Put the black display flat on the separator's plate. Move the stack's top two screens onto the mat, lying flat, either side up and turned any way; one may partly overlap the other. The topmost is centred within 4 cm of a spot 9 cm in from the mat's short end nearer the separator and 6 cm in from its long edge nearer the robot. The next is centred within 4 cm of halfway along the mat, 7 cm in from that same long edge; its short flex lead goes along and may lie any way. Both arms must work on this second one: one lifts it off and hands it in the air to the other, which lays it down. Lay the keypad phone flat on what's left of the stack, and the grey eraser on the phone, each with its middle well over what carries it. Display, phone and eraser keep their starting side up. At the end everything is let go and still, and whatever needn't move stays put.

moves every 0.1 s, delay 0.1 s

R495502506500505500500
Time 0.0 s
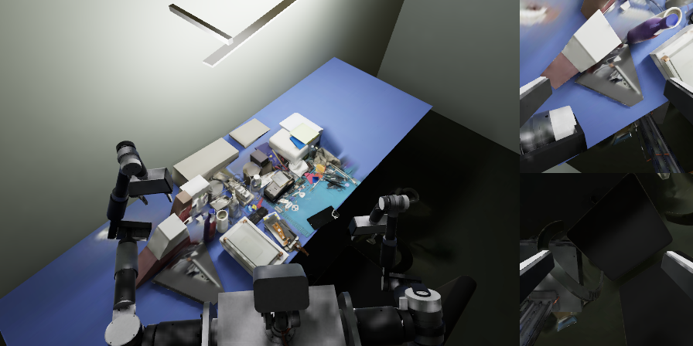C556 R606816376500600497600500509082e621810326 L402741382501600500599499511082e369743354

R492504512500510500500 L502499500
R484507520500516500500 L502499500
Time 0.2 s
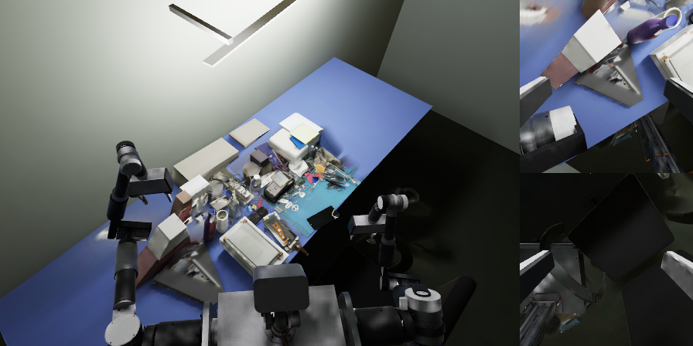C556 R604816378500600497600500504082e619810327 L402741382501600500599499511082e369743354

R478510527500521500500
R471512533501525500500
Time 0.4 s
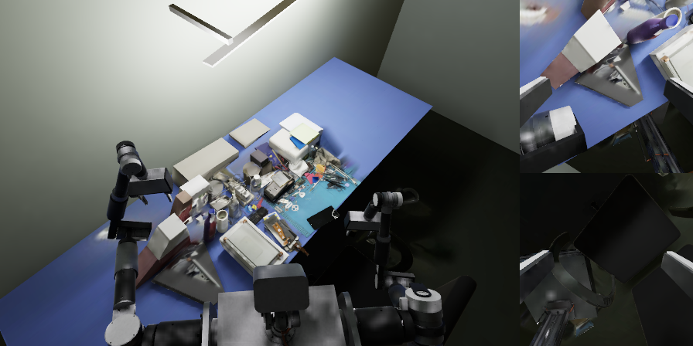C556 R601818383500600497600499490082e613809328 L402741382501600500599499511082e369743354

R468513537501528500500
R467514538500529500500
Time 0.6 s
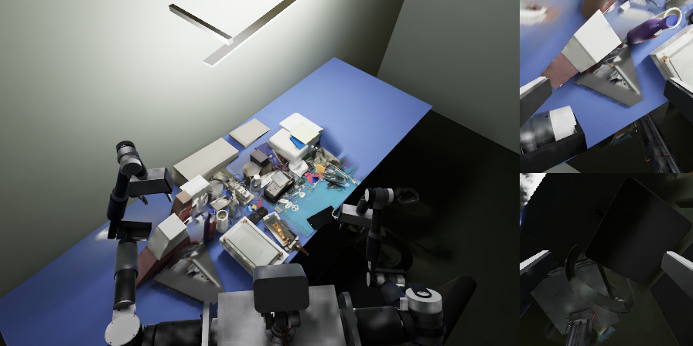C556 R594821391500600498595499470082e605808331 L402741382501600500599499511082e369743354

R467513538500529500500
R466513538501529500500
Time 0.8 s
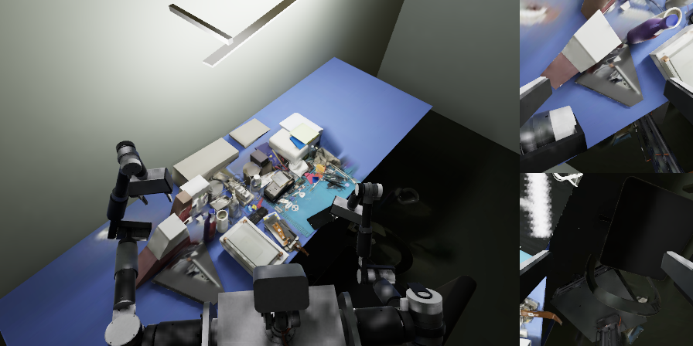C556 R587824399500600499586499449082e596806333 L402741382501600500599499511082e369743354

R466513538501529500500
R470517533500525501500
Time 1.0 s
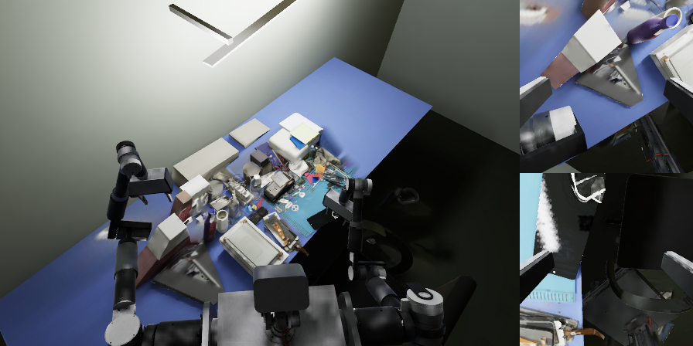C556 R580827407501600500573500431082e588803336 L402741382501600500599499511082e369743354

R474521529500522501500
R485524517500514500500
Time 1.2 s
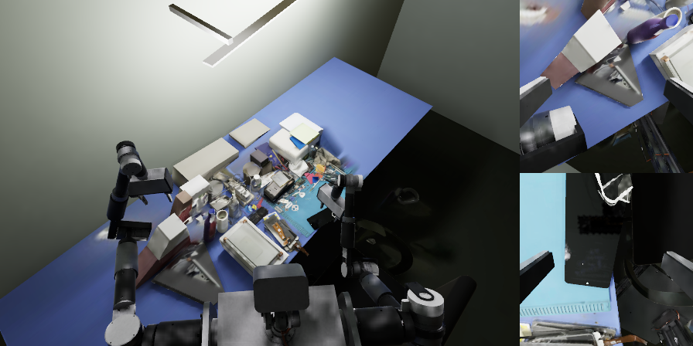C556 R574831415500600501559500419082e582800338 L402741382501600500599499511082e369743354

R493524506499505500500
R500514501e507504498
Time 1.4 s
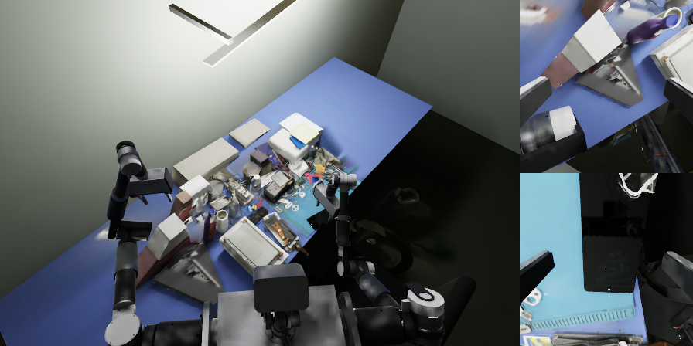C556 R571835418500600501553501415082e579799338 L402741382501600500599499511082e369743354

R502505499e508502500
R504501500
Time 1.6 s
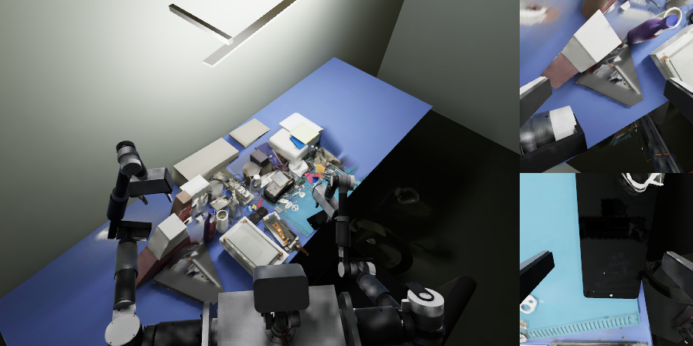C556 R570838418500600500552500415082e580800338 L402741382501600500599499511082e369743354

R502501500
R502501500
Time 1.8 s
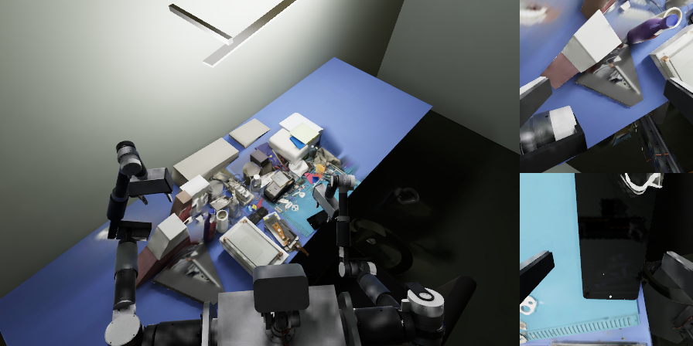C556 R570838418500600500552500414082e580800338 L402741382501600500599499511082e369743354

R502500499
R501500500
hold
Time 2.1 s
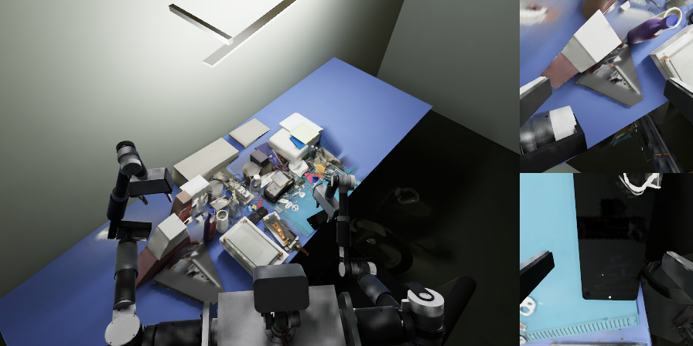C556 R571838418500600500552500414082e580800338 L402741382501600500599499511082e369743354

hold
R504509500500501500500
R506518500
R507521499500502500500
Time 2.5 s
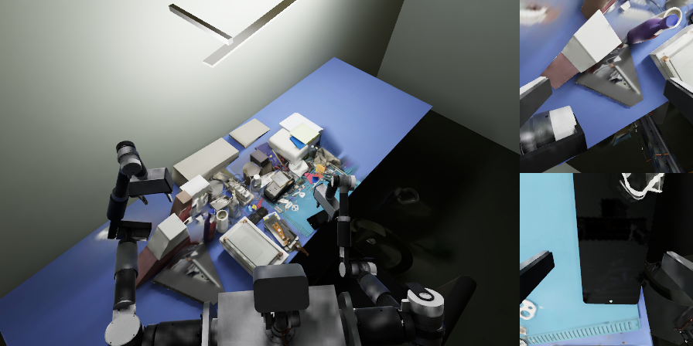C556 R572840418500600501551500414082e581800337 L402741382501600500599499511082e369743354

R507521499
R504517499
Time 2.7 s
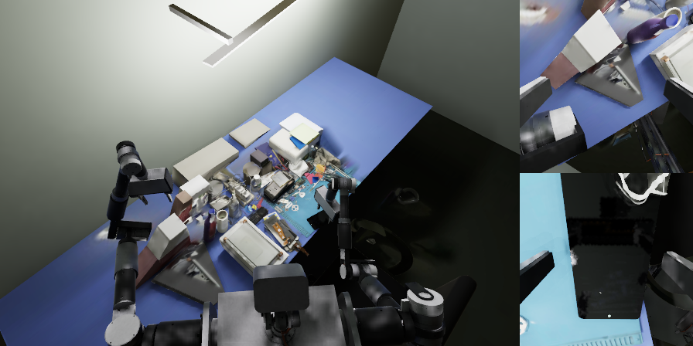C556 R573844418500600501550501413082e582802336 L402741382501600500599499511082e369743354

R502512499
R500506500
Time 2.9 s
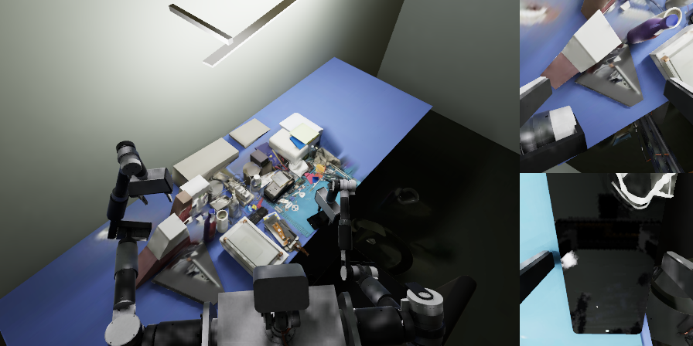C556 R574847418500600501550500413082e582803335 L402741382501600500599499511082e369743354

hold
Re505501500
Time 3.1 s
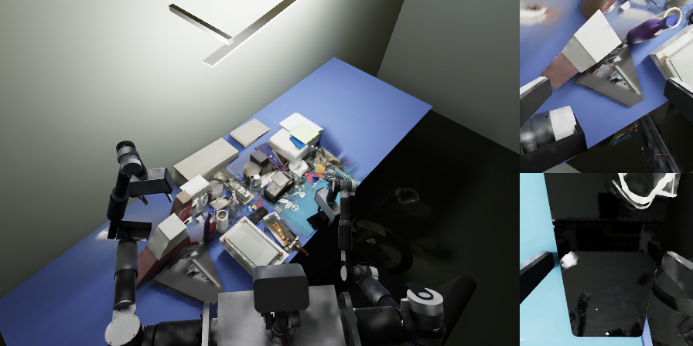C556 R574848418500600501550501413082e582803335 L402741382501600500599499511082e369743354

Re505501500
hold
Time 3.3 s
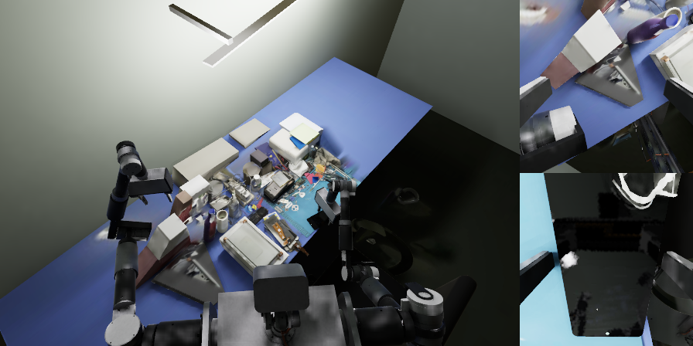C556 R574848418500600501550501413082e583803335 L402741382501600500599499511082e369743354

hold
hold
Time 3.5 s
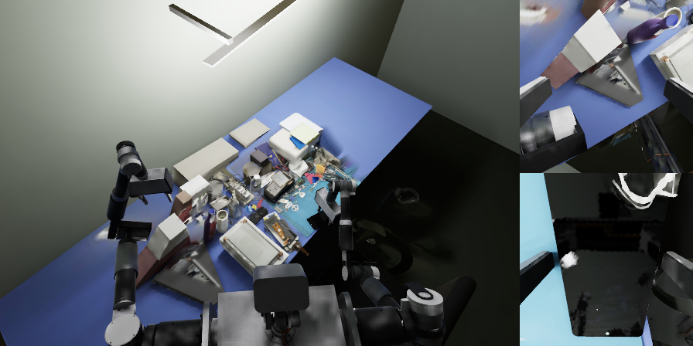C556 R574848418500600501550501413082e583803335 L402741382501600500599499511082e369743354

R500501500500501500474
R500501500500501500474
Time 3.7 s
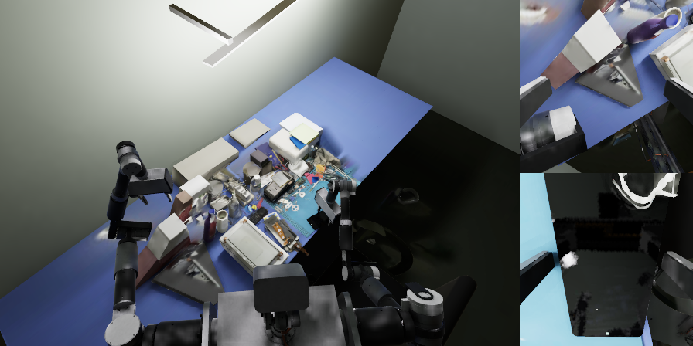C556 R574848419500600501550501413076e583803335 L402741382501600500599499511082e369743354

R500500499500500500486
R500500499500500500486
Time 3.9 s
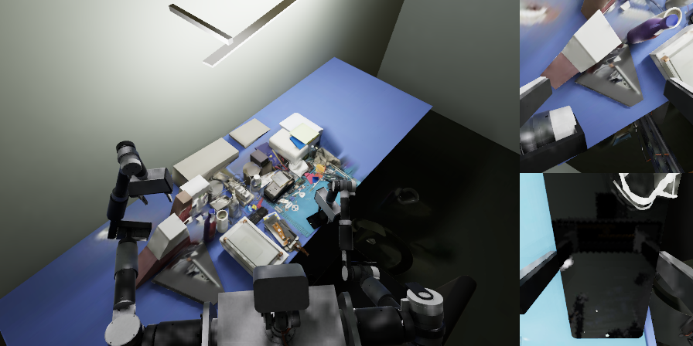C556 R573848419500600502549502413071e583803335 L402741382501600500599499511082e369743354

R501501499500500500486
R500494499
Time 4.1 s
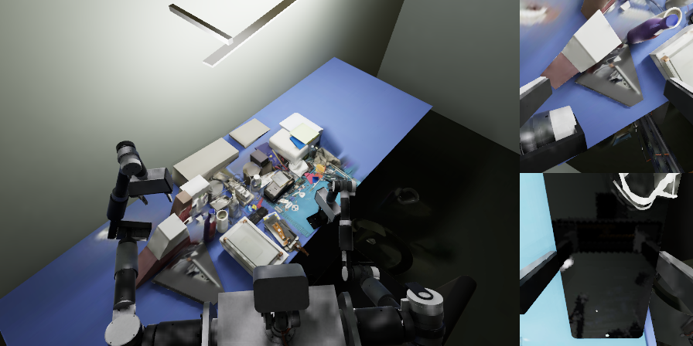C556 R573848419500600502549502413071e583803334 L402741382501600500599499511082e369743354

R500487500
R500482501
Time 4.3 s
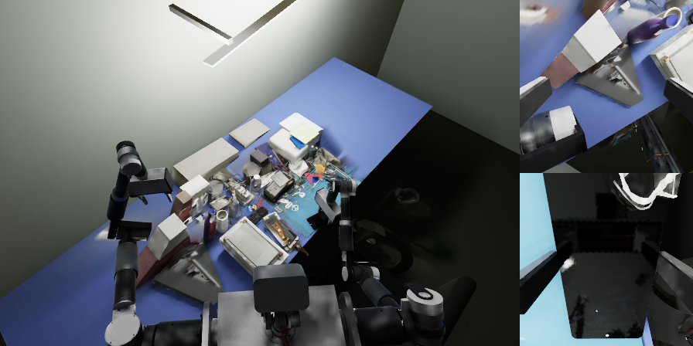C556 R574847418500600501549501413071e583803335 L402741382501600500599499511082e369743354

R500479501
R500487501
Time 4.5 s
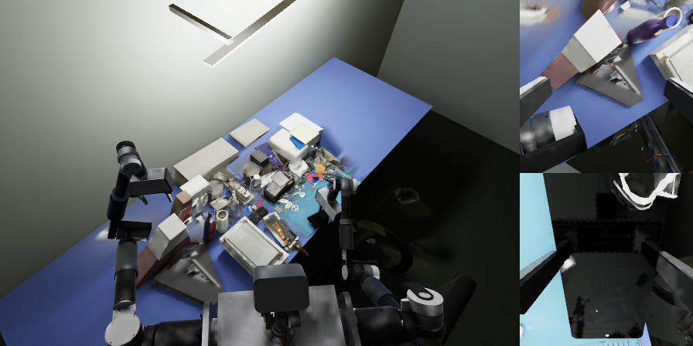C556 R574843418500600500549501413071e583802336 L402741382501600500599499511082e369743354

R500496501
hold
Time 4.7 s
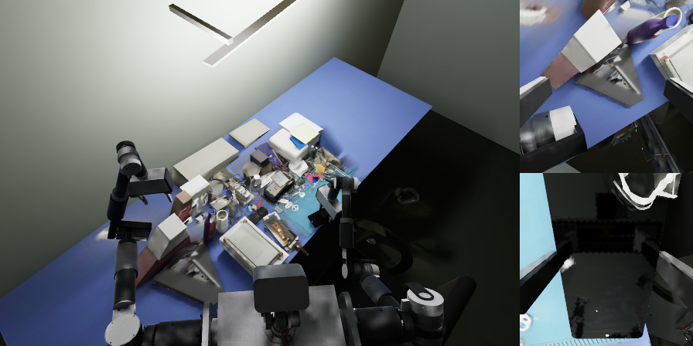C556 R574841418500600501549501413071e583802337 L402741382501600500599499511082e369743354

hold
R492494496500494500490
R484487492500488500490
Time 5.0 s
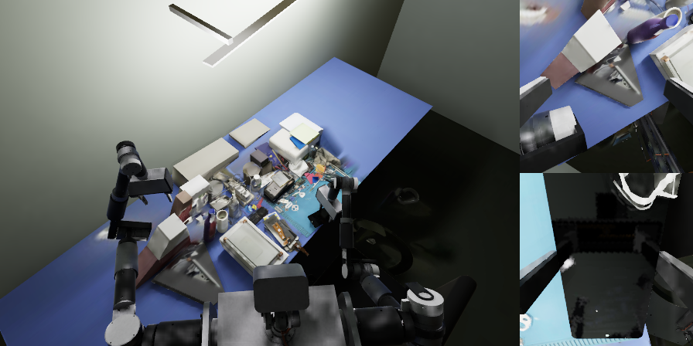C556 R574841417500600501550501414071e583802336 L402741382501600500599499511082e369743354

R473478488500480500490
R465471485500474500490
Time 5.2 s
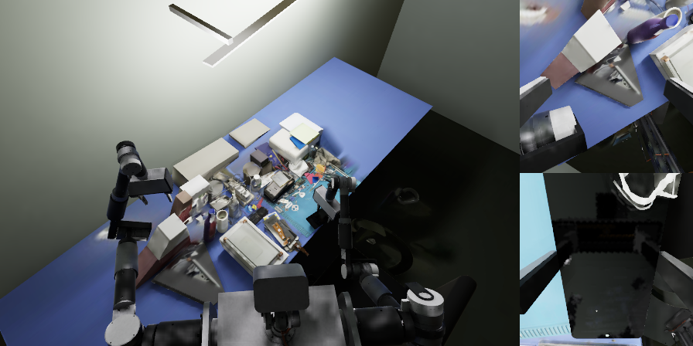C556 R570837415500600500560500420071e582801337 L402741382501600500599499511082e369743354

R459467483501470500490
R456465481501469500490
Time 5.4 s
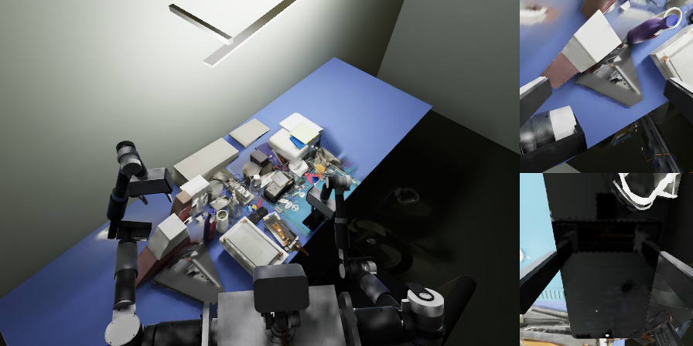C556 R562831411500600500576500435071e580800337 L402741382501600500599499511082e369743354

R455465480500468500490
R454465480500468500490e493487513
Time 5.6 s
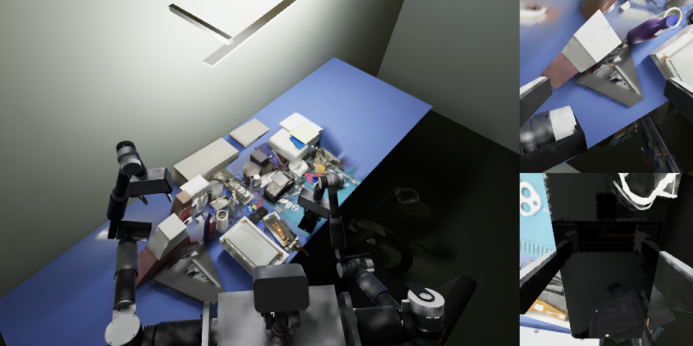C556 R552824407500600500589500454071e577799338 L402741382501600500599499511082e369743354

R452470478501468500490e492488511
R451475477501468499490
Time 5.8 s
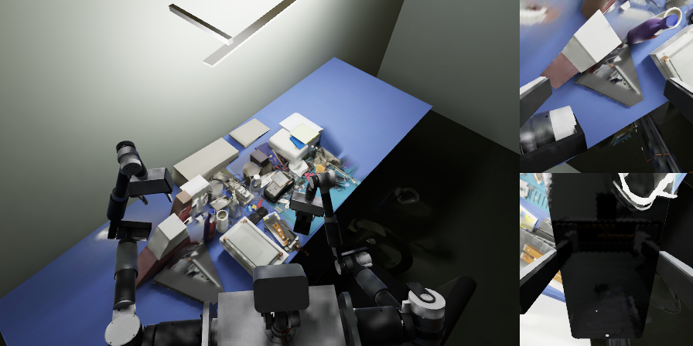C556 R542817402499600500597501477071e575796341 L402741382501600500599499511082e369743354

R447483474501470500490
R445488473501471500490
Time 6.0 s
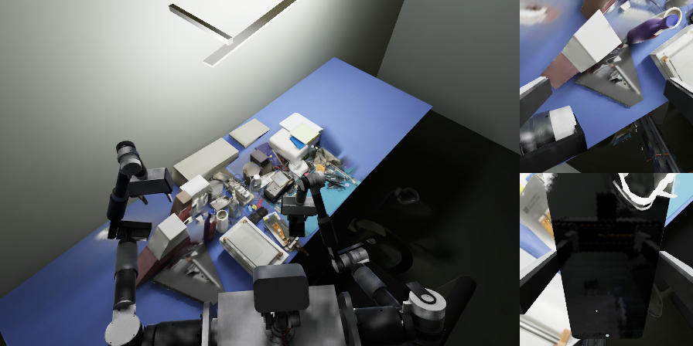C556 R532812397500600501600500501071e572794341 L402741382501600500599499511082e369743354

R445495471500473500490
R445499470500475500490e482492499
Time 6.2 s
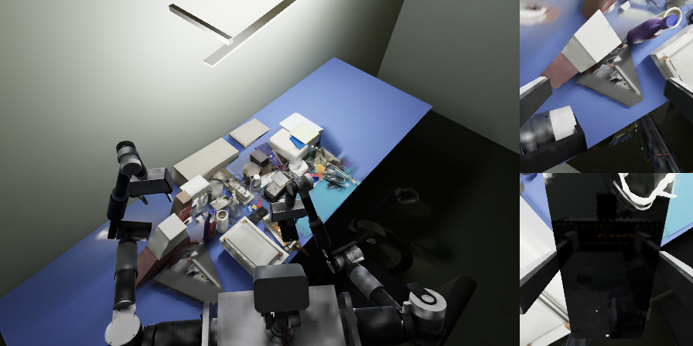C556 R520810391500600501598500522071e567792341 L402741382501600500599499511082e369743354

R445501469500475500490e483491500
R447501471501475499490
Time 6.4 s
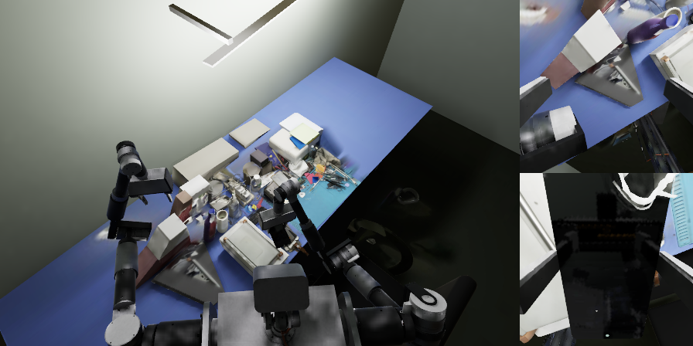C556 R509810384499600500592500540071e562791340 L402741382501600500599499511082e369743354

R447502471500475500490
R448502470500476500490
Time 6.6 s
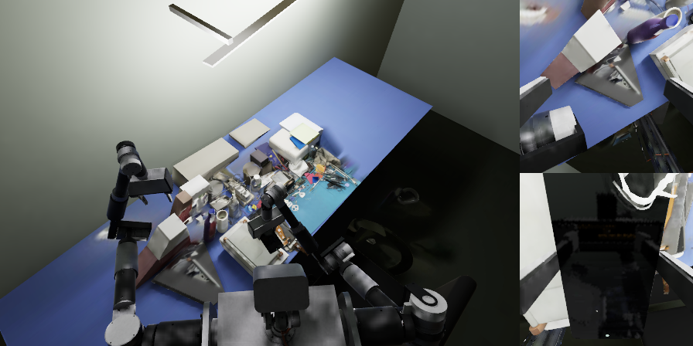C556 R498811378500600501583500556071e558788339 L402741382501600500599499511082e369743354

R464512479500484500490
R479522488500491500490e501501501
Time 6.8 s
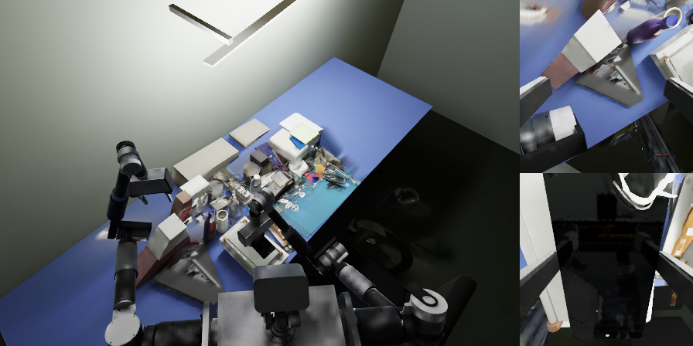C556 R488812372499600501573500569071e553787337 L402741382501600500599499511082e369743354

R493521495500496499490e509503505
R501516501
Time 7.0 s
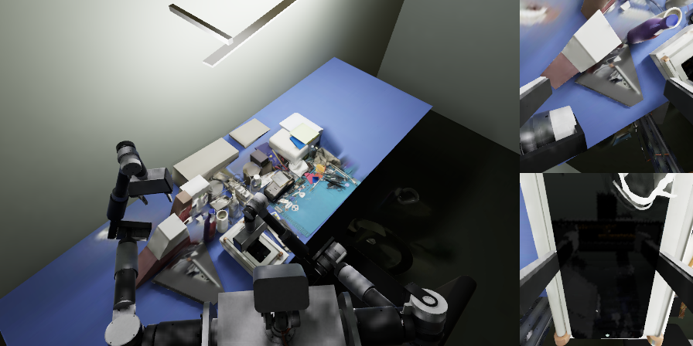C556 R484817370499600500568500573071e553787337 L402741382501600500599499511082e369743354

R500508501500500500514
R500502500500500500512
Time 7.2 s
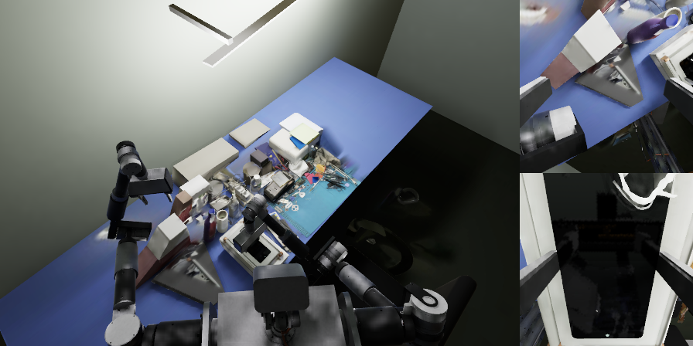C556 R484819370500600501568499573074e554787337 L402741382501600500599499511082e369743354

R500500500500500500505
hold
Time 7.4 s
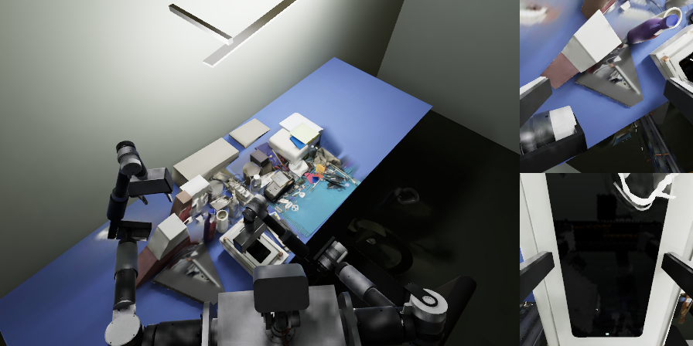C556 R484819370500600501568499573082e554788337 L402741382501600500599499511082e369743354

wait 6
R502488501
R503475502
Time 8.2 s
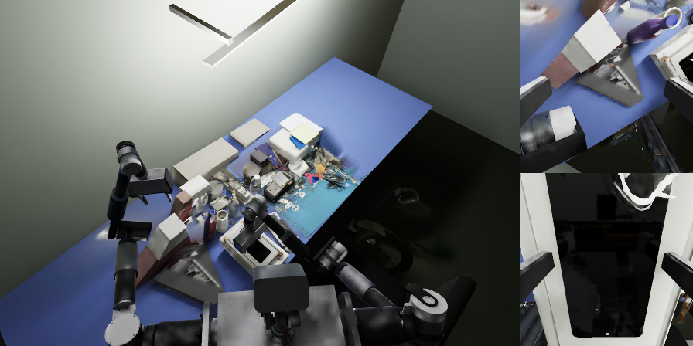C556 R484819370500600501568499573082e554787338 L402741382501600500599499511082e369743354

R519481514500503501500
R535492525500505501500
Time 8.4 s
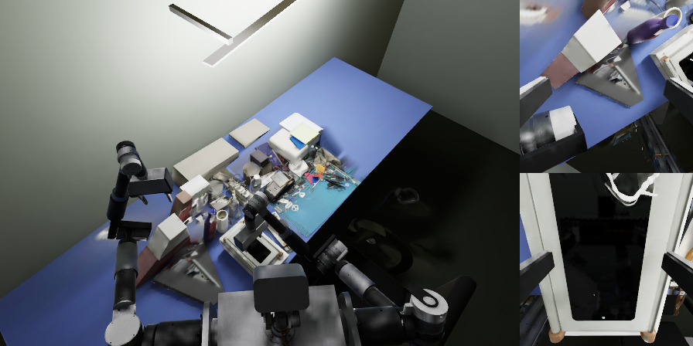C556 R486814371500600501569500573082e555786340 L402741382501600500599499511082e369743354

R546499532500507500500e536504520
R547501532500507500500e537504519
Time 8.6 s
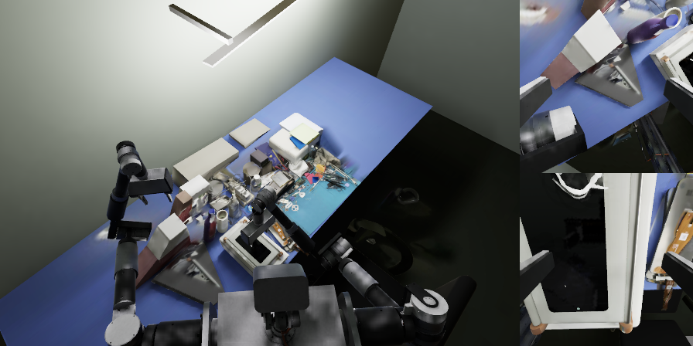C556 R494813377499600500572500570082e560787343 L402741382501600500599499511082e369743354

R549506534501506499500
R547508532501506499500
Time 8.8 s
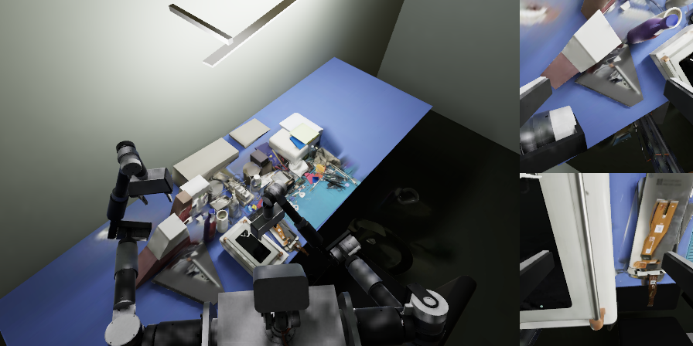C556 R504813384499600501575500566082e568788346 L402741382501600500599499511082e369743354

R537525525500505500500
R527541518500504500500
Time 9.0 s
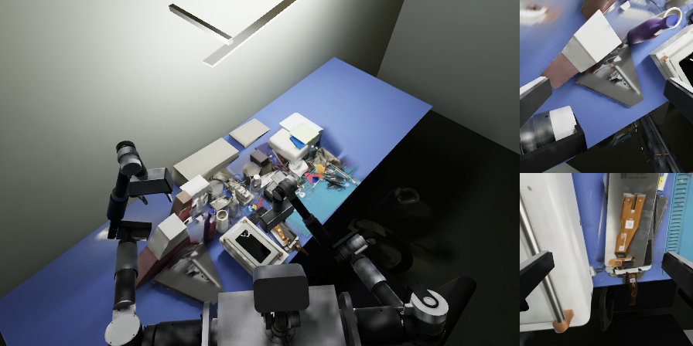C556 R513816390500600501578499563082e574789348 L402741382501600500599499511082e369743354

R515548508
R506548501
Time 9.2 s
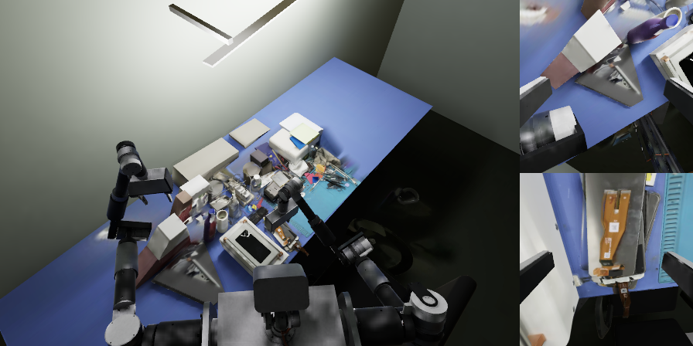C556 R517825394499600502579500561082e579793346 L402741382501600500599499511082e369743354

R502537498
R501527498
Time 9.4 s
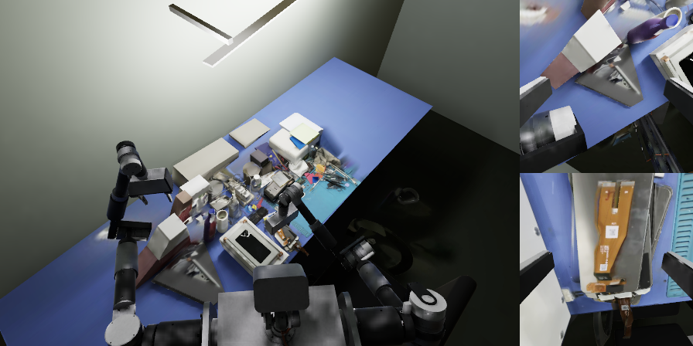C556 R518834394499600501579500561082e581796344 L402741382501600500599499511082e369743354

R500513500
R500503500
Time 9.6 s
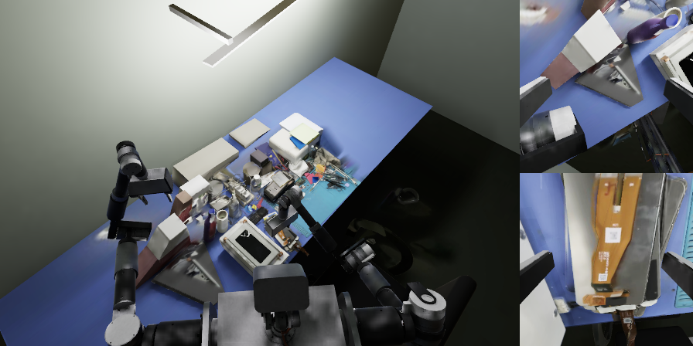C556 R518839394500600501579500561082e582798342 L402741382501600500599499511082e369743354

hold
hold
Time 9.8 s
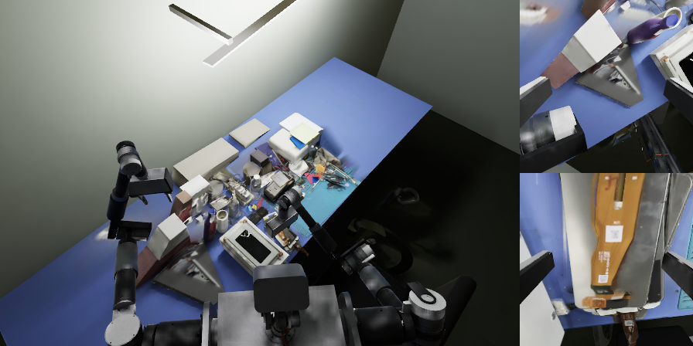C556 R518840393500600501579500561082e582798342 L402741382501600500599499511082e369743354

R501506501499501500500
R502512502
R501511501
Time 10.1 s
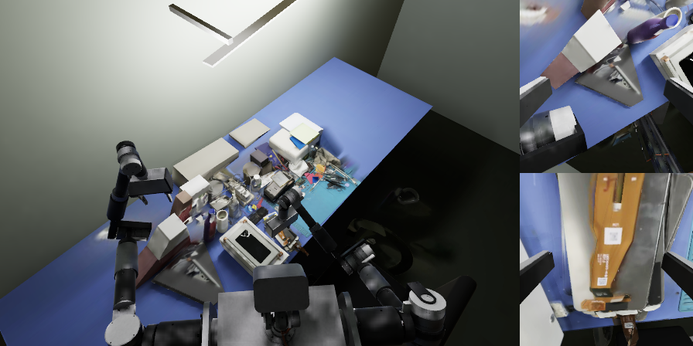C556 R518841394500600500580500560082e582798342 L402741382501600500599499511082e369743354

R501508500
R500504500
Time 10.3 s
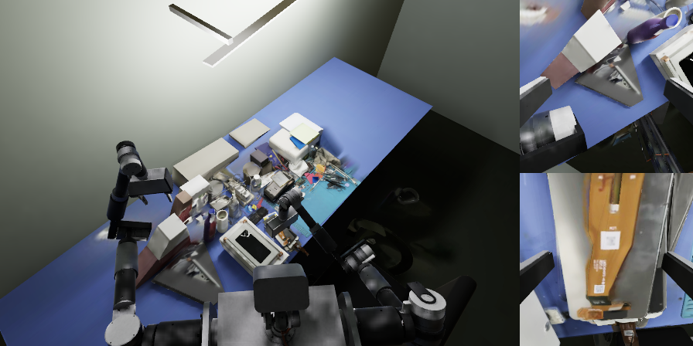C556 R518843394500600500580500560082e582799341 L402741382501600500599499511082e369743354

hold
hold
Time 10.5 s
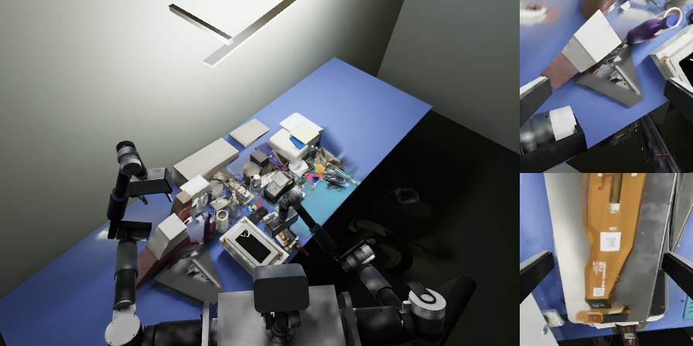C556 R518843394500600500580500560082e582799341 L402741382501600500599499511082e369743354

hold
R500500500500501500470
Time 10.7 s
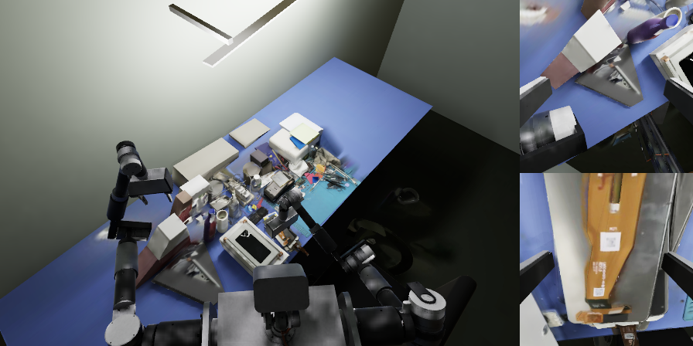C556 R518843394500600500580500560082e582799341 L402741382501600500599499511082e369743354

R500500500500500500470
R500501500500500500481
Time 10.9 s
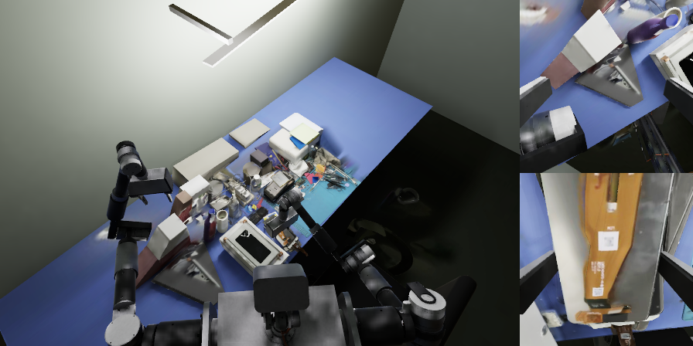C556 R518843394500600500580500560072e582799341 L402741382501600500599499511082e369743354

R500500500500500500481
R500500500500500500481
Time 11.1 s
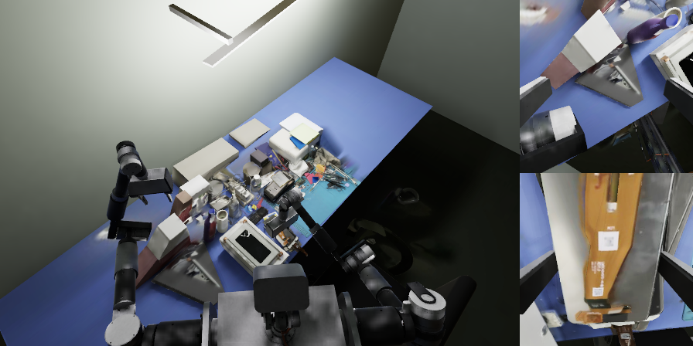C556 R518843394500600500580500560072e582799341 L402741382501600500599499511082e369743354

R500493500
R500486500
R500482500
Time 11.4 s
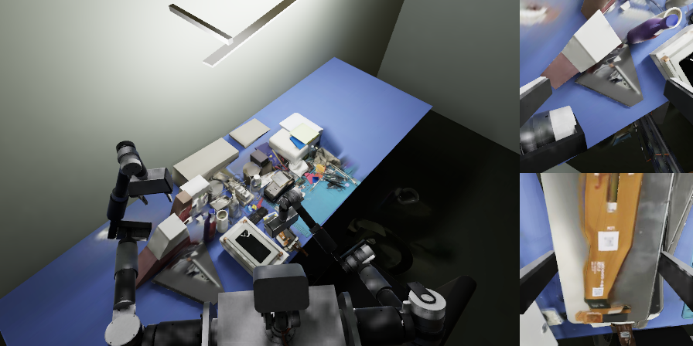C556 R519842394500600500580500560072e582799341 L402741382501600500599499511082e369743354

R500479501
R500487501
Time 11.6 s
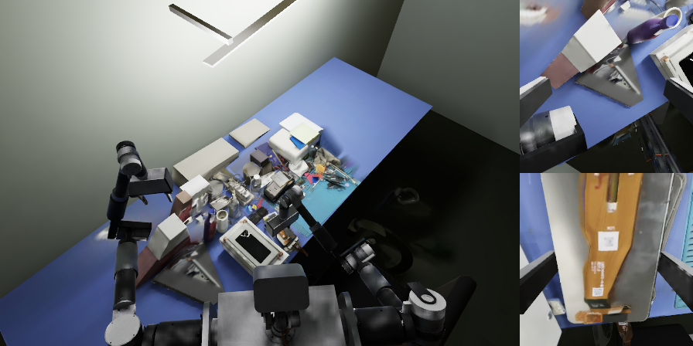C556 R519838394500600500580500560072e582798343 L402741382501600500599499511082e369743354

R500496501
hold
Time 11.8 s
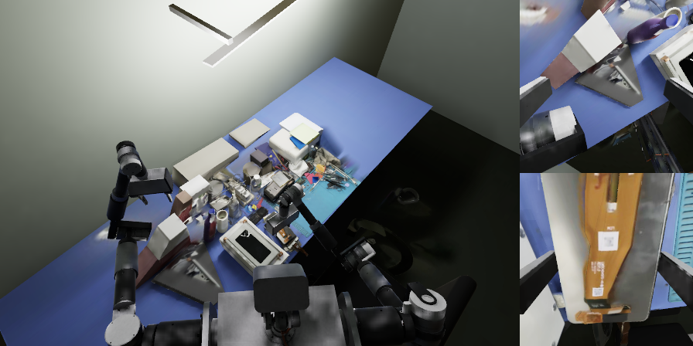C556 R519836395500600500580500560072e582797343 L402741382501600500599499511082e369743354

hold
R503501502500505501490 L511506502
R507501504500509500490 L522512504
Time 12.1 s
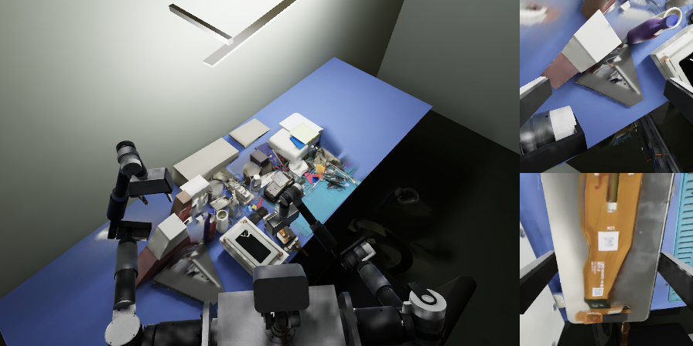C556 R519836395500600500581500559072e582797343 L402741382501600500599499511082e369743354

R515502507500516500490 L537519506e506502503
R520503510500523500490 L547525507e510504504
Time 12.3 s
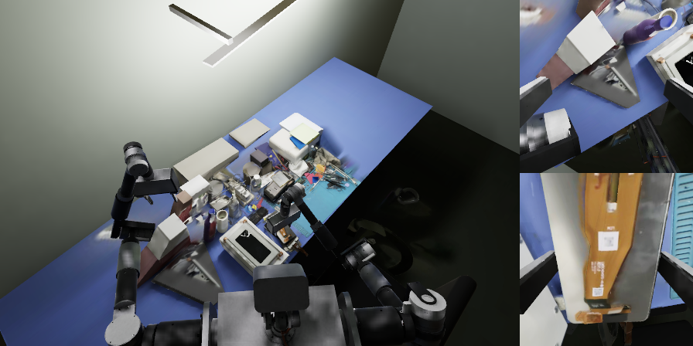C556 R520836396499600501586500551072e582797343 L409744383501600500599499511082e371744355

R525504513500528500490 L550528508
R527504515500531500490 L555529509499499500500
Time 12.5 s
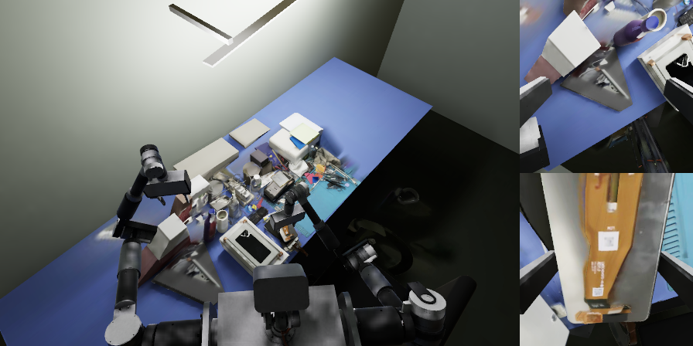C556 R525837398500600501594500534072e584798342 L418750385501600500599499512082e374745356

R528504515500532500490 L557530508498494500500
R528504515500531500490 L556530508498490500500
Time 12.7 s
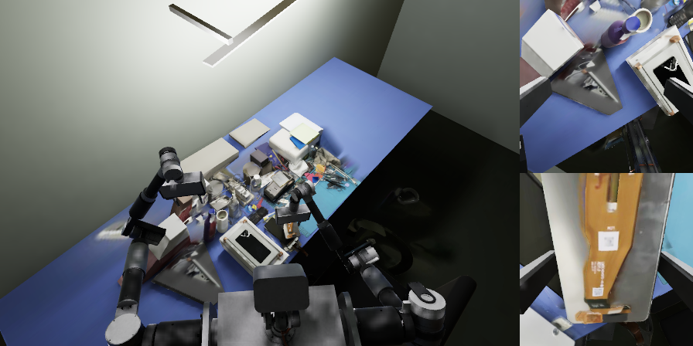C556 R531837402500600501599500510072e585799341 L430756388501600500599499514082e381748358

R528504515500531500490 L556530508498487499500
R528504515500532500490 L557530508497485499500
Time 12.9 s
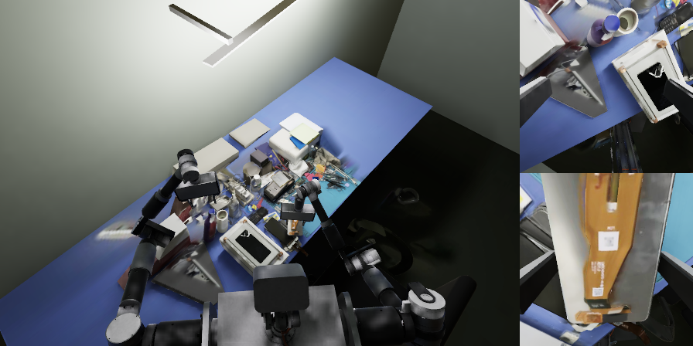C556 R537838405500600501599500486072e586800341 L442762390502600499597498524082e389751360

R527504514499531501490 L557530507497485499500e548519500
R527504514499531501490 L557530508497484499500e548517498
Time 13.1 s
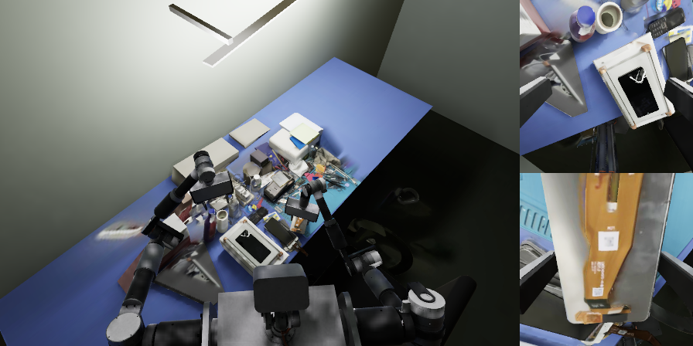C556 R543839408500600501593500463072e587800340 L454768392503600497594498535082e398754360

R521512511500523500490 L558531507497484499500
R514520507500515500490 L556530507497484499500
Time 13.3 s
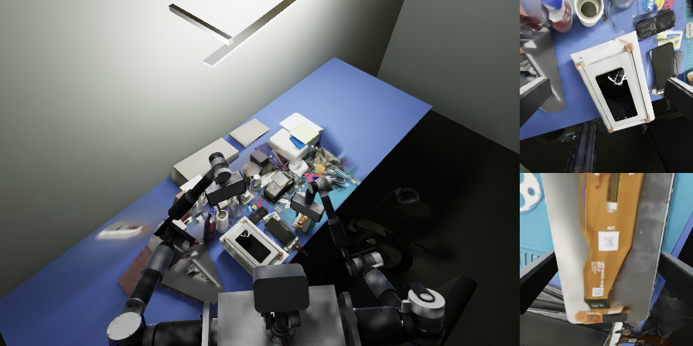C556 R548840411499600500583501444072e588801340 L466775394504600496588498547082e407758360

R507520502500507500490 L556531507497485499500
R502516500 L555532508497485499500
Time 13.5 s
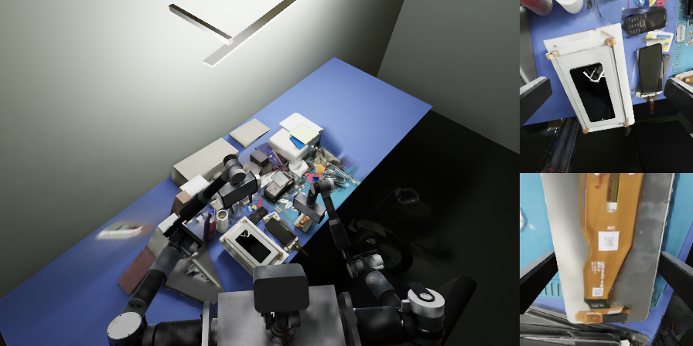C556 R550845412499600500577501437072e588802339 L478781396506600495582498558082e416759359

R500508500500500500514 L551537508497487500500e528498497
R500502499499500500511 L547542508497489500500e523497497
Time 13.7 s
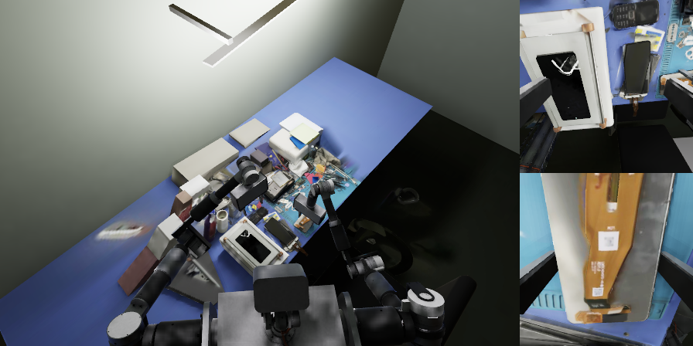C556 R550847413499600501577501436075e589803338 L489788399508599493575499566082e423760358

L537548508499492500500
L532552507499494500500
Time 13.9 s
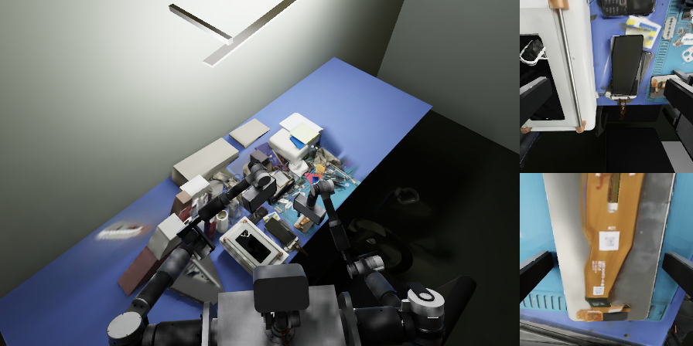C556 R550847413499600500577501436083e589803338 L499798401508599492570500572082e428760358

R500494500 L525559506499497500500
R500487500 L520560506
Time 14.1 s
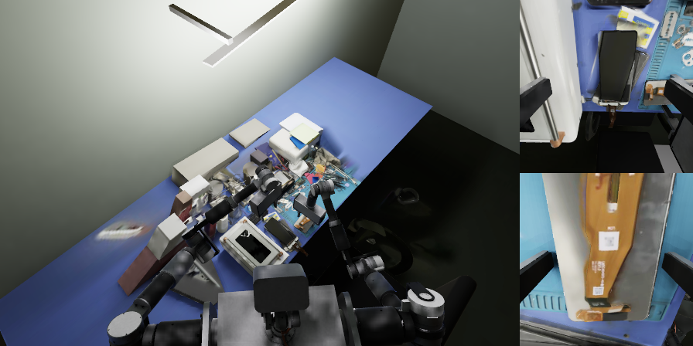C556 R550847412499600500577500436083e589802338 L505809403509599493567499575082e432762356

R500482501 L515560504e513509492
R500480501 L512559502e514509492
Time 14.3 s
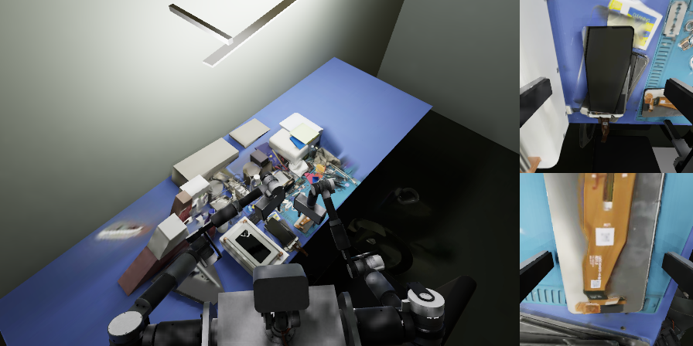C556 R551845412500600500577500436083e589802339 L509822405509599493566499575082e435765354

R500488501 L507546499
R500497501 L503535495
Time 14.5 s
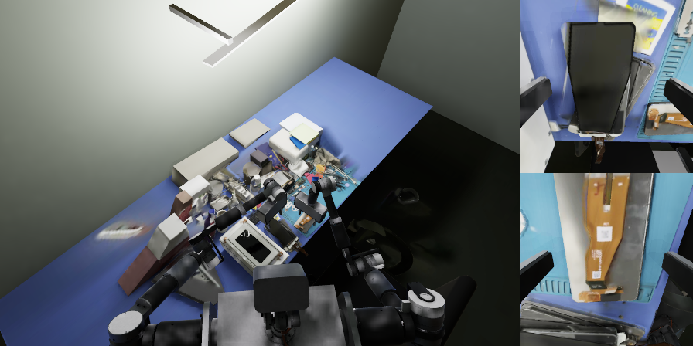C556 R551841412500600500577500436083e588801340 L511834405509599493566500575082e437767352

L502518497
L500505498
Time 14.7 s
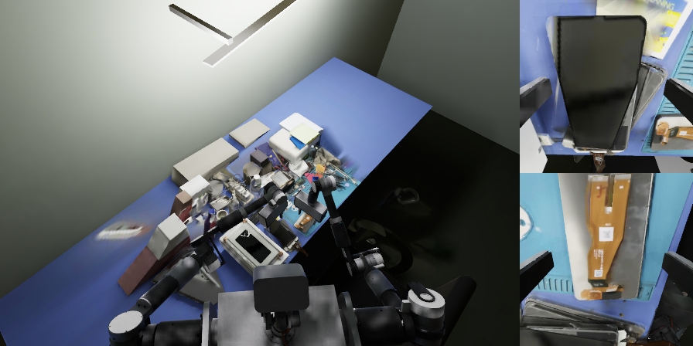C556 R551840412500600500577500436083e588801340 L511840404509599492566500575082e438768351

hold
hold
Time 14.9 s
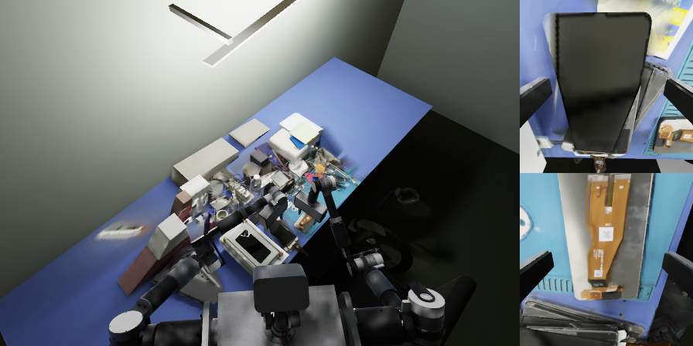C556 R551840412500600500577500436083e588801340 L512840404509599492566500575082e438769351

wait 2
L499505496
L498511491499499501500
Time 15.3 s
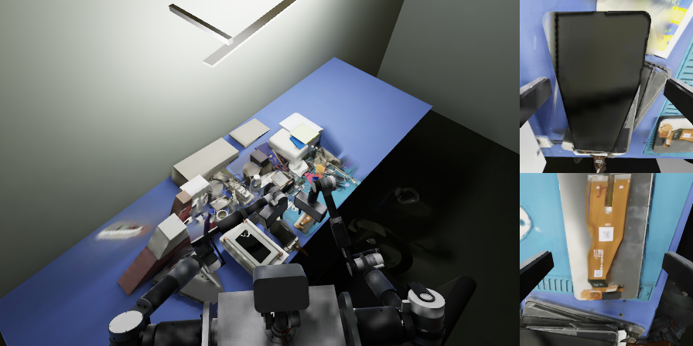C556 R551840412500600500577500436083e588801340 L512840404509599492567500575082e438769351

L498508493
L499502498
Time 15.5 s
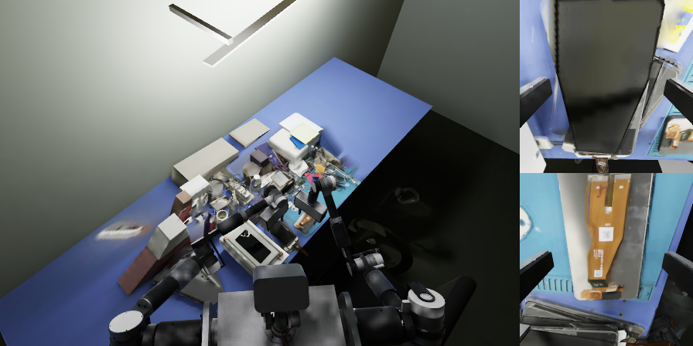C556 R551840412500600500577500436083e588801340 L512842402509599492566500575082e438771350

hold
hold
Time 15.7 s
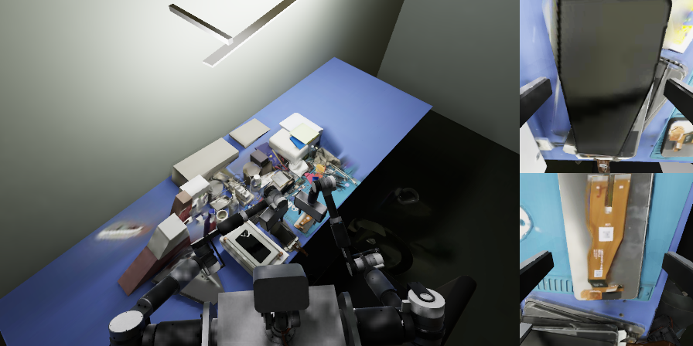C556 R551840412500600500577500436083e588801340 L512842402509599492566501575082e438771350

hold
R499497498502495499500 L499504500
R498494495504489499500 L497508500501500499500
R496489492507481499500 L498508500
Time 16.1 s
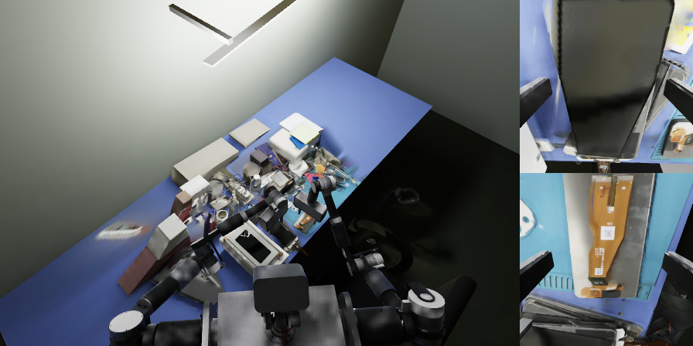C556 R550839412500600502580501440083e589801340 L512843402509599492566500575082e437771350

R496487489509475499500 L499507499
R496485487509472499500 L500504499
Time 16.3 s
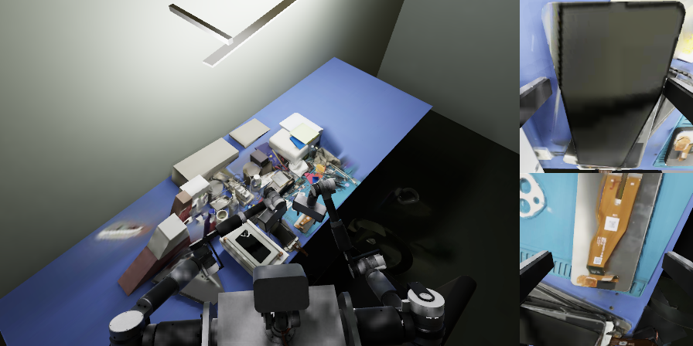C556 R549836410500600508589504455083e591803338 L511845402509599492566500575082e436773349

R496484487510470499500 Le504505496
R495484487511470499500 L500500500500500500470e505504496
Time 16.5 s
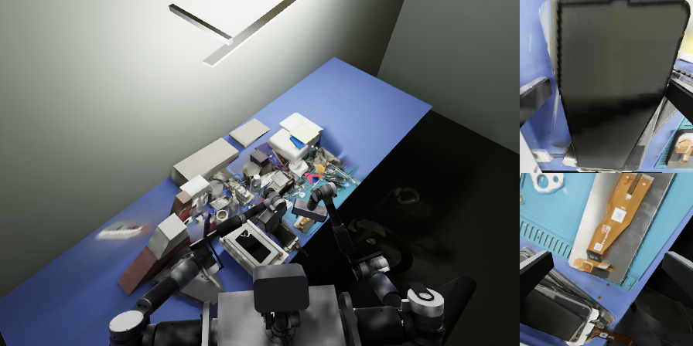C556 R548833407497599515597506476083e595805336 L511846402509599493566499575082e437773349

R495484486510470498500 L501500499500499500470
R492485485510470498500 L500500500500500500482
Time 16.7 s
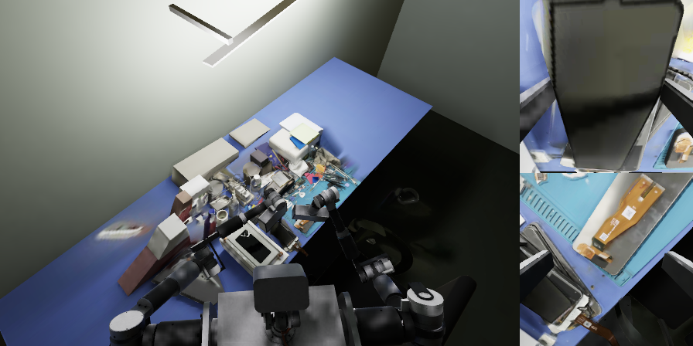C556 R547829404494597521600506499083e600807334 L511846402509599493566499575071e437774348

R490485485510470499500 L500500500500500500482
R485487482510469500500 L500500500500500500482
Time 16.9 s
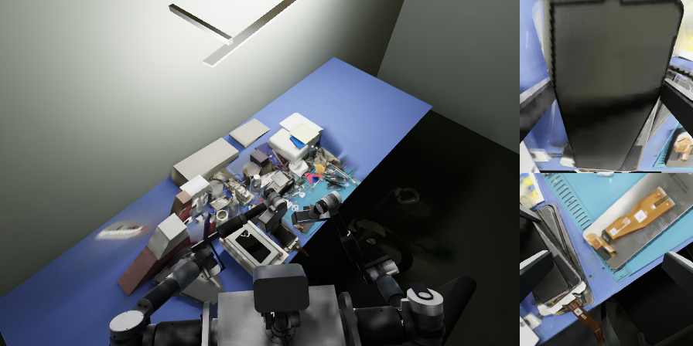C556 R544826401489596527597504523083e604808333 L511846402509599493566499575071e437774348

R480488481510470501500
R468493477507472502500 L500485500
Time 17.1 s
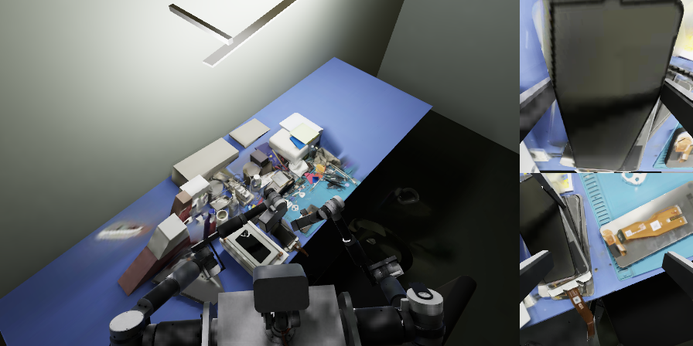C556 R540823397482593531589502545083e608808332 L511846402509599493566499575071e437774348

R458498474505474502500 L501470500500501500490
R465507483503483501500e491506491 L505468499500504500490
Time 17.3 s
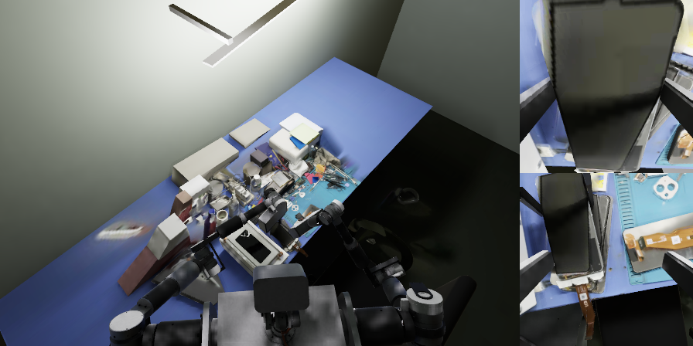C556 R533822392474592531578501562083e610809331 L511843401509599492566500575071e437774349

R477514493502491501500e492506490 L507469499500505500490
R489510497501496501500 L506481499
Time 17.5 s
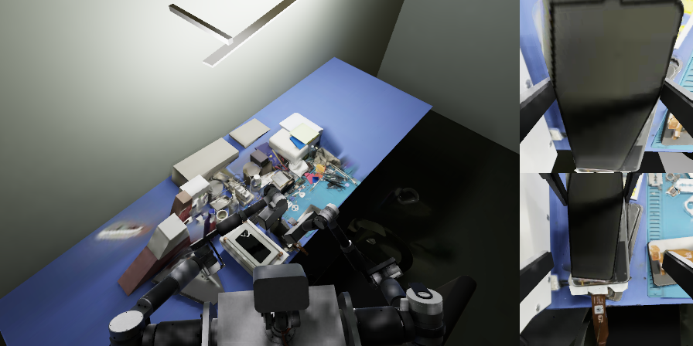C556 R526823389470591530571500571083e608810329 L511836401508599491568501573071e437771350

R497503498 L503494501
hold
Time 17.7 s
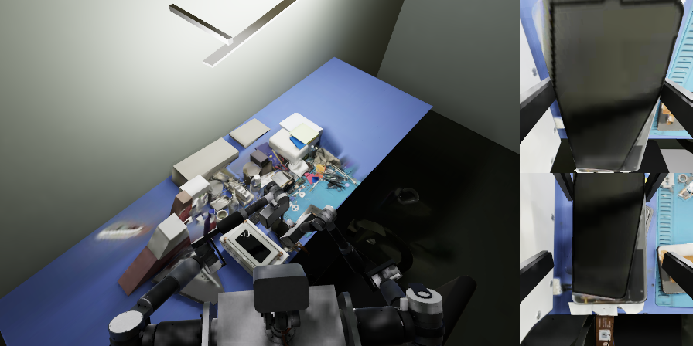C556 R525825389469590530569500572083e608811328 L513833401508599491569501572071e438770351

hold
hold
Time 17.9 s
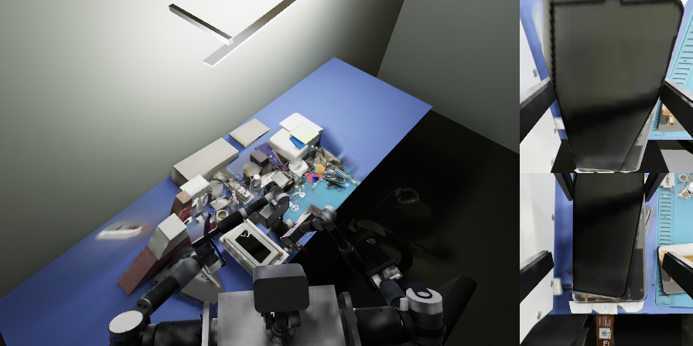C556 R525825389469590530569500572083e607811328 L512833401508599491569501572071e438769351

hold
R499507502
R497515504
R497517505
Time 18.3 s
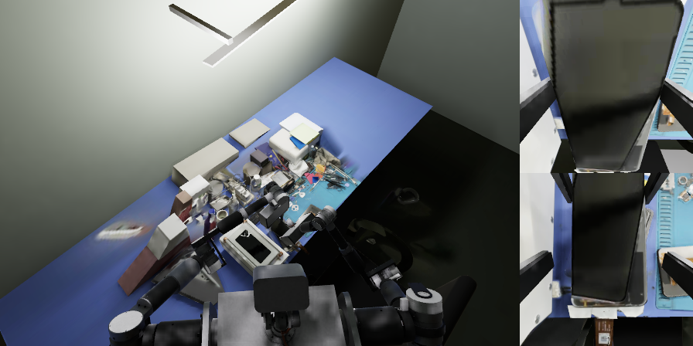C556 R524827389469590530569500572083e608811328 L512833401508599491569501572071e438769351

R497515504
R498511503
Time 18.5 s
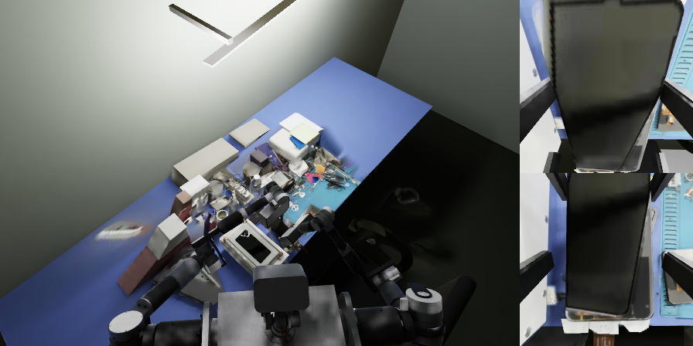C556 R523830390469590530569500572083e608812327 L512833401508599491569501572071e438769351

R498508502
R499504501500500499469
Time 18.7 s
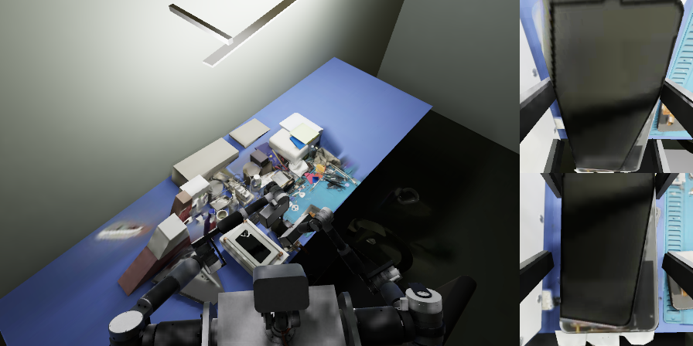C556 R523832391469590530569500572083e608812326 L512833401508599491569501572071e438769351

R499501500500500499469
R499500500500500500482
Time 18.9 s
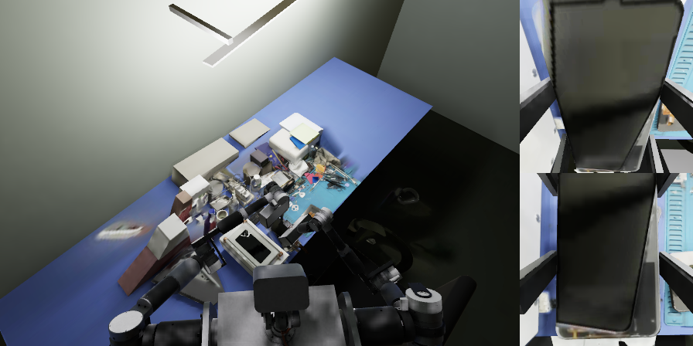C556 R523833391469590530570500572071e608812326 L512833401508599491570501572071e438769351

R500500500500499500483
R500500500500499500483
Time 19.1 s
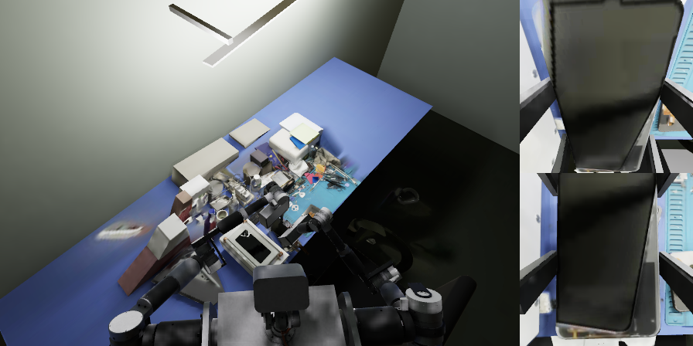C556 R522833391469590530570500572071e607812326 L512833401508599491570501572071e438769351

hold
hold
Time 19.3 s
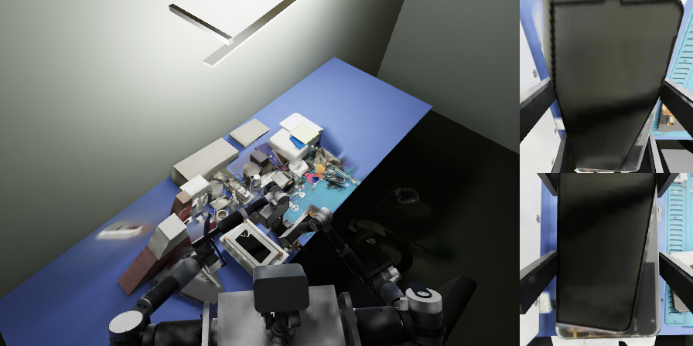C556 R522833391469590530570500572071e607812326 L512833401508599491570501572071e438769351

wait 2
L500500500500500500514
L500500500500500500513
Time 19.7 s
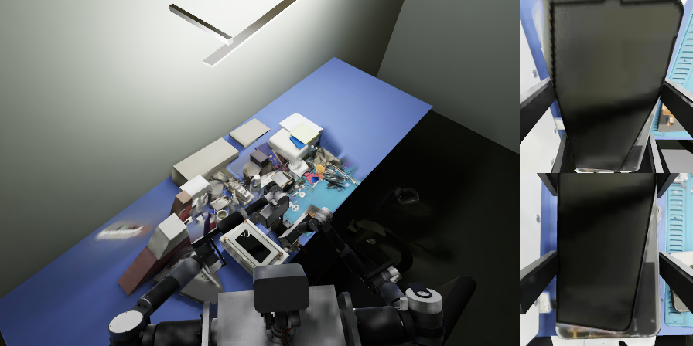C556 R522833391469590530569500572071e607812326 L512833401508599491569501572074e438769351

L500499500500500500505
hold
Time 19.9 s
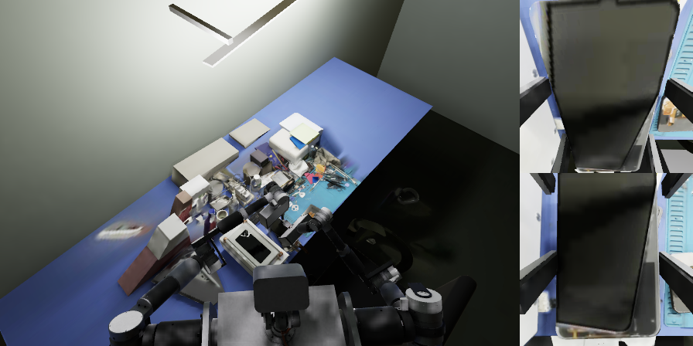C556 R522833391469590530569499573071e607812326 L512833401508599491569501572083e438769351

hold
hold
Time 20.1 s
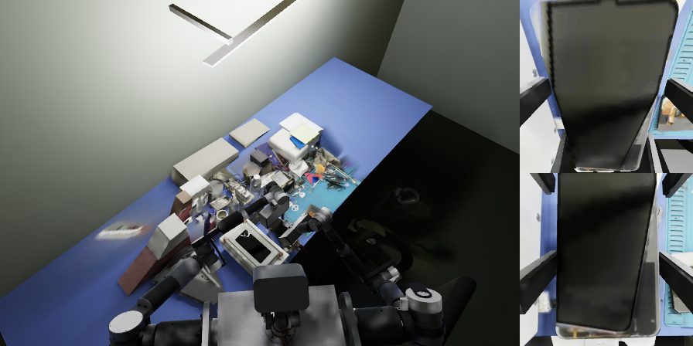C556 R522833391469590530569500573071e607812326 L512833401508599491569501572083e438769351

L497488502
L494475505
R508501506 L484475517501506500500
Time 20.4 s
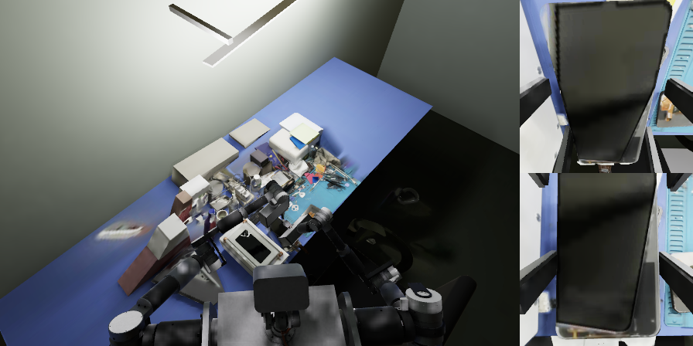C556 R522833391469590530569500573071e608812326 L512830401508599491570501572083e438768351

R516501511 L473482527501512500500
R530502522 L474492523500520500494
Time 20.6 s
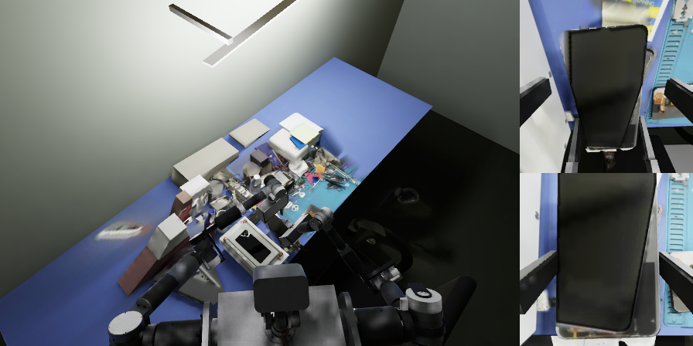C556 R524834392469591529569500573071e609812326 L509825405508599491575500567083e437765353

R539503530 L481499515500527500494
R549504537 L485504511500529500493
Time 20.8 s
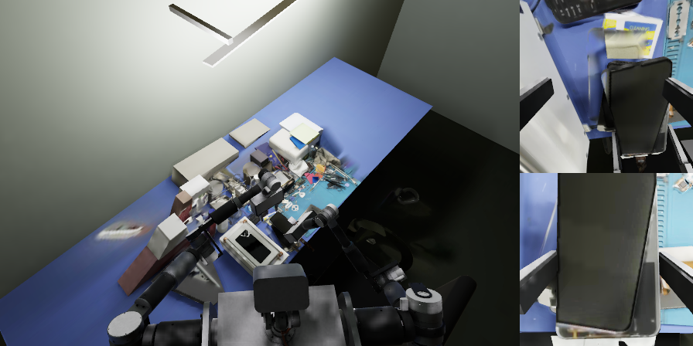C556 R531834397469590529568500573071e613811327 L503824409506599489585500553079e435761356

R553503539 L486505509499530501494
R556503540 L487504508499530501494
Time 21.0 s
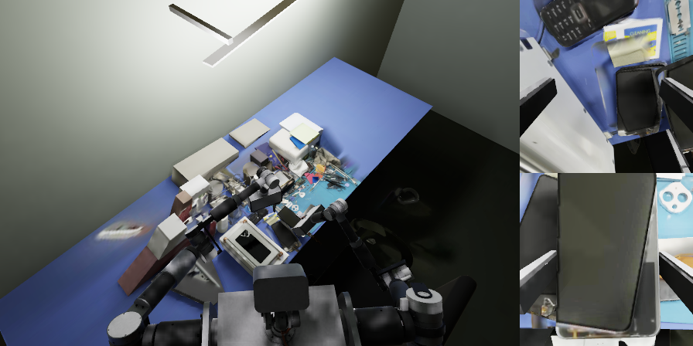C556 R541835405469590529568500573071e619809328 L499825411504599488595500532074e435758357

R555503540 L489503508500530500495
R555503541500502500490e519490507 L488505507500529500493
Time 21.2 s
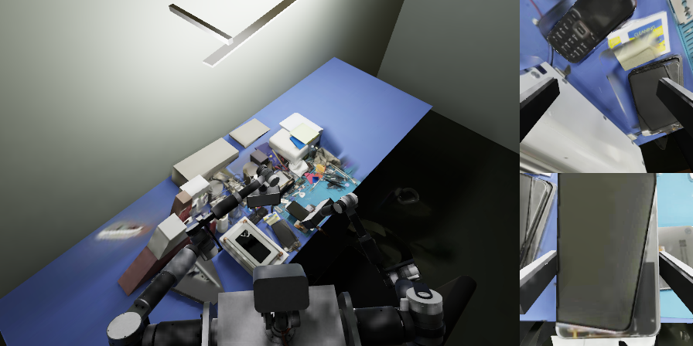C556 R552836414469591529568500573071e625807330 L497826413501599487600501508070e436755358

R555503541e516489508 L488506507500529500495
R551506538 L488508507500530501494
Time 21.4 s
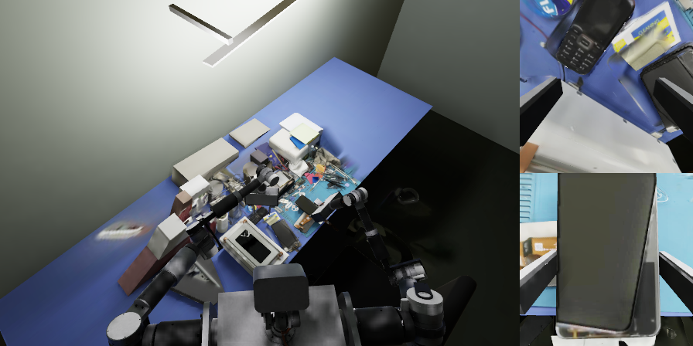C556 R563837422469591529569500572071e629805332 L494827414498599487599500486066e436753358

R549508536 L488510507500530501495e507503497
R536517529 L488517506500529500494e505510495
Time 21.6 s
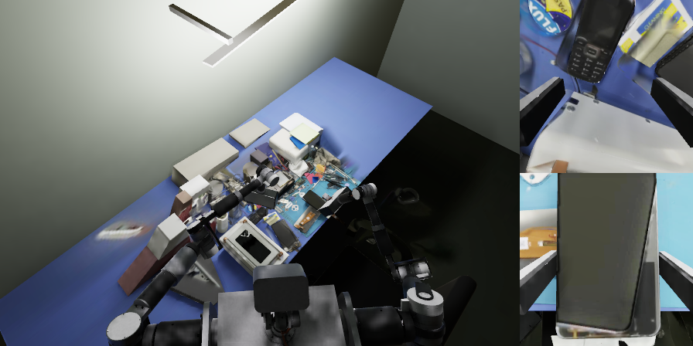C556 R573838430469591529569500572071e632803334 L492829416494599488593501463062e437752358

R525525522 L490522503499527499495
R513522511 L491527500499516500500
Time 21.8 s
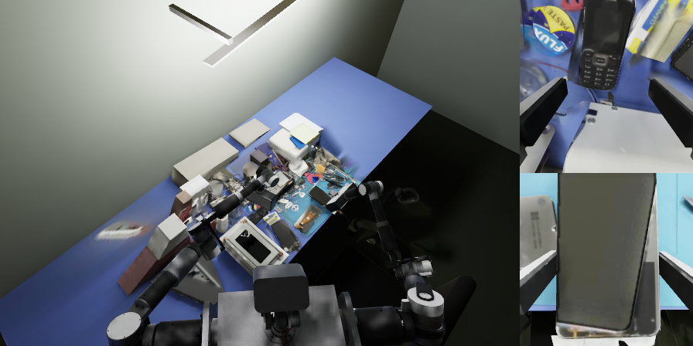C556 R581842437470590530570500572071e634801335 L490832417493599490582500443058e438754357

R506516504 L494528498500506501500
R502508501500500500514 L497517498
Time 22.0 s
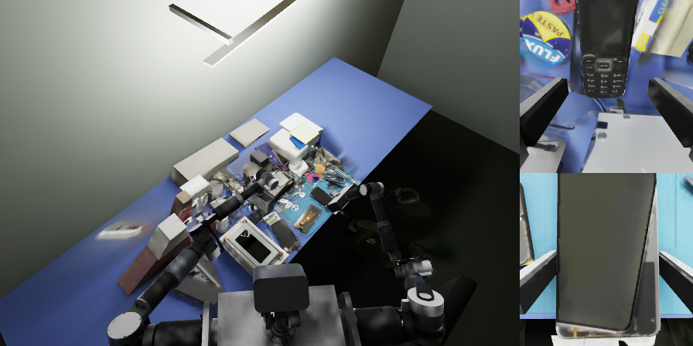C556 R583846439470590530570500572071e634801335 L489837417492599490577500436058e438756357

R501501501500500500512 L499505498
Le501504498
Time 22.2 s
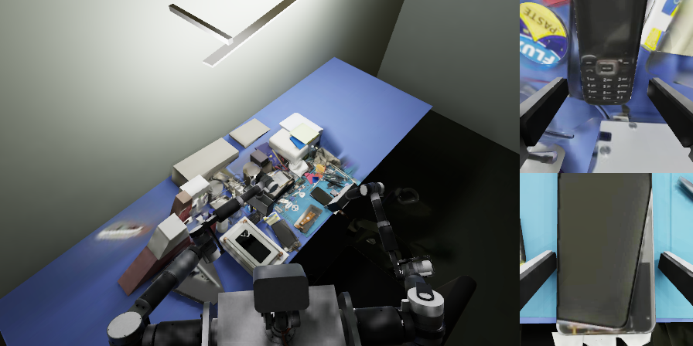C556 R583846440469590531570499572080e634801335 L488840417491599490576501435058e439757356

hold
hold
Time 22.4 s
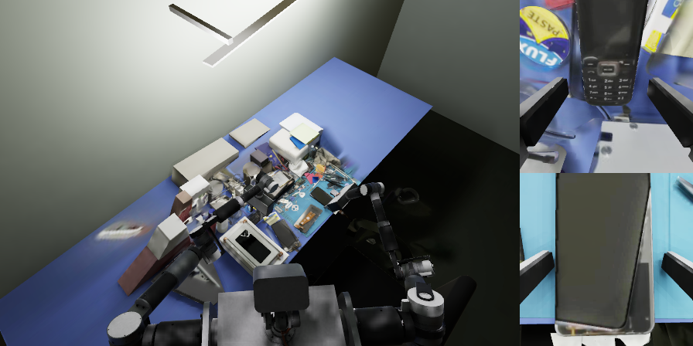C556 R584846440469590531570499572082e634801335 L488840417491599491576501435058e439757356

hold
hold
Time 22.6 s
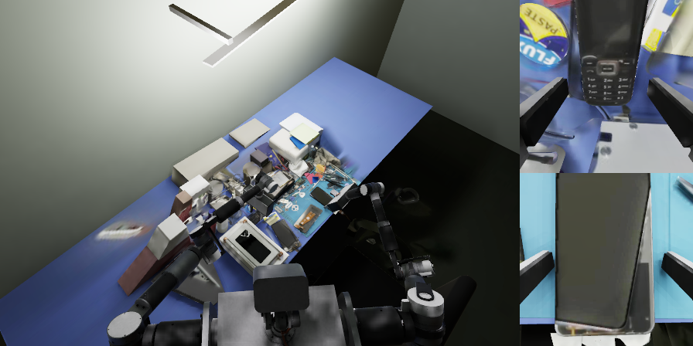C556 R584846440469590531570499572082e634801335 L488840417491599490576501435058e439758356

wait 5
R501489497 L500506499504501496500
R502478494 L500511498507502492500
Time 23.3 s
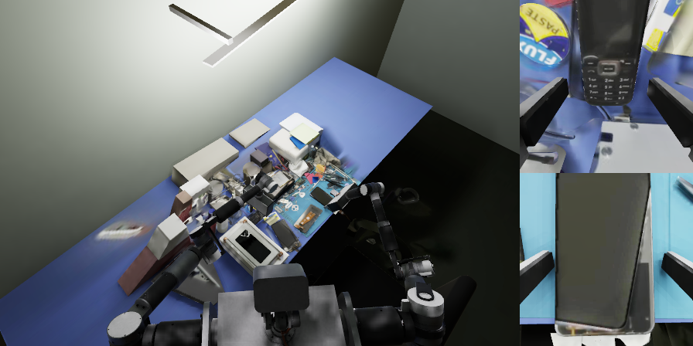C556 R583846439469590530570500572082e634801335 L489840417492599492576501435058e437760355

R483479508500499500486 L496516497506502494500
R464486521500499500486 L498514498505501496500
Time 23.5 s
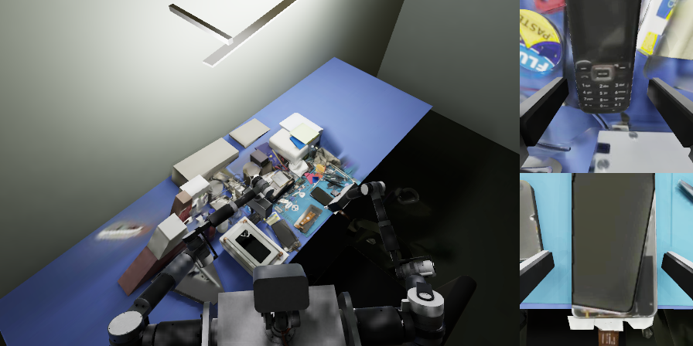C556 R583843438470591529569500572078e634800336 L488843417497600497575500434058e429767354

R451490526501498500482 L499511498502501498500e494518491
R450492527501498500486 L499509499e503512493
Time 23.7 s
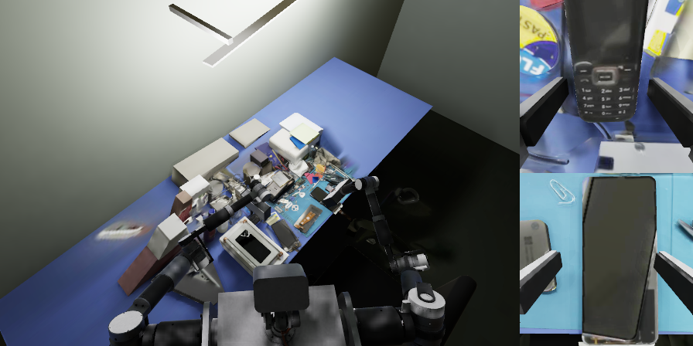C556 R574840443469591529569500573066e628798342 L488845417500600500574501433058e426771353

R449492527500498500483 L501505499500500499471
R450492528500498500486 L501501499500500499471
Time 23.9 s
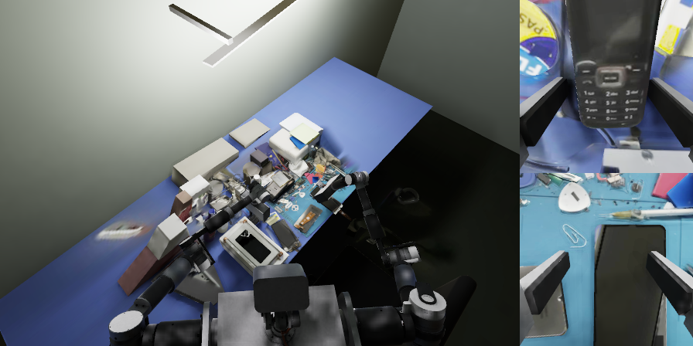C556 R564839448469591529568500573054e620795347 L487847417500600500574500433052e426773352

R453493526500498500484 L500500500500500500482
R456494524500498500487e457479521 L500500500500499500483
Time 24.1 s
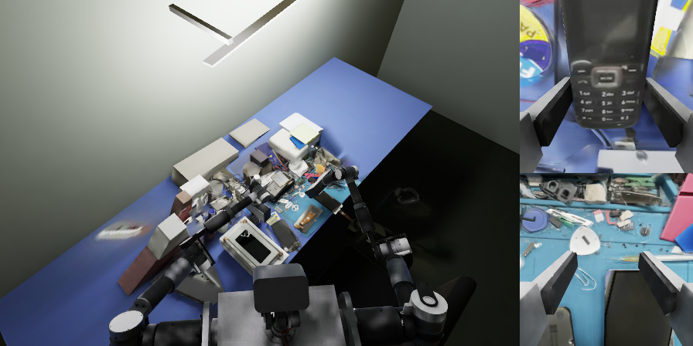C556 R554838454469591529567500574042e612790353 L488847416500600500574500433047e427774351

R470503517500499500494e466487511 L500500500500500500483
R480512509
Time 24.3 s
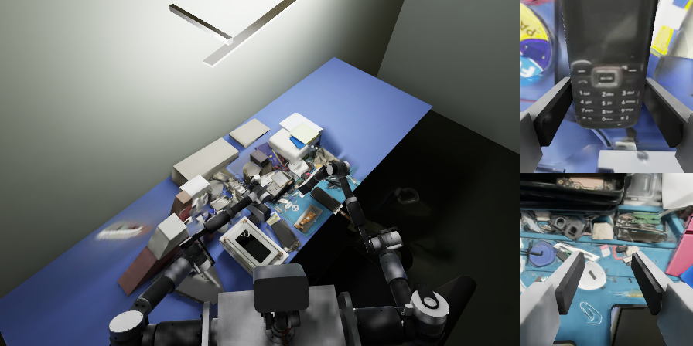C556 R546837459469591529566499575035e604786357 L488847416500600500574500433047e427774351

R493510504 L500492500
R499503501 L500484500
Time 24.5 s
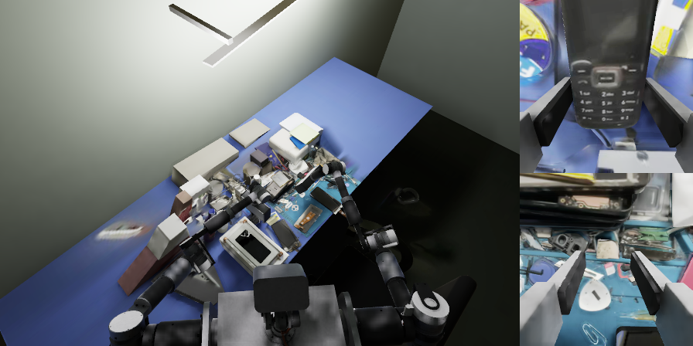C556 R543840460469591528567500575034e600785358 L488847416500600500574500433047e427774351

L501480501
L500478501
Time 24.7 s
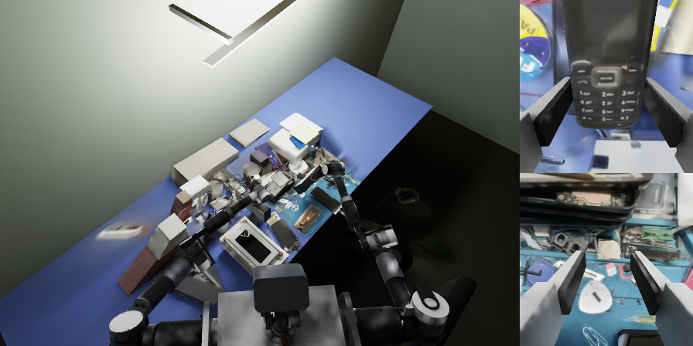C556 R543840460469591528567500575033e600785358 L488844415500600500573500432047e426773352

L500486501
L500495501
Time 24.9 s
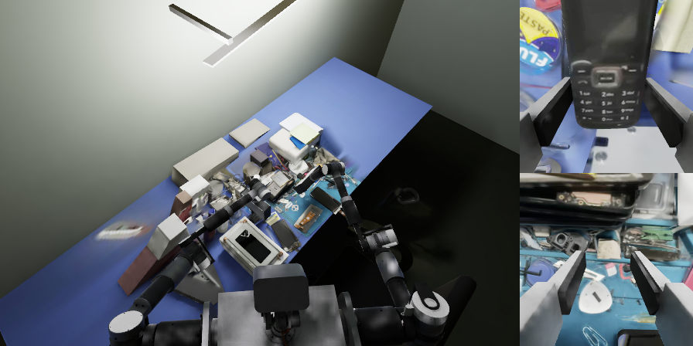C556 R543840460469591528567500575033e600785358 L488840415500600500573500432047e426772352

hold
hold
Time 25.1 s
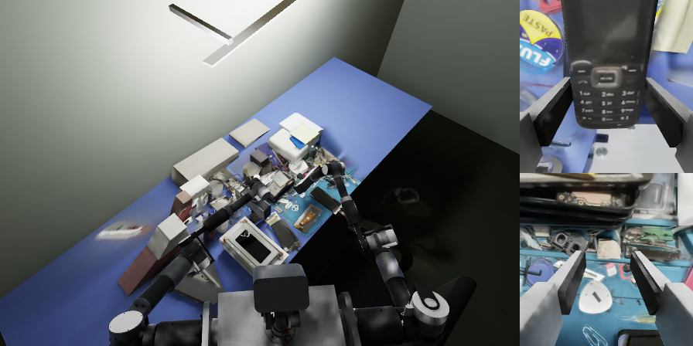C556 R543840460469591528566500575033e600785358 L488839415500600500573500432047e426772353

R496508503 L507500494
R493516507500501500500 L514500488
R493515505 L524500478
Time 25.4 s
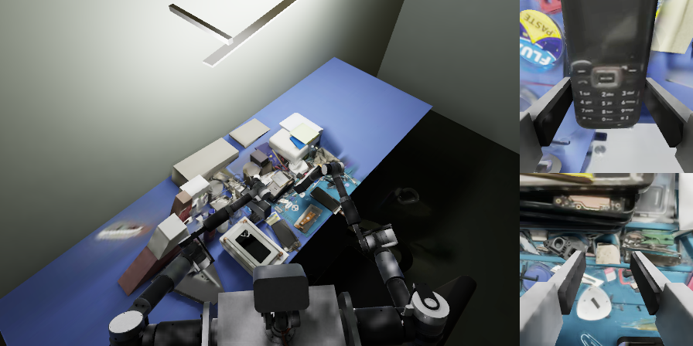C556 R542842462468591529567500574033e599785358 L489839415500600500574500433047e426772352

R495510503 L531500471
R498505502 L537500466
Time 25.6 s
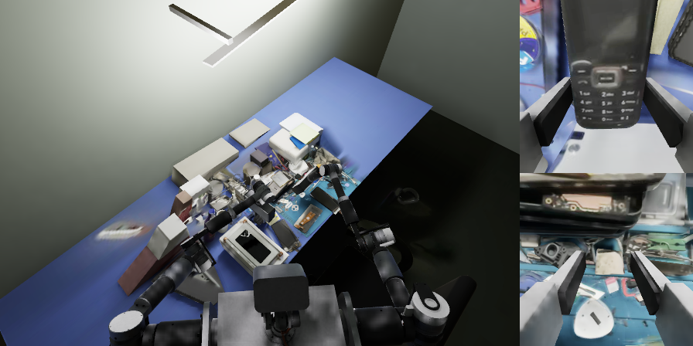C556 R541845463469590529567500574033e597784358 L495838410500600500574500433047e429773351

L540499463
R500501500500500500474 L541500462
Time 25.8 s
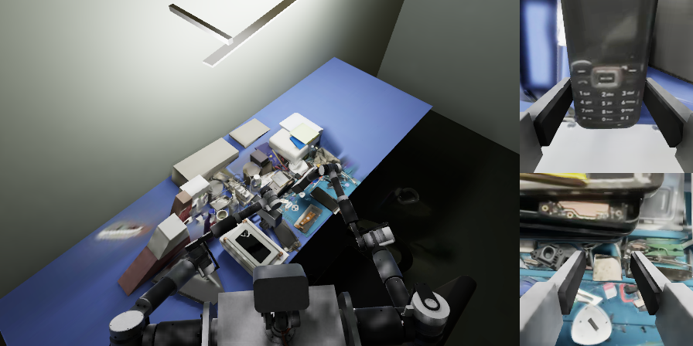C556 R540845463469590529567500574033e597783359 L502838403500600500574500433047e433775349

R500501499500500500474e495504497 L540500463
R500500499500500500488e495503496 L528508474
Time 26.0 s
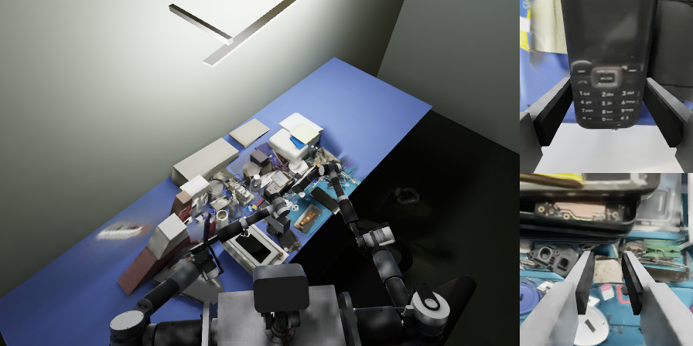C556 R541845464469590530567499574020e596783359 L511838395500600500574500433047e438777346

R499500499500500501488 L517516484e515511486
R501501500500500500488 L507516492e509510489
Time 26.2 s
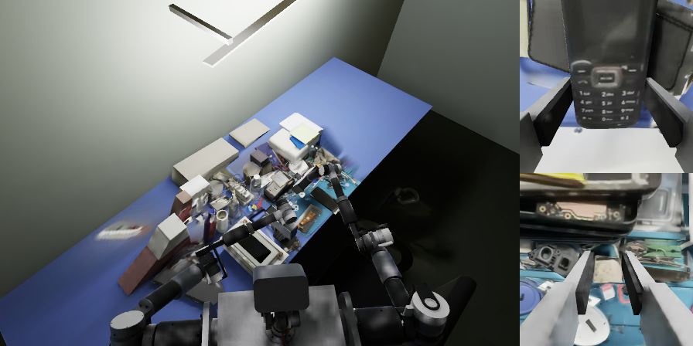C556 R540845464468590530567499574020e595784358 L517840391500600501574500432047e442778344

L503513496
R502492499 L500506499500500500515
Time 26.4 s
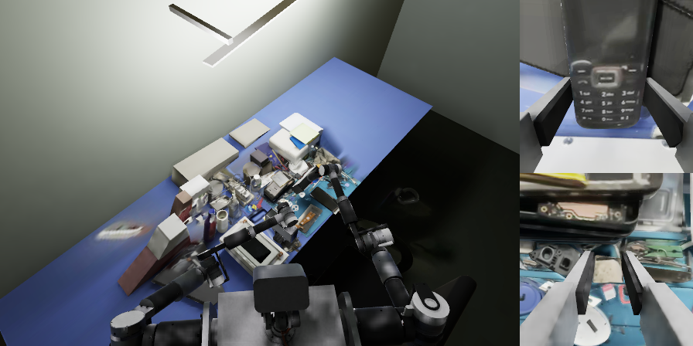C556 R540845464468590530567499574020e596784358 L517844390500600500574500433047e443780342

R503484498 L499502500500500500515
R503479497 L500500500500500500505
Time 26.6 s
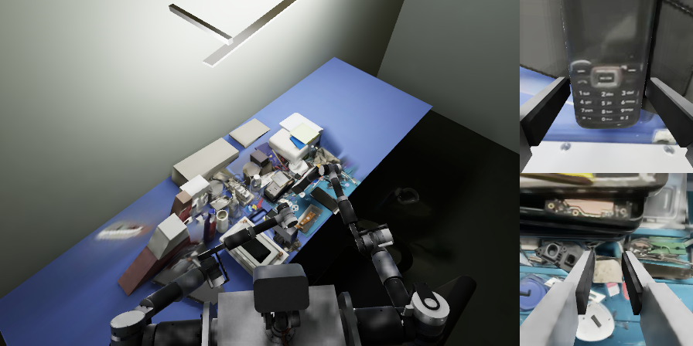C556 R540844462469591529567500575020e596784358 L517844389500600500574500433058e443781342

R504476497
R503486500e497502498
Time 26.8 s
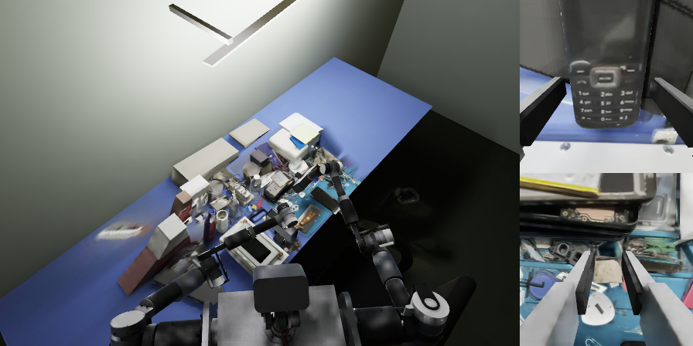C556 R541839461468591528567500575020e597784358 L517844389500600500574500433061e443781342

R502496501e495502498
hold
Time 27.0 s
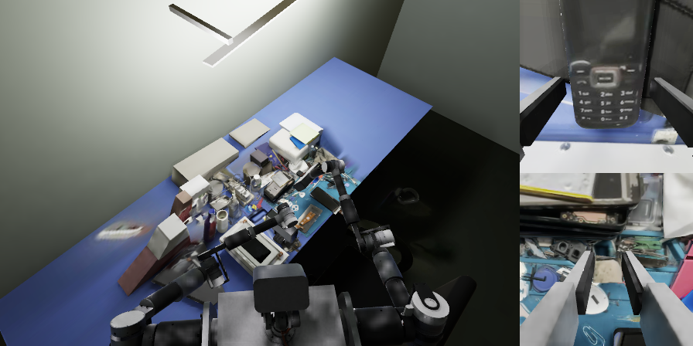C556 R542837462469590529567499574020e597784358 L517844389500600500574500433061e443781342

hold
hold
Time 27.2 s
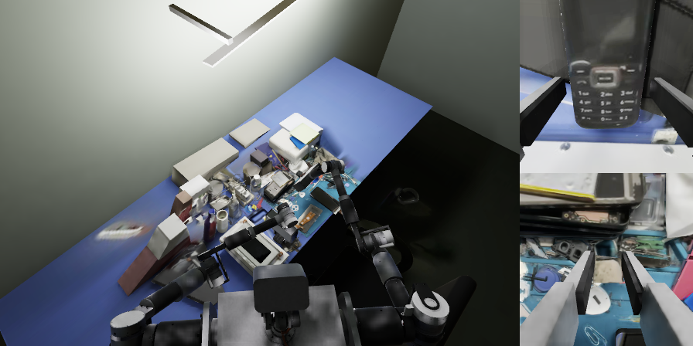C556 R542837462469590529567499574020e596785357 L517844389500600500574500433061e443781342

R497498492 L500487500
R494497482 L499474500
R490496467 L491461503
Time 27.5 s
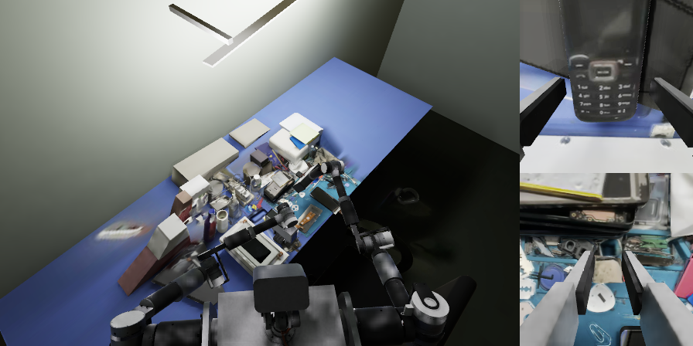C556 R541836459468590529567499574020e596787356 L517842389500600500574500433061e443780342

R487494456500499500490 L482452508
R485493447 L475450512
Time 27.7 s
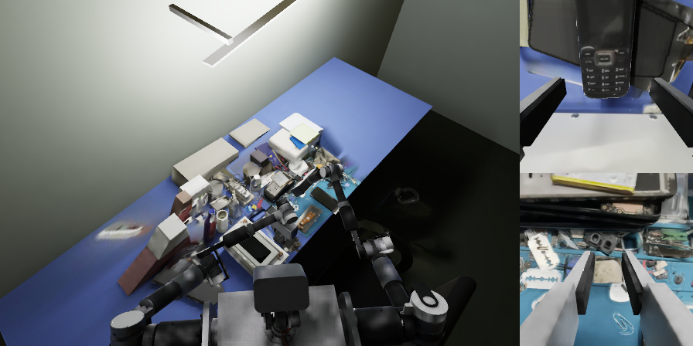C556 R538834451468590529567500575020e597792352 L515832389500600500573500432061e442778344

R483492443500498500490 L469451513
R482492440 L464453511
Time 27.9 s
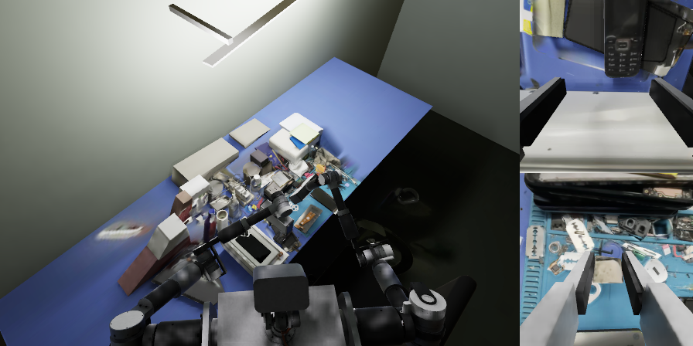C556 R535832439468590528566500575020e598798346 L509822391500600500574500432061e438776347

R482492440501498500490e495526466 L461456510e469483519
R481491440e492523467 L456461507500499500506e463485518
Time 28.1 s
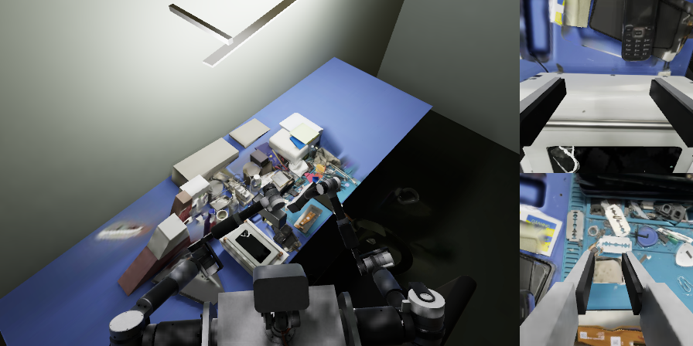C556 R531831427468590528565499576020e598803339 L502812393501600499574499432061e433773350

R481491440500498501490 L451464506501499500506
R482498445 L449470501501500500509
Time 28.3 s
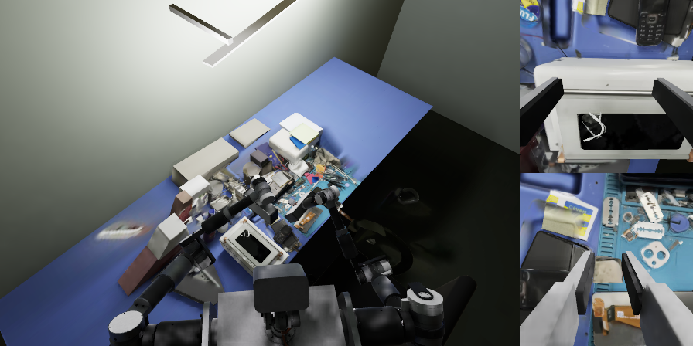C556 R528829414467590528564499577020e597808332 L492804394500600499574499433066e425771353

R483507450 L447473499500500500508
R486515463 L451477498500500500508e460495505
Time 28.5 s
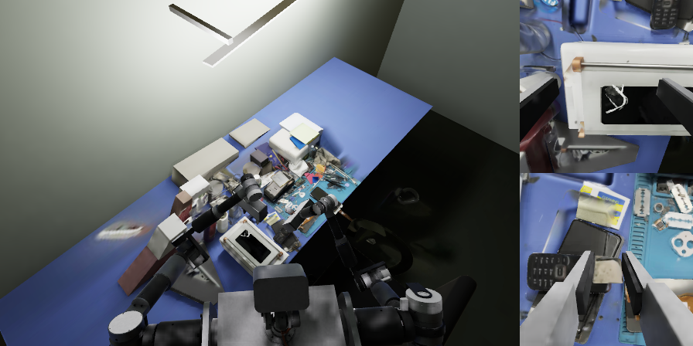C556 R524829403467590528563500577020e596811326 L481798393500600499574499433073e418770354

R489521475 L455480498500500500506e461493504
R495514488 L465485500
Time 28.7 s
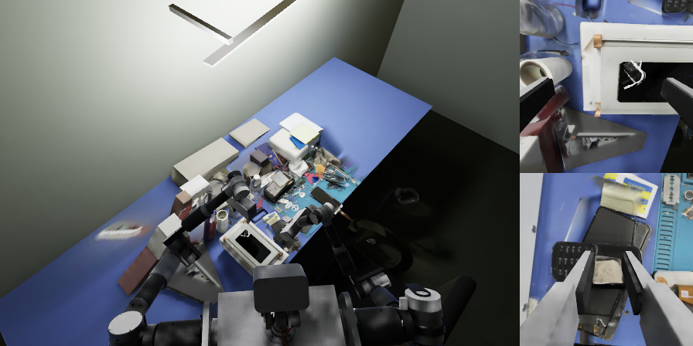C556 R521832396467590528563500578020e596814321 L471794393500600499574499432079e410770355

R499504496 L476489500
L488495500
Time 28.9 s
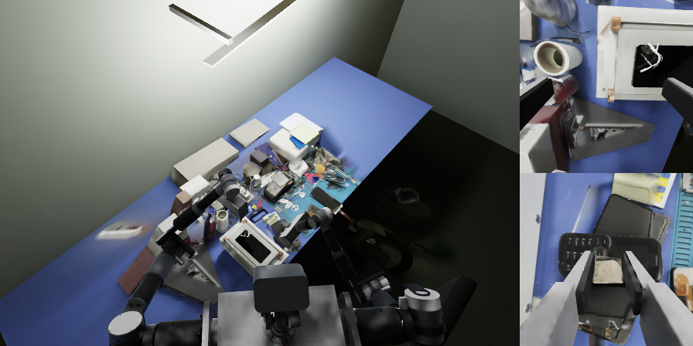C556 R520835393467590527563500578020e596815318 L464791393500600499574499433079e405769355

L497498500
hold
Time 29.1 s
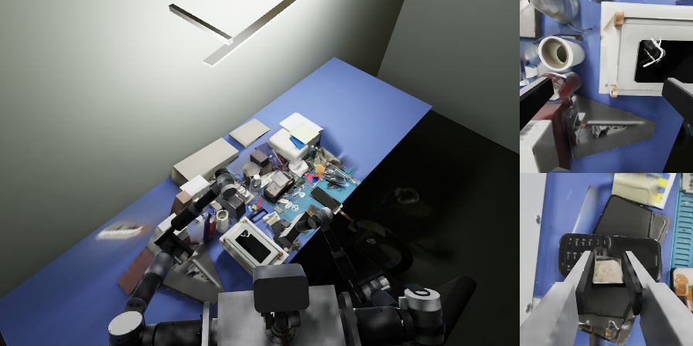C556 R520835393467590527563500578020e596815318 L463790392500600499574499433079e403769355

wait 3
R500507502
R498514503
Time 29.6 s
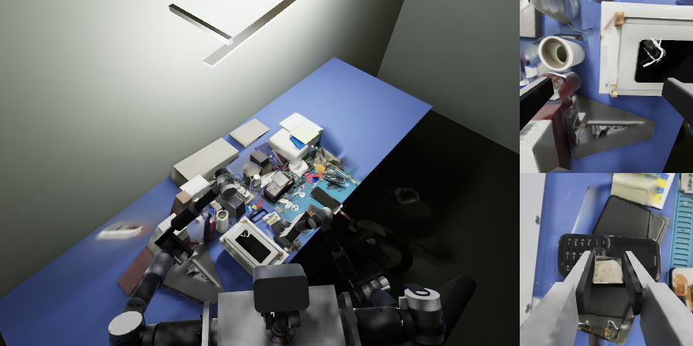C556 R520835394466590527563500578020e596815318 L463790392500600499574499433079e403769355

R499514502
R500510500
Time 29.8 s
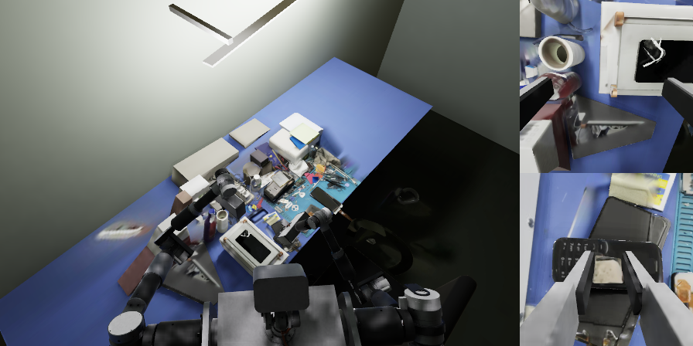C556 R520837394466590528563500577020e596816317 L463790392500600499574499433079e403769355

R501505500
hold
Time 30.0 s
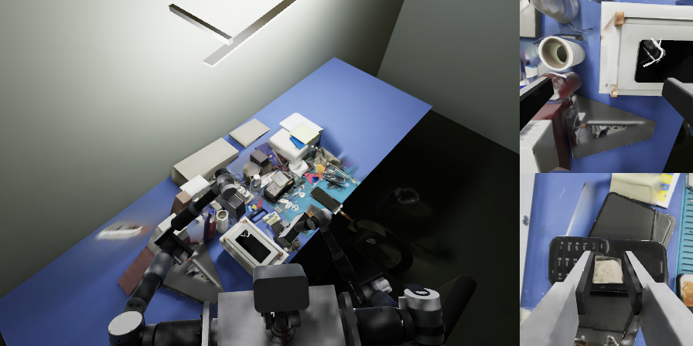C556 R520839394466590528563500577020e596816316 L463790392500600499574499433079e403769355

hold
hold
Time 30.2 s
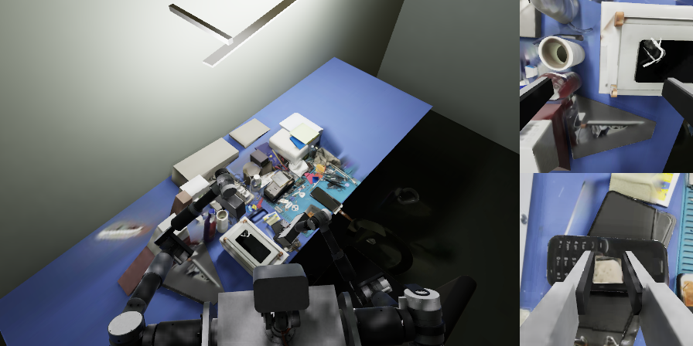C556 R520839394466590528563500577020e596816316 L463790392500600499574499433079e403769355

R500500500500499500521
R500500500500499500521
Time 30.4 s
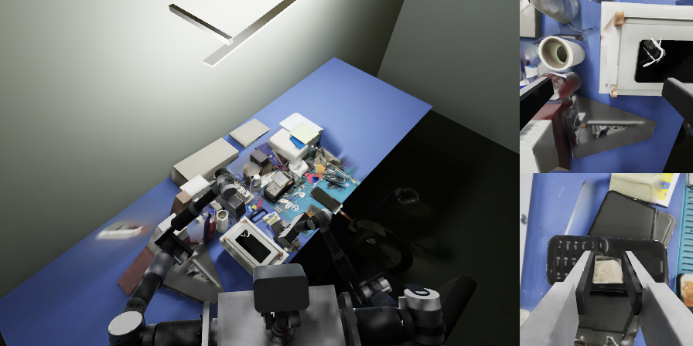C556 R520839394466590528563500578026e596816316 L463790392500600499574499433079e403769355

R500500500500500500508
hold
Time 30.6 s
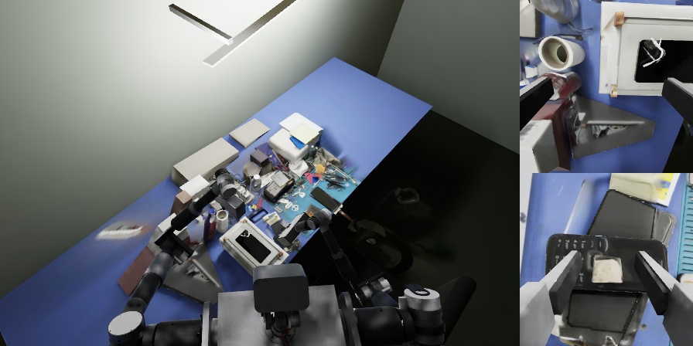C556 R520839394466590527563500578040e596816316 L463790392500600499574499433079e403769355

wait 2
R503488497
R506476495
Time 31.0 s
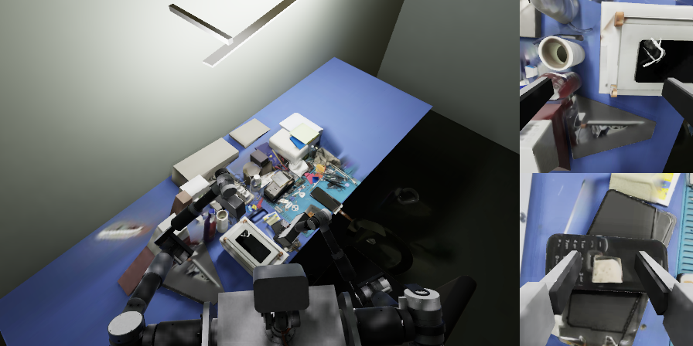C556 R520839394466590527563500578040e596816317 L463790392500600499574499433079e403769355

R513465491500500500517
R520458486500500500517
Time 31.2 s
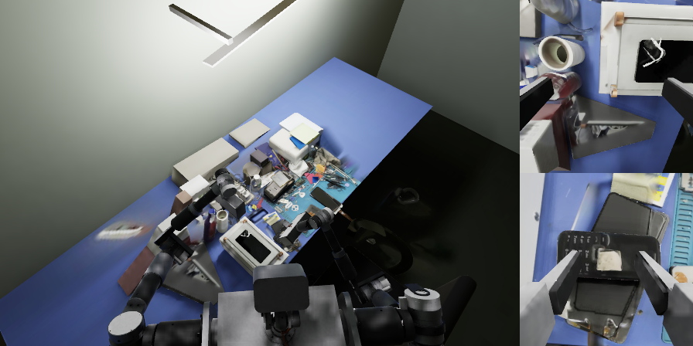C556 R522833392467590527563500578046e596815318 L463790392500600499574499433079e403769355

R522459486501500500521
R522463487501500500517
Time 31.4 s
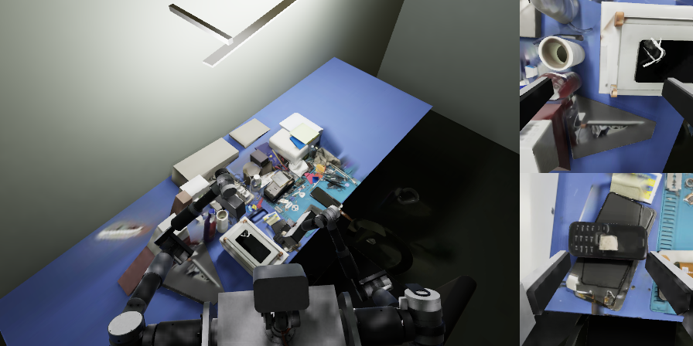C556 R526824389467591526562500578063e597814320 L463790392500600499574499433079e403769355

R517472490501500500513
R512480493501501500509
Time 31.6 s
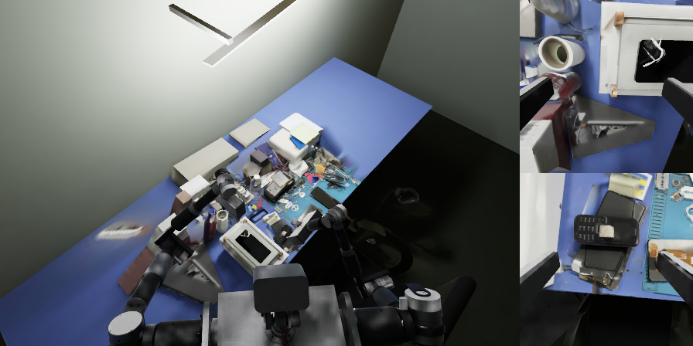C556 R531817386467590527562500578077e598814322 L463790392500600499574499433079e403769355

R506490496
R502497500
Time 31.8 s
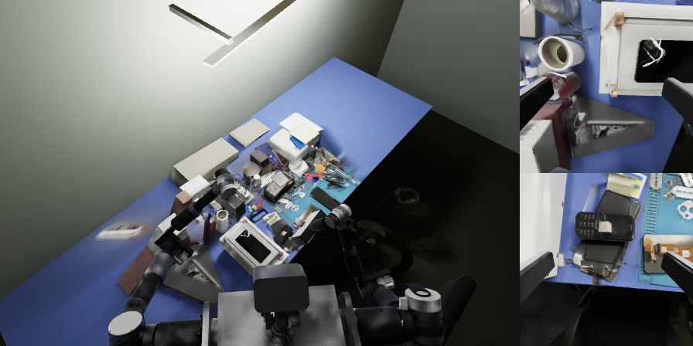C556 R533814385467590527563499578082e599813323 L463790392500600499574499433079e403769355

hold
hold
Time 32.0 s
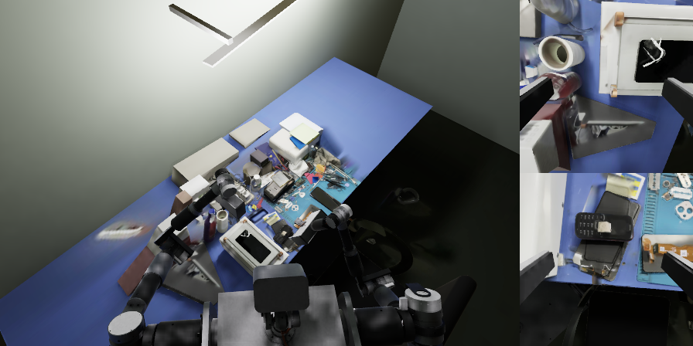C556 R533814385467590528563499578082e599813323 L463790392500600499574499433079e403769355

hold
hold
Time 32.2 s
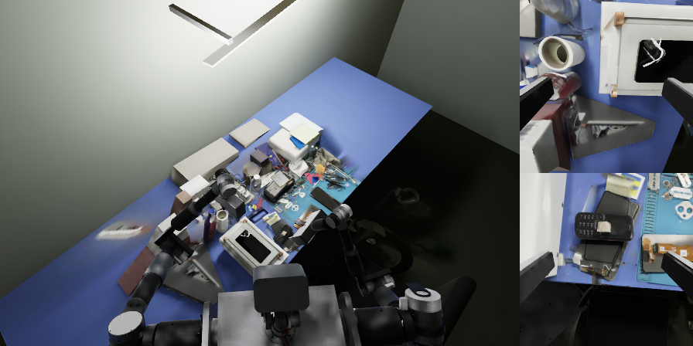C556 R533814385467590528563499578082e599813323 L463790392500600499574499433079e403769355

hold
hold
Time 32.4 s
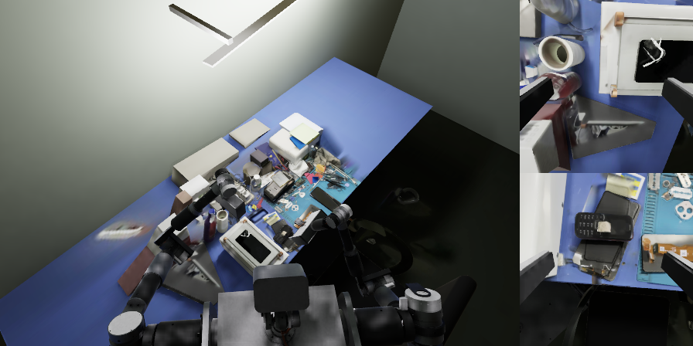C556 R533814385467590528563499578082e599813323 L463790392500600499574499433079e403769355

hold
hold
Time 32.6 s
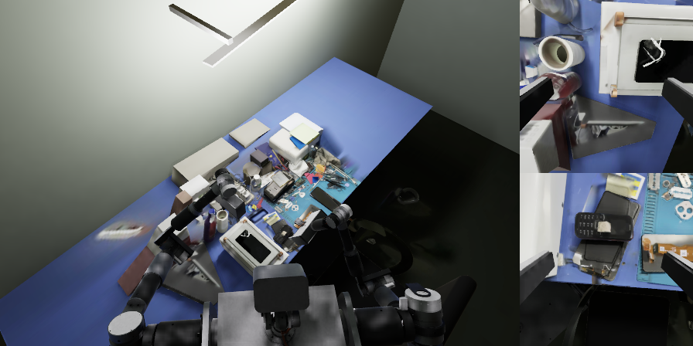C556 R533814385467590528563499578082e599813323 L463790392500600499574499433079e403769355

hold
hold
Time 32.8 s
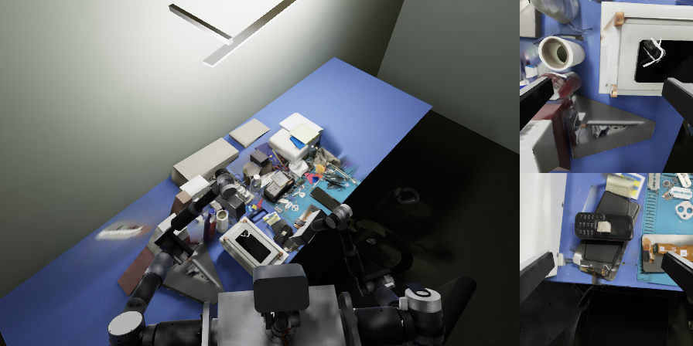C556 R533814385467590528563499578082e599813323 L463790392500600499574499433079e403769355

hold
hold
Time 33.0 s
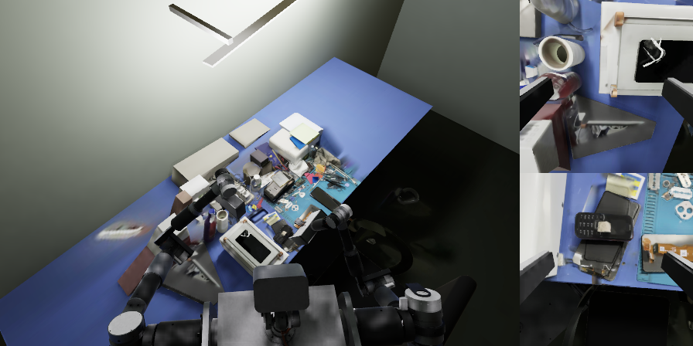C556 R533814385467590528563499578082e599813323 L463790392500600499574499433079e403769355

done
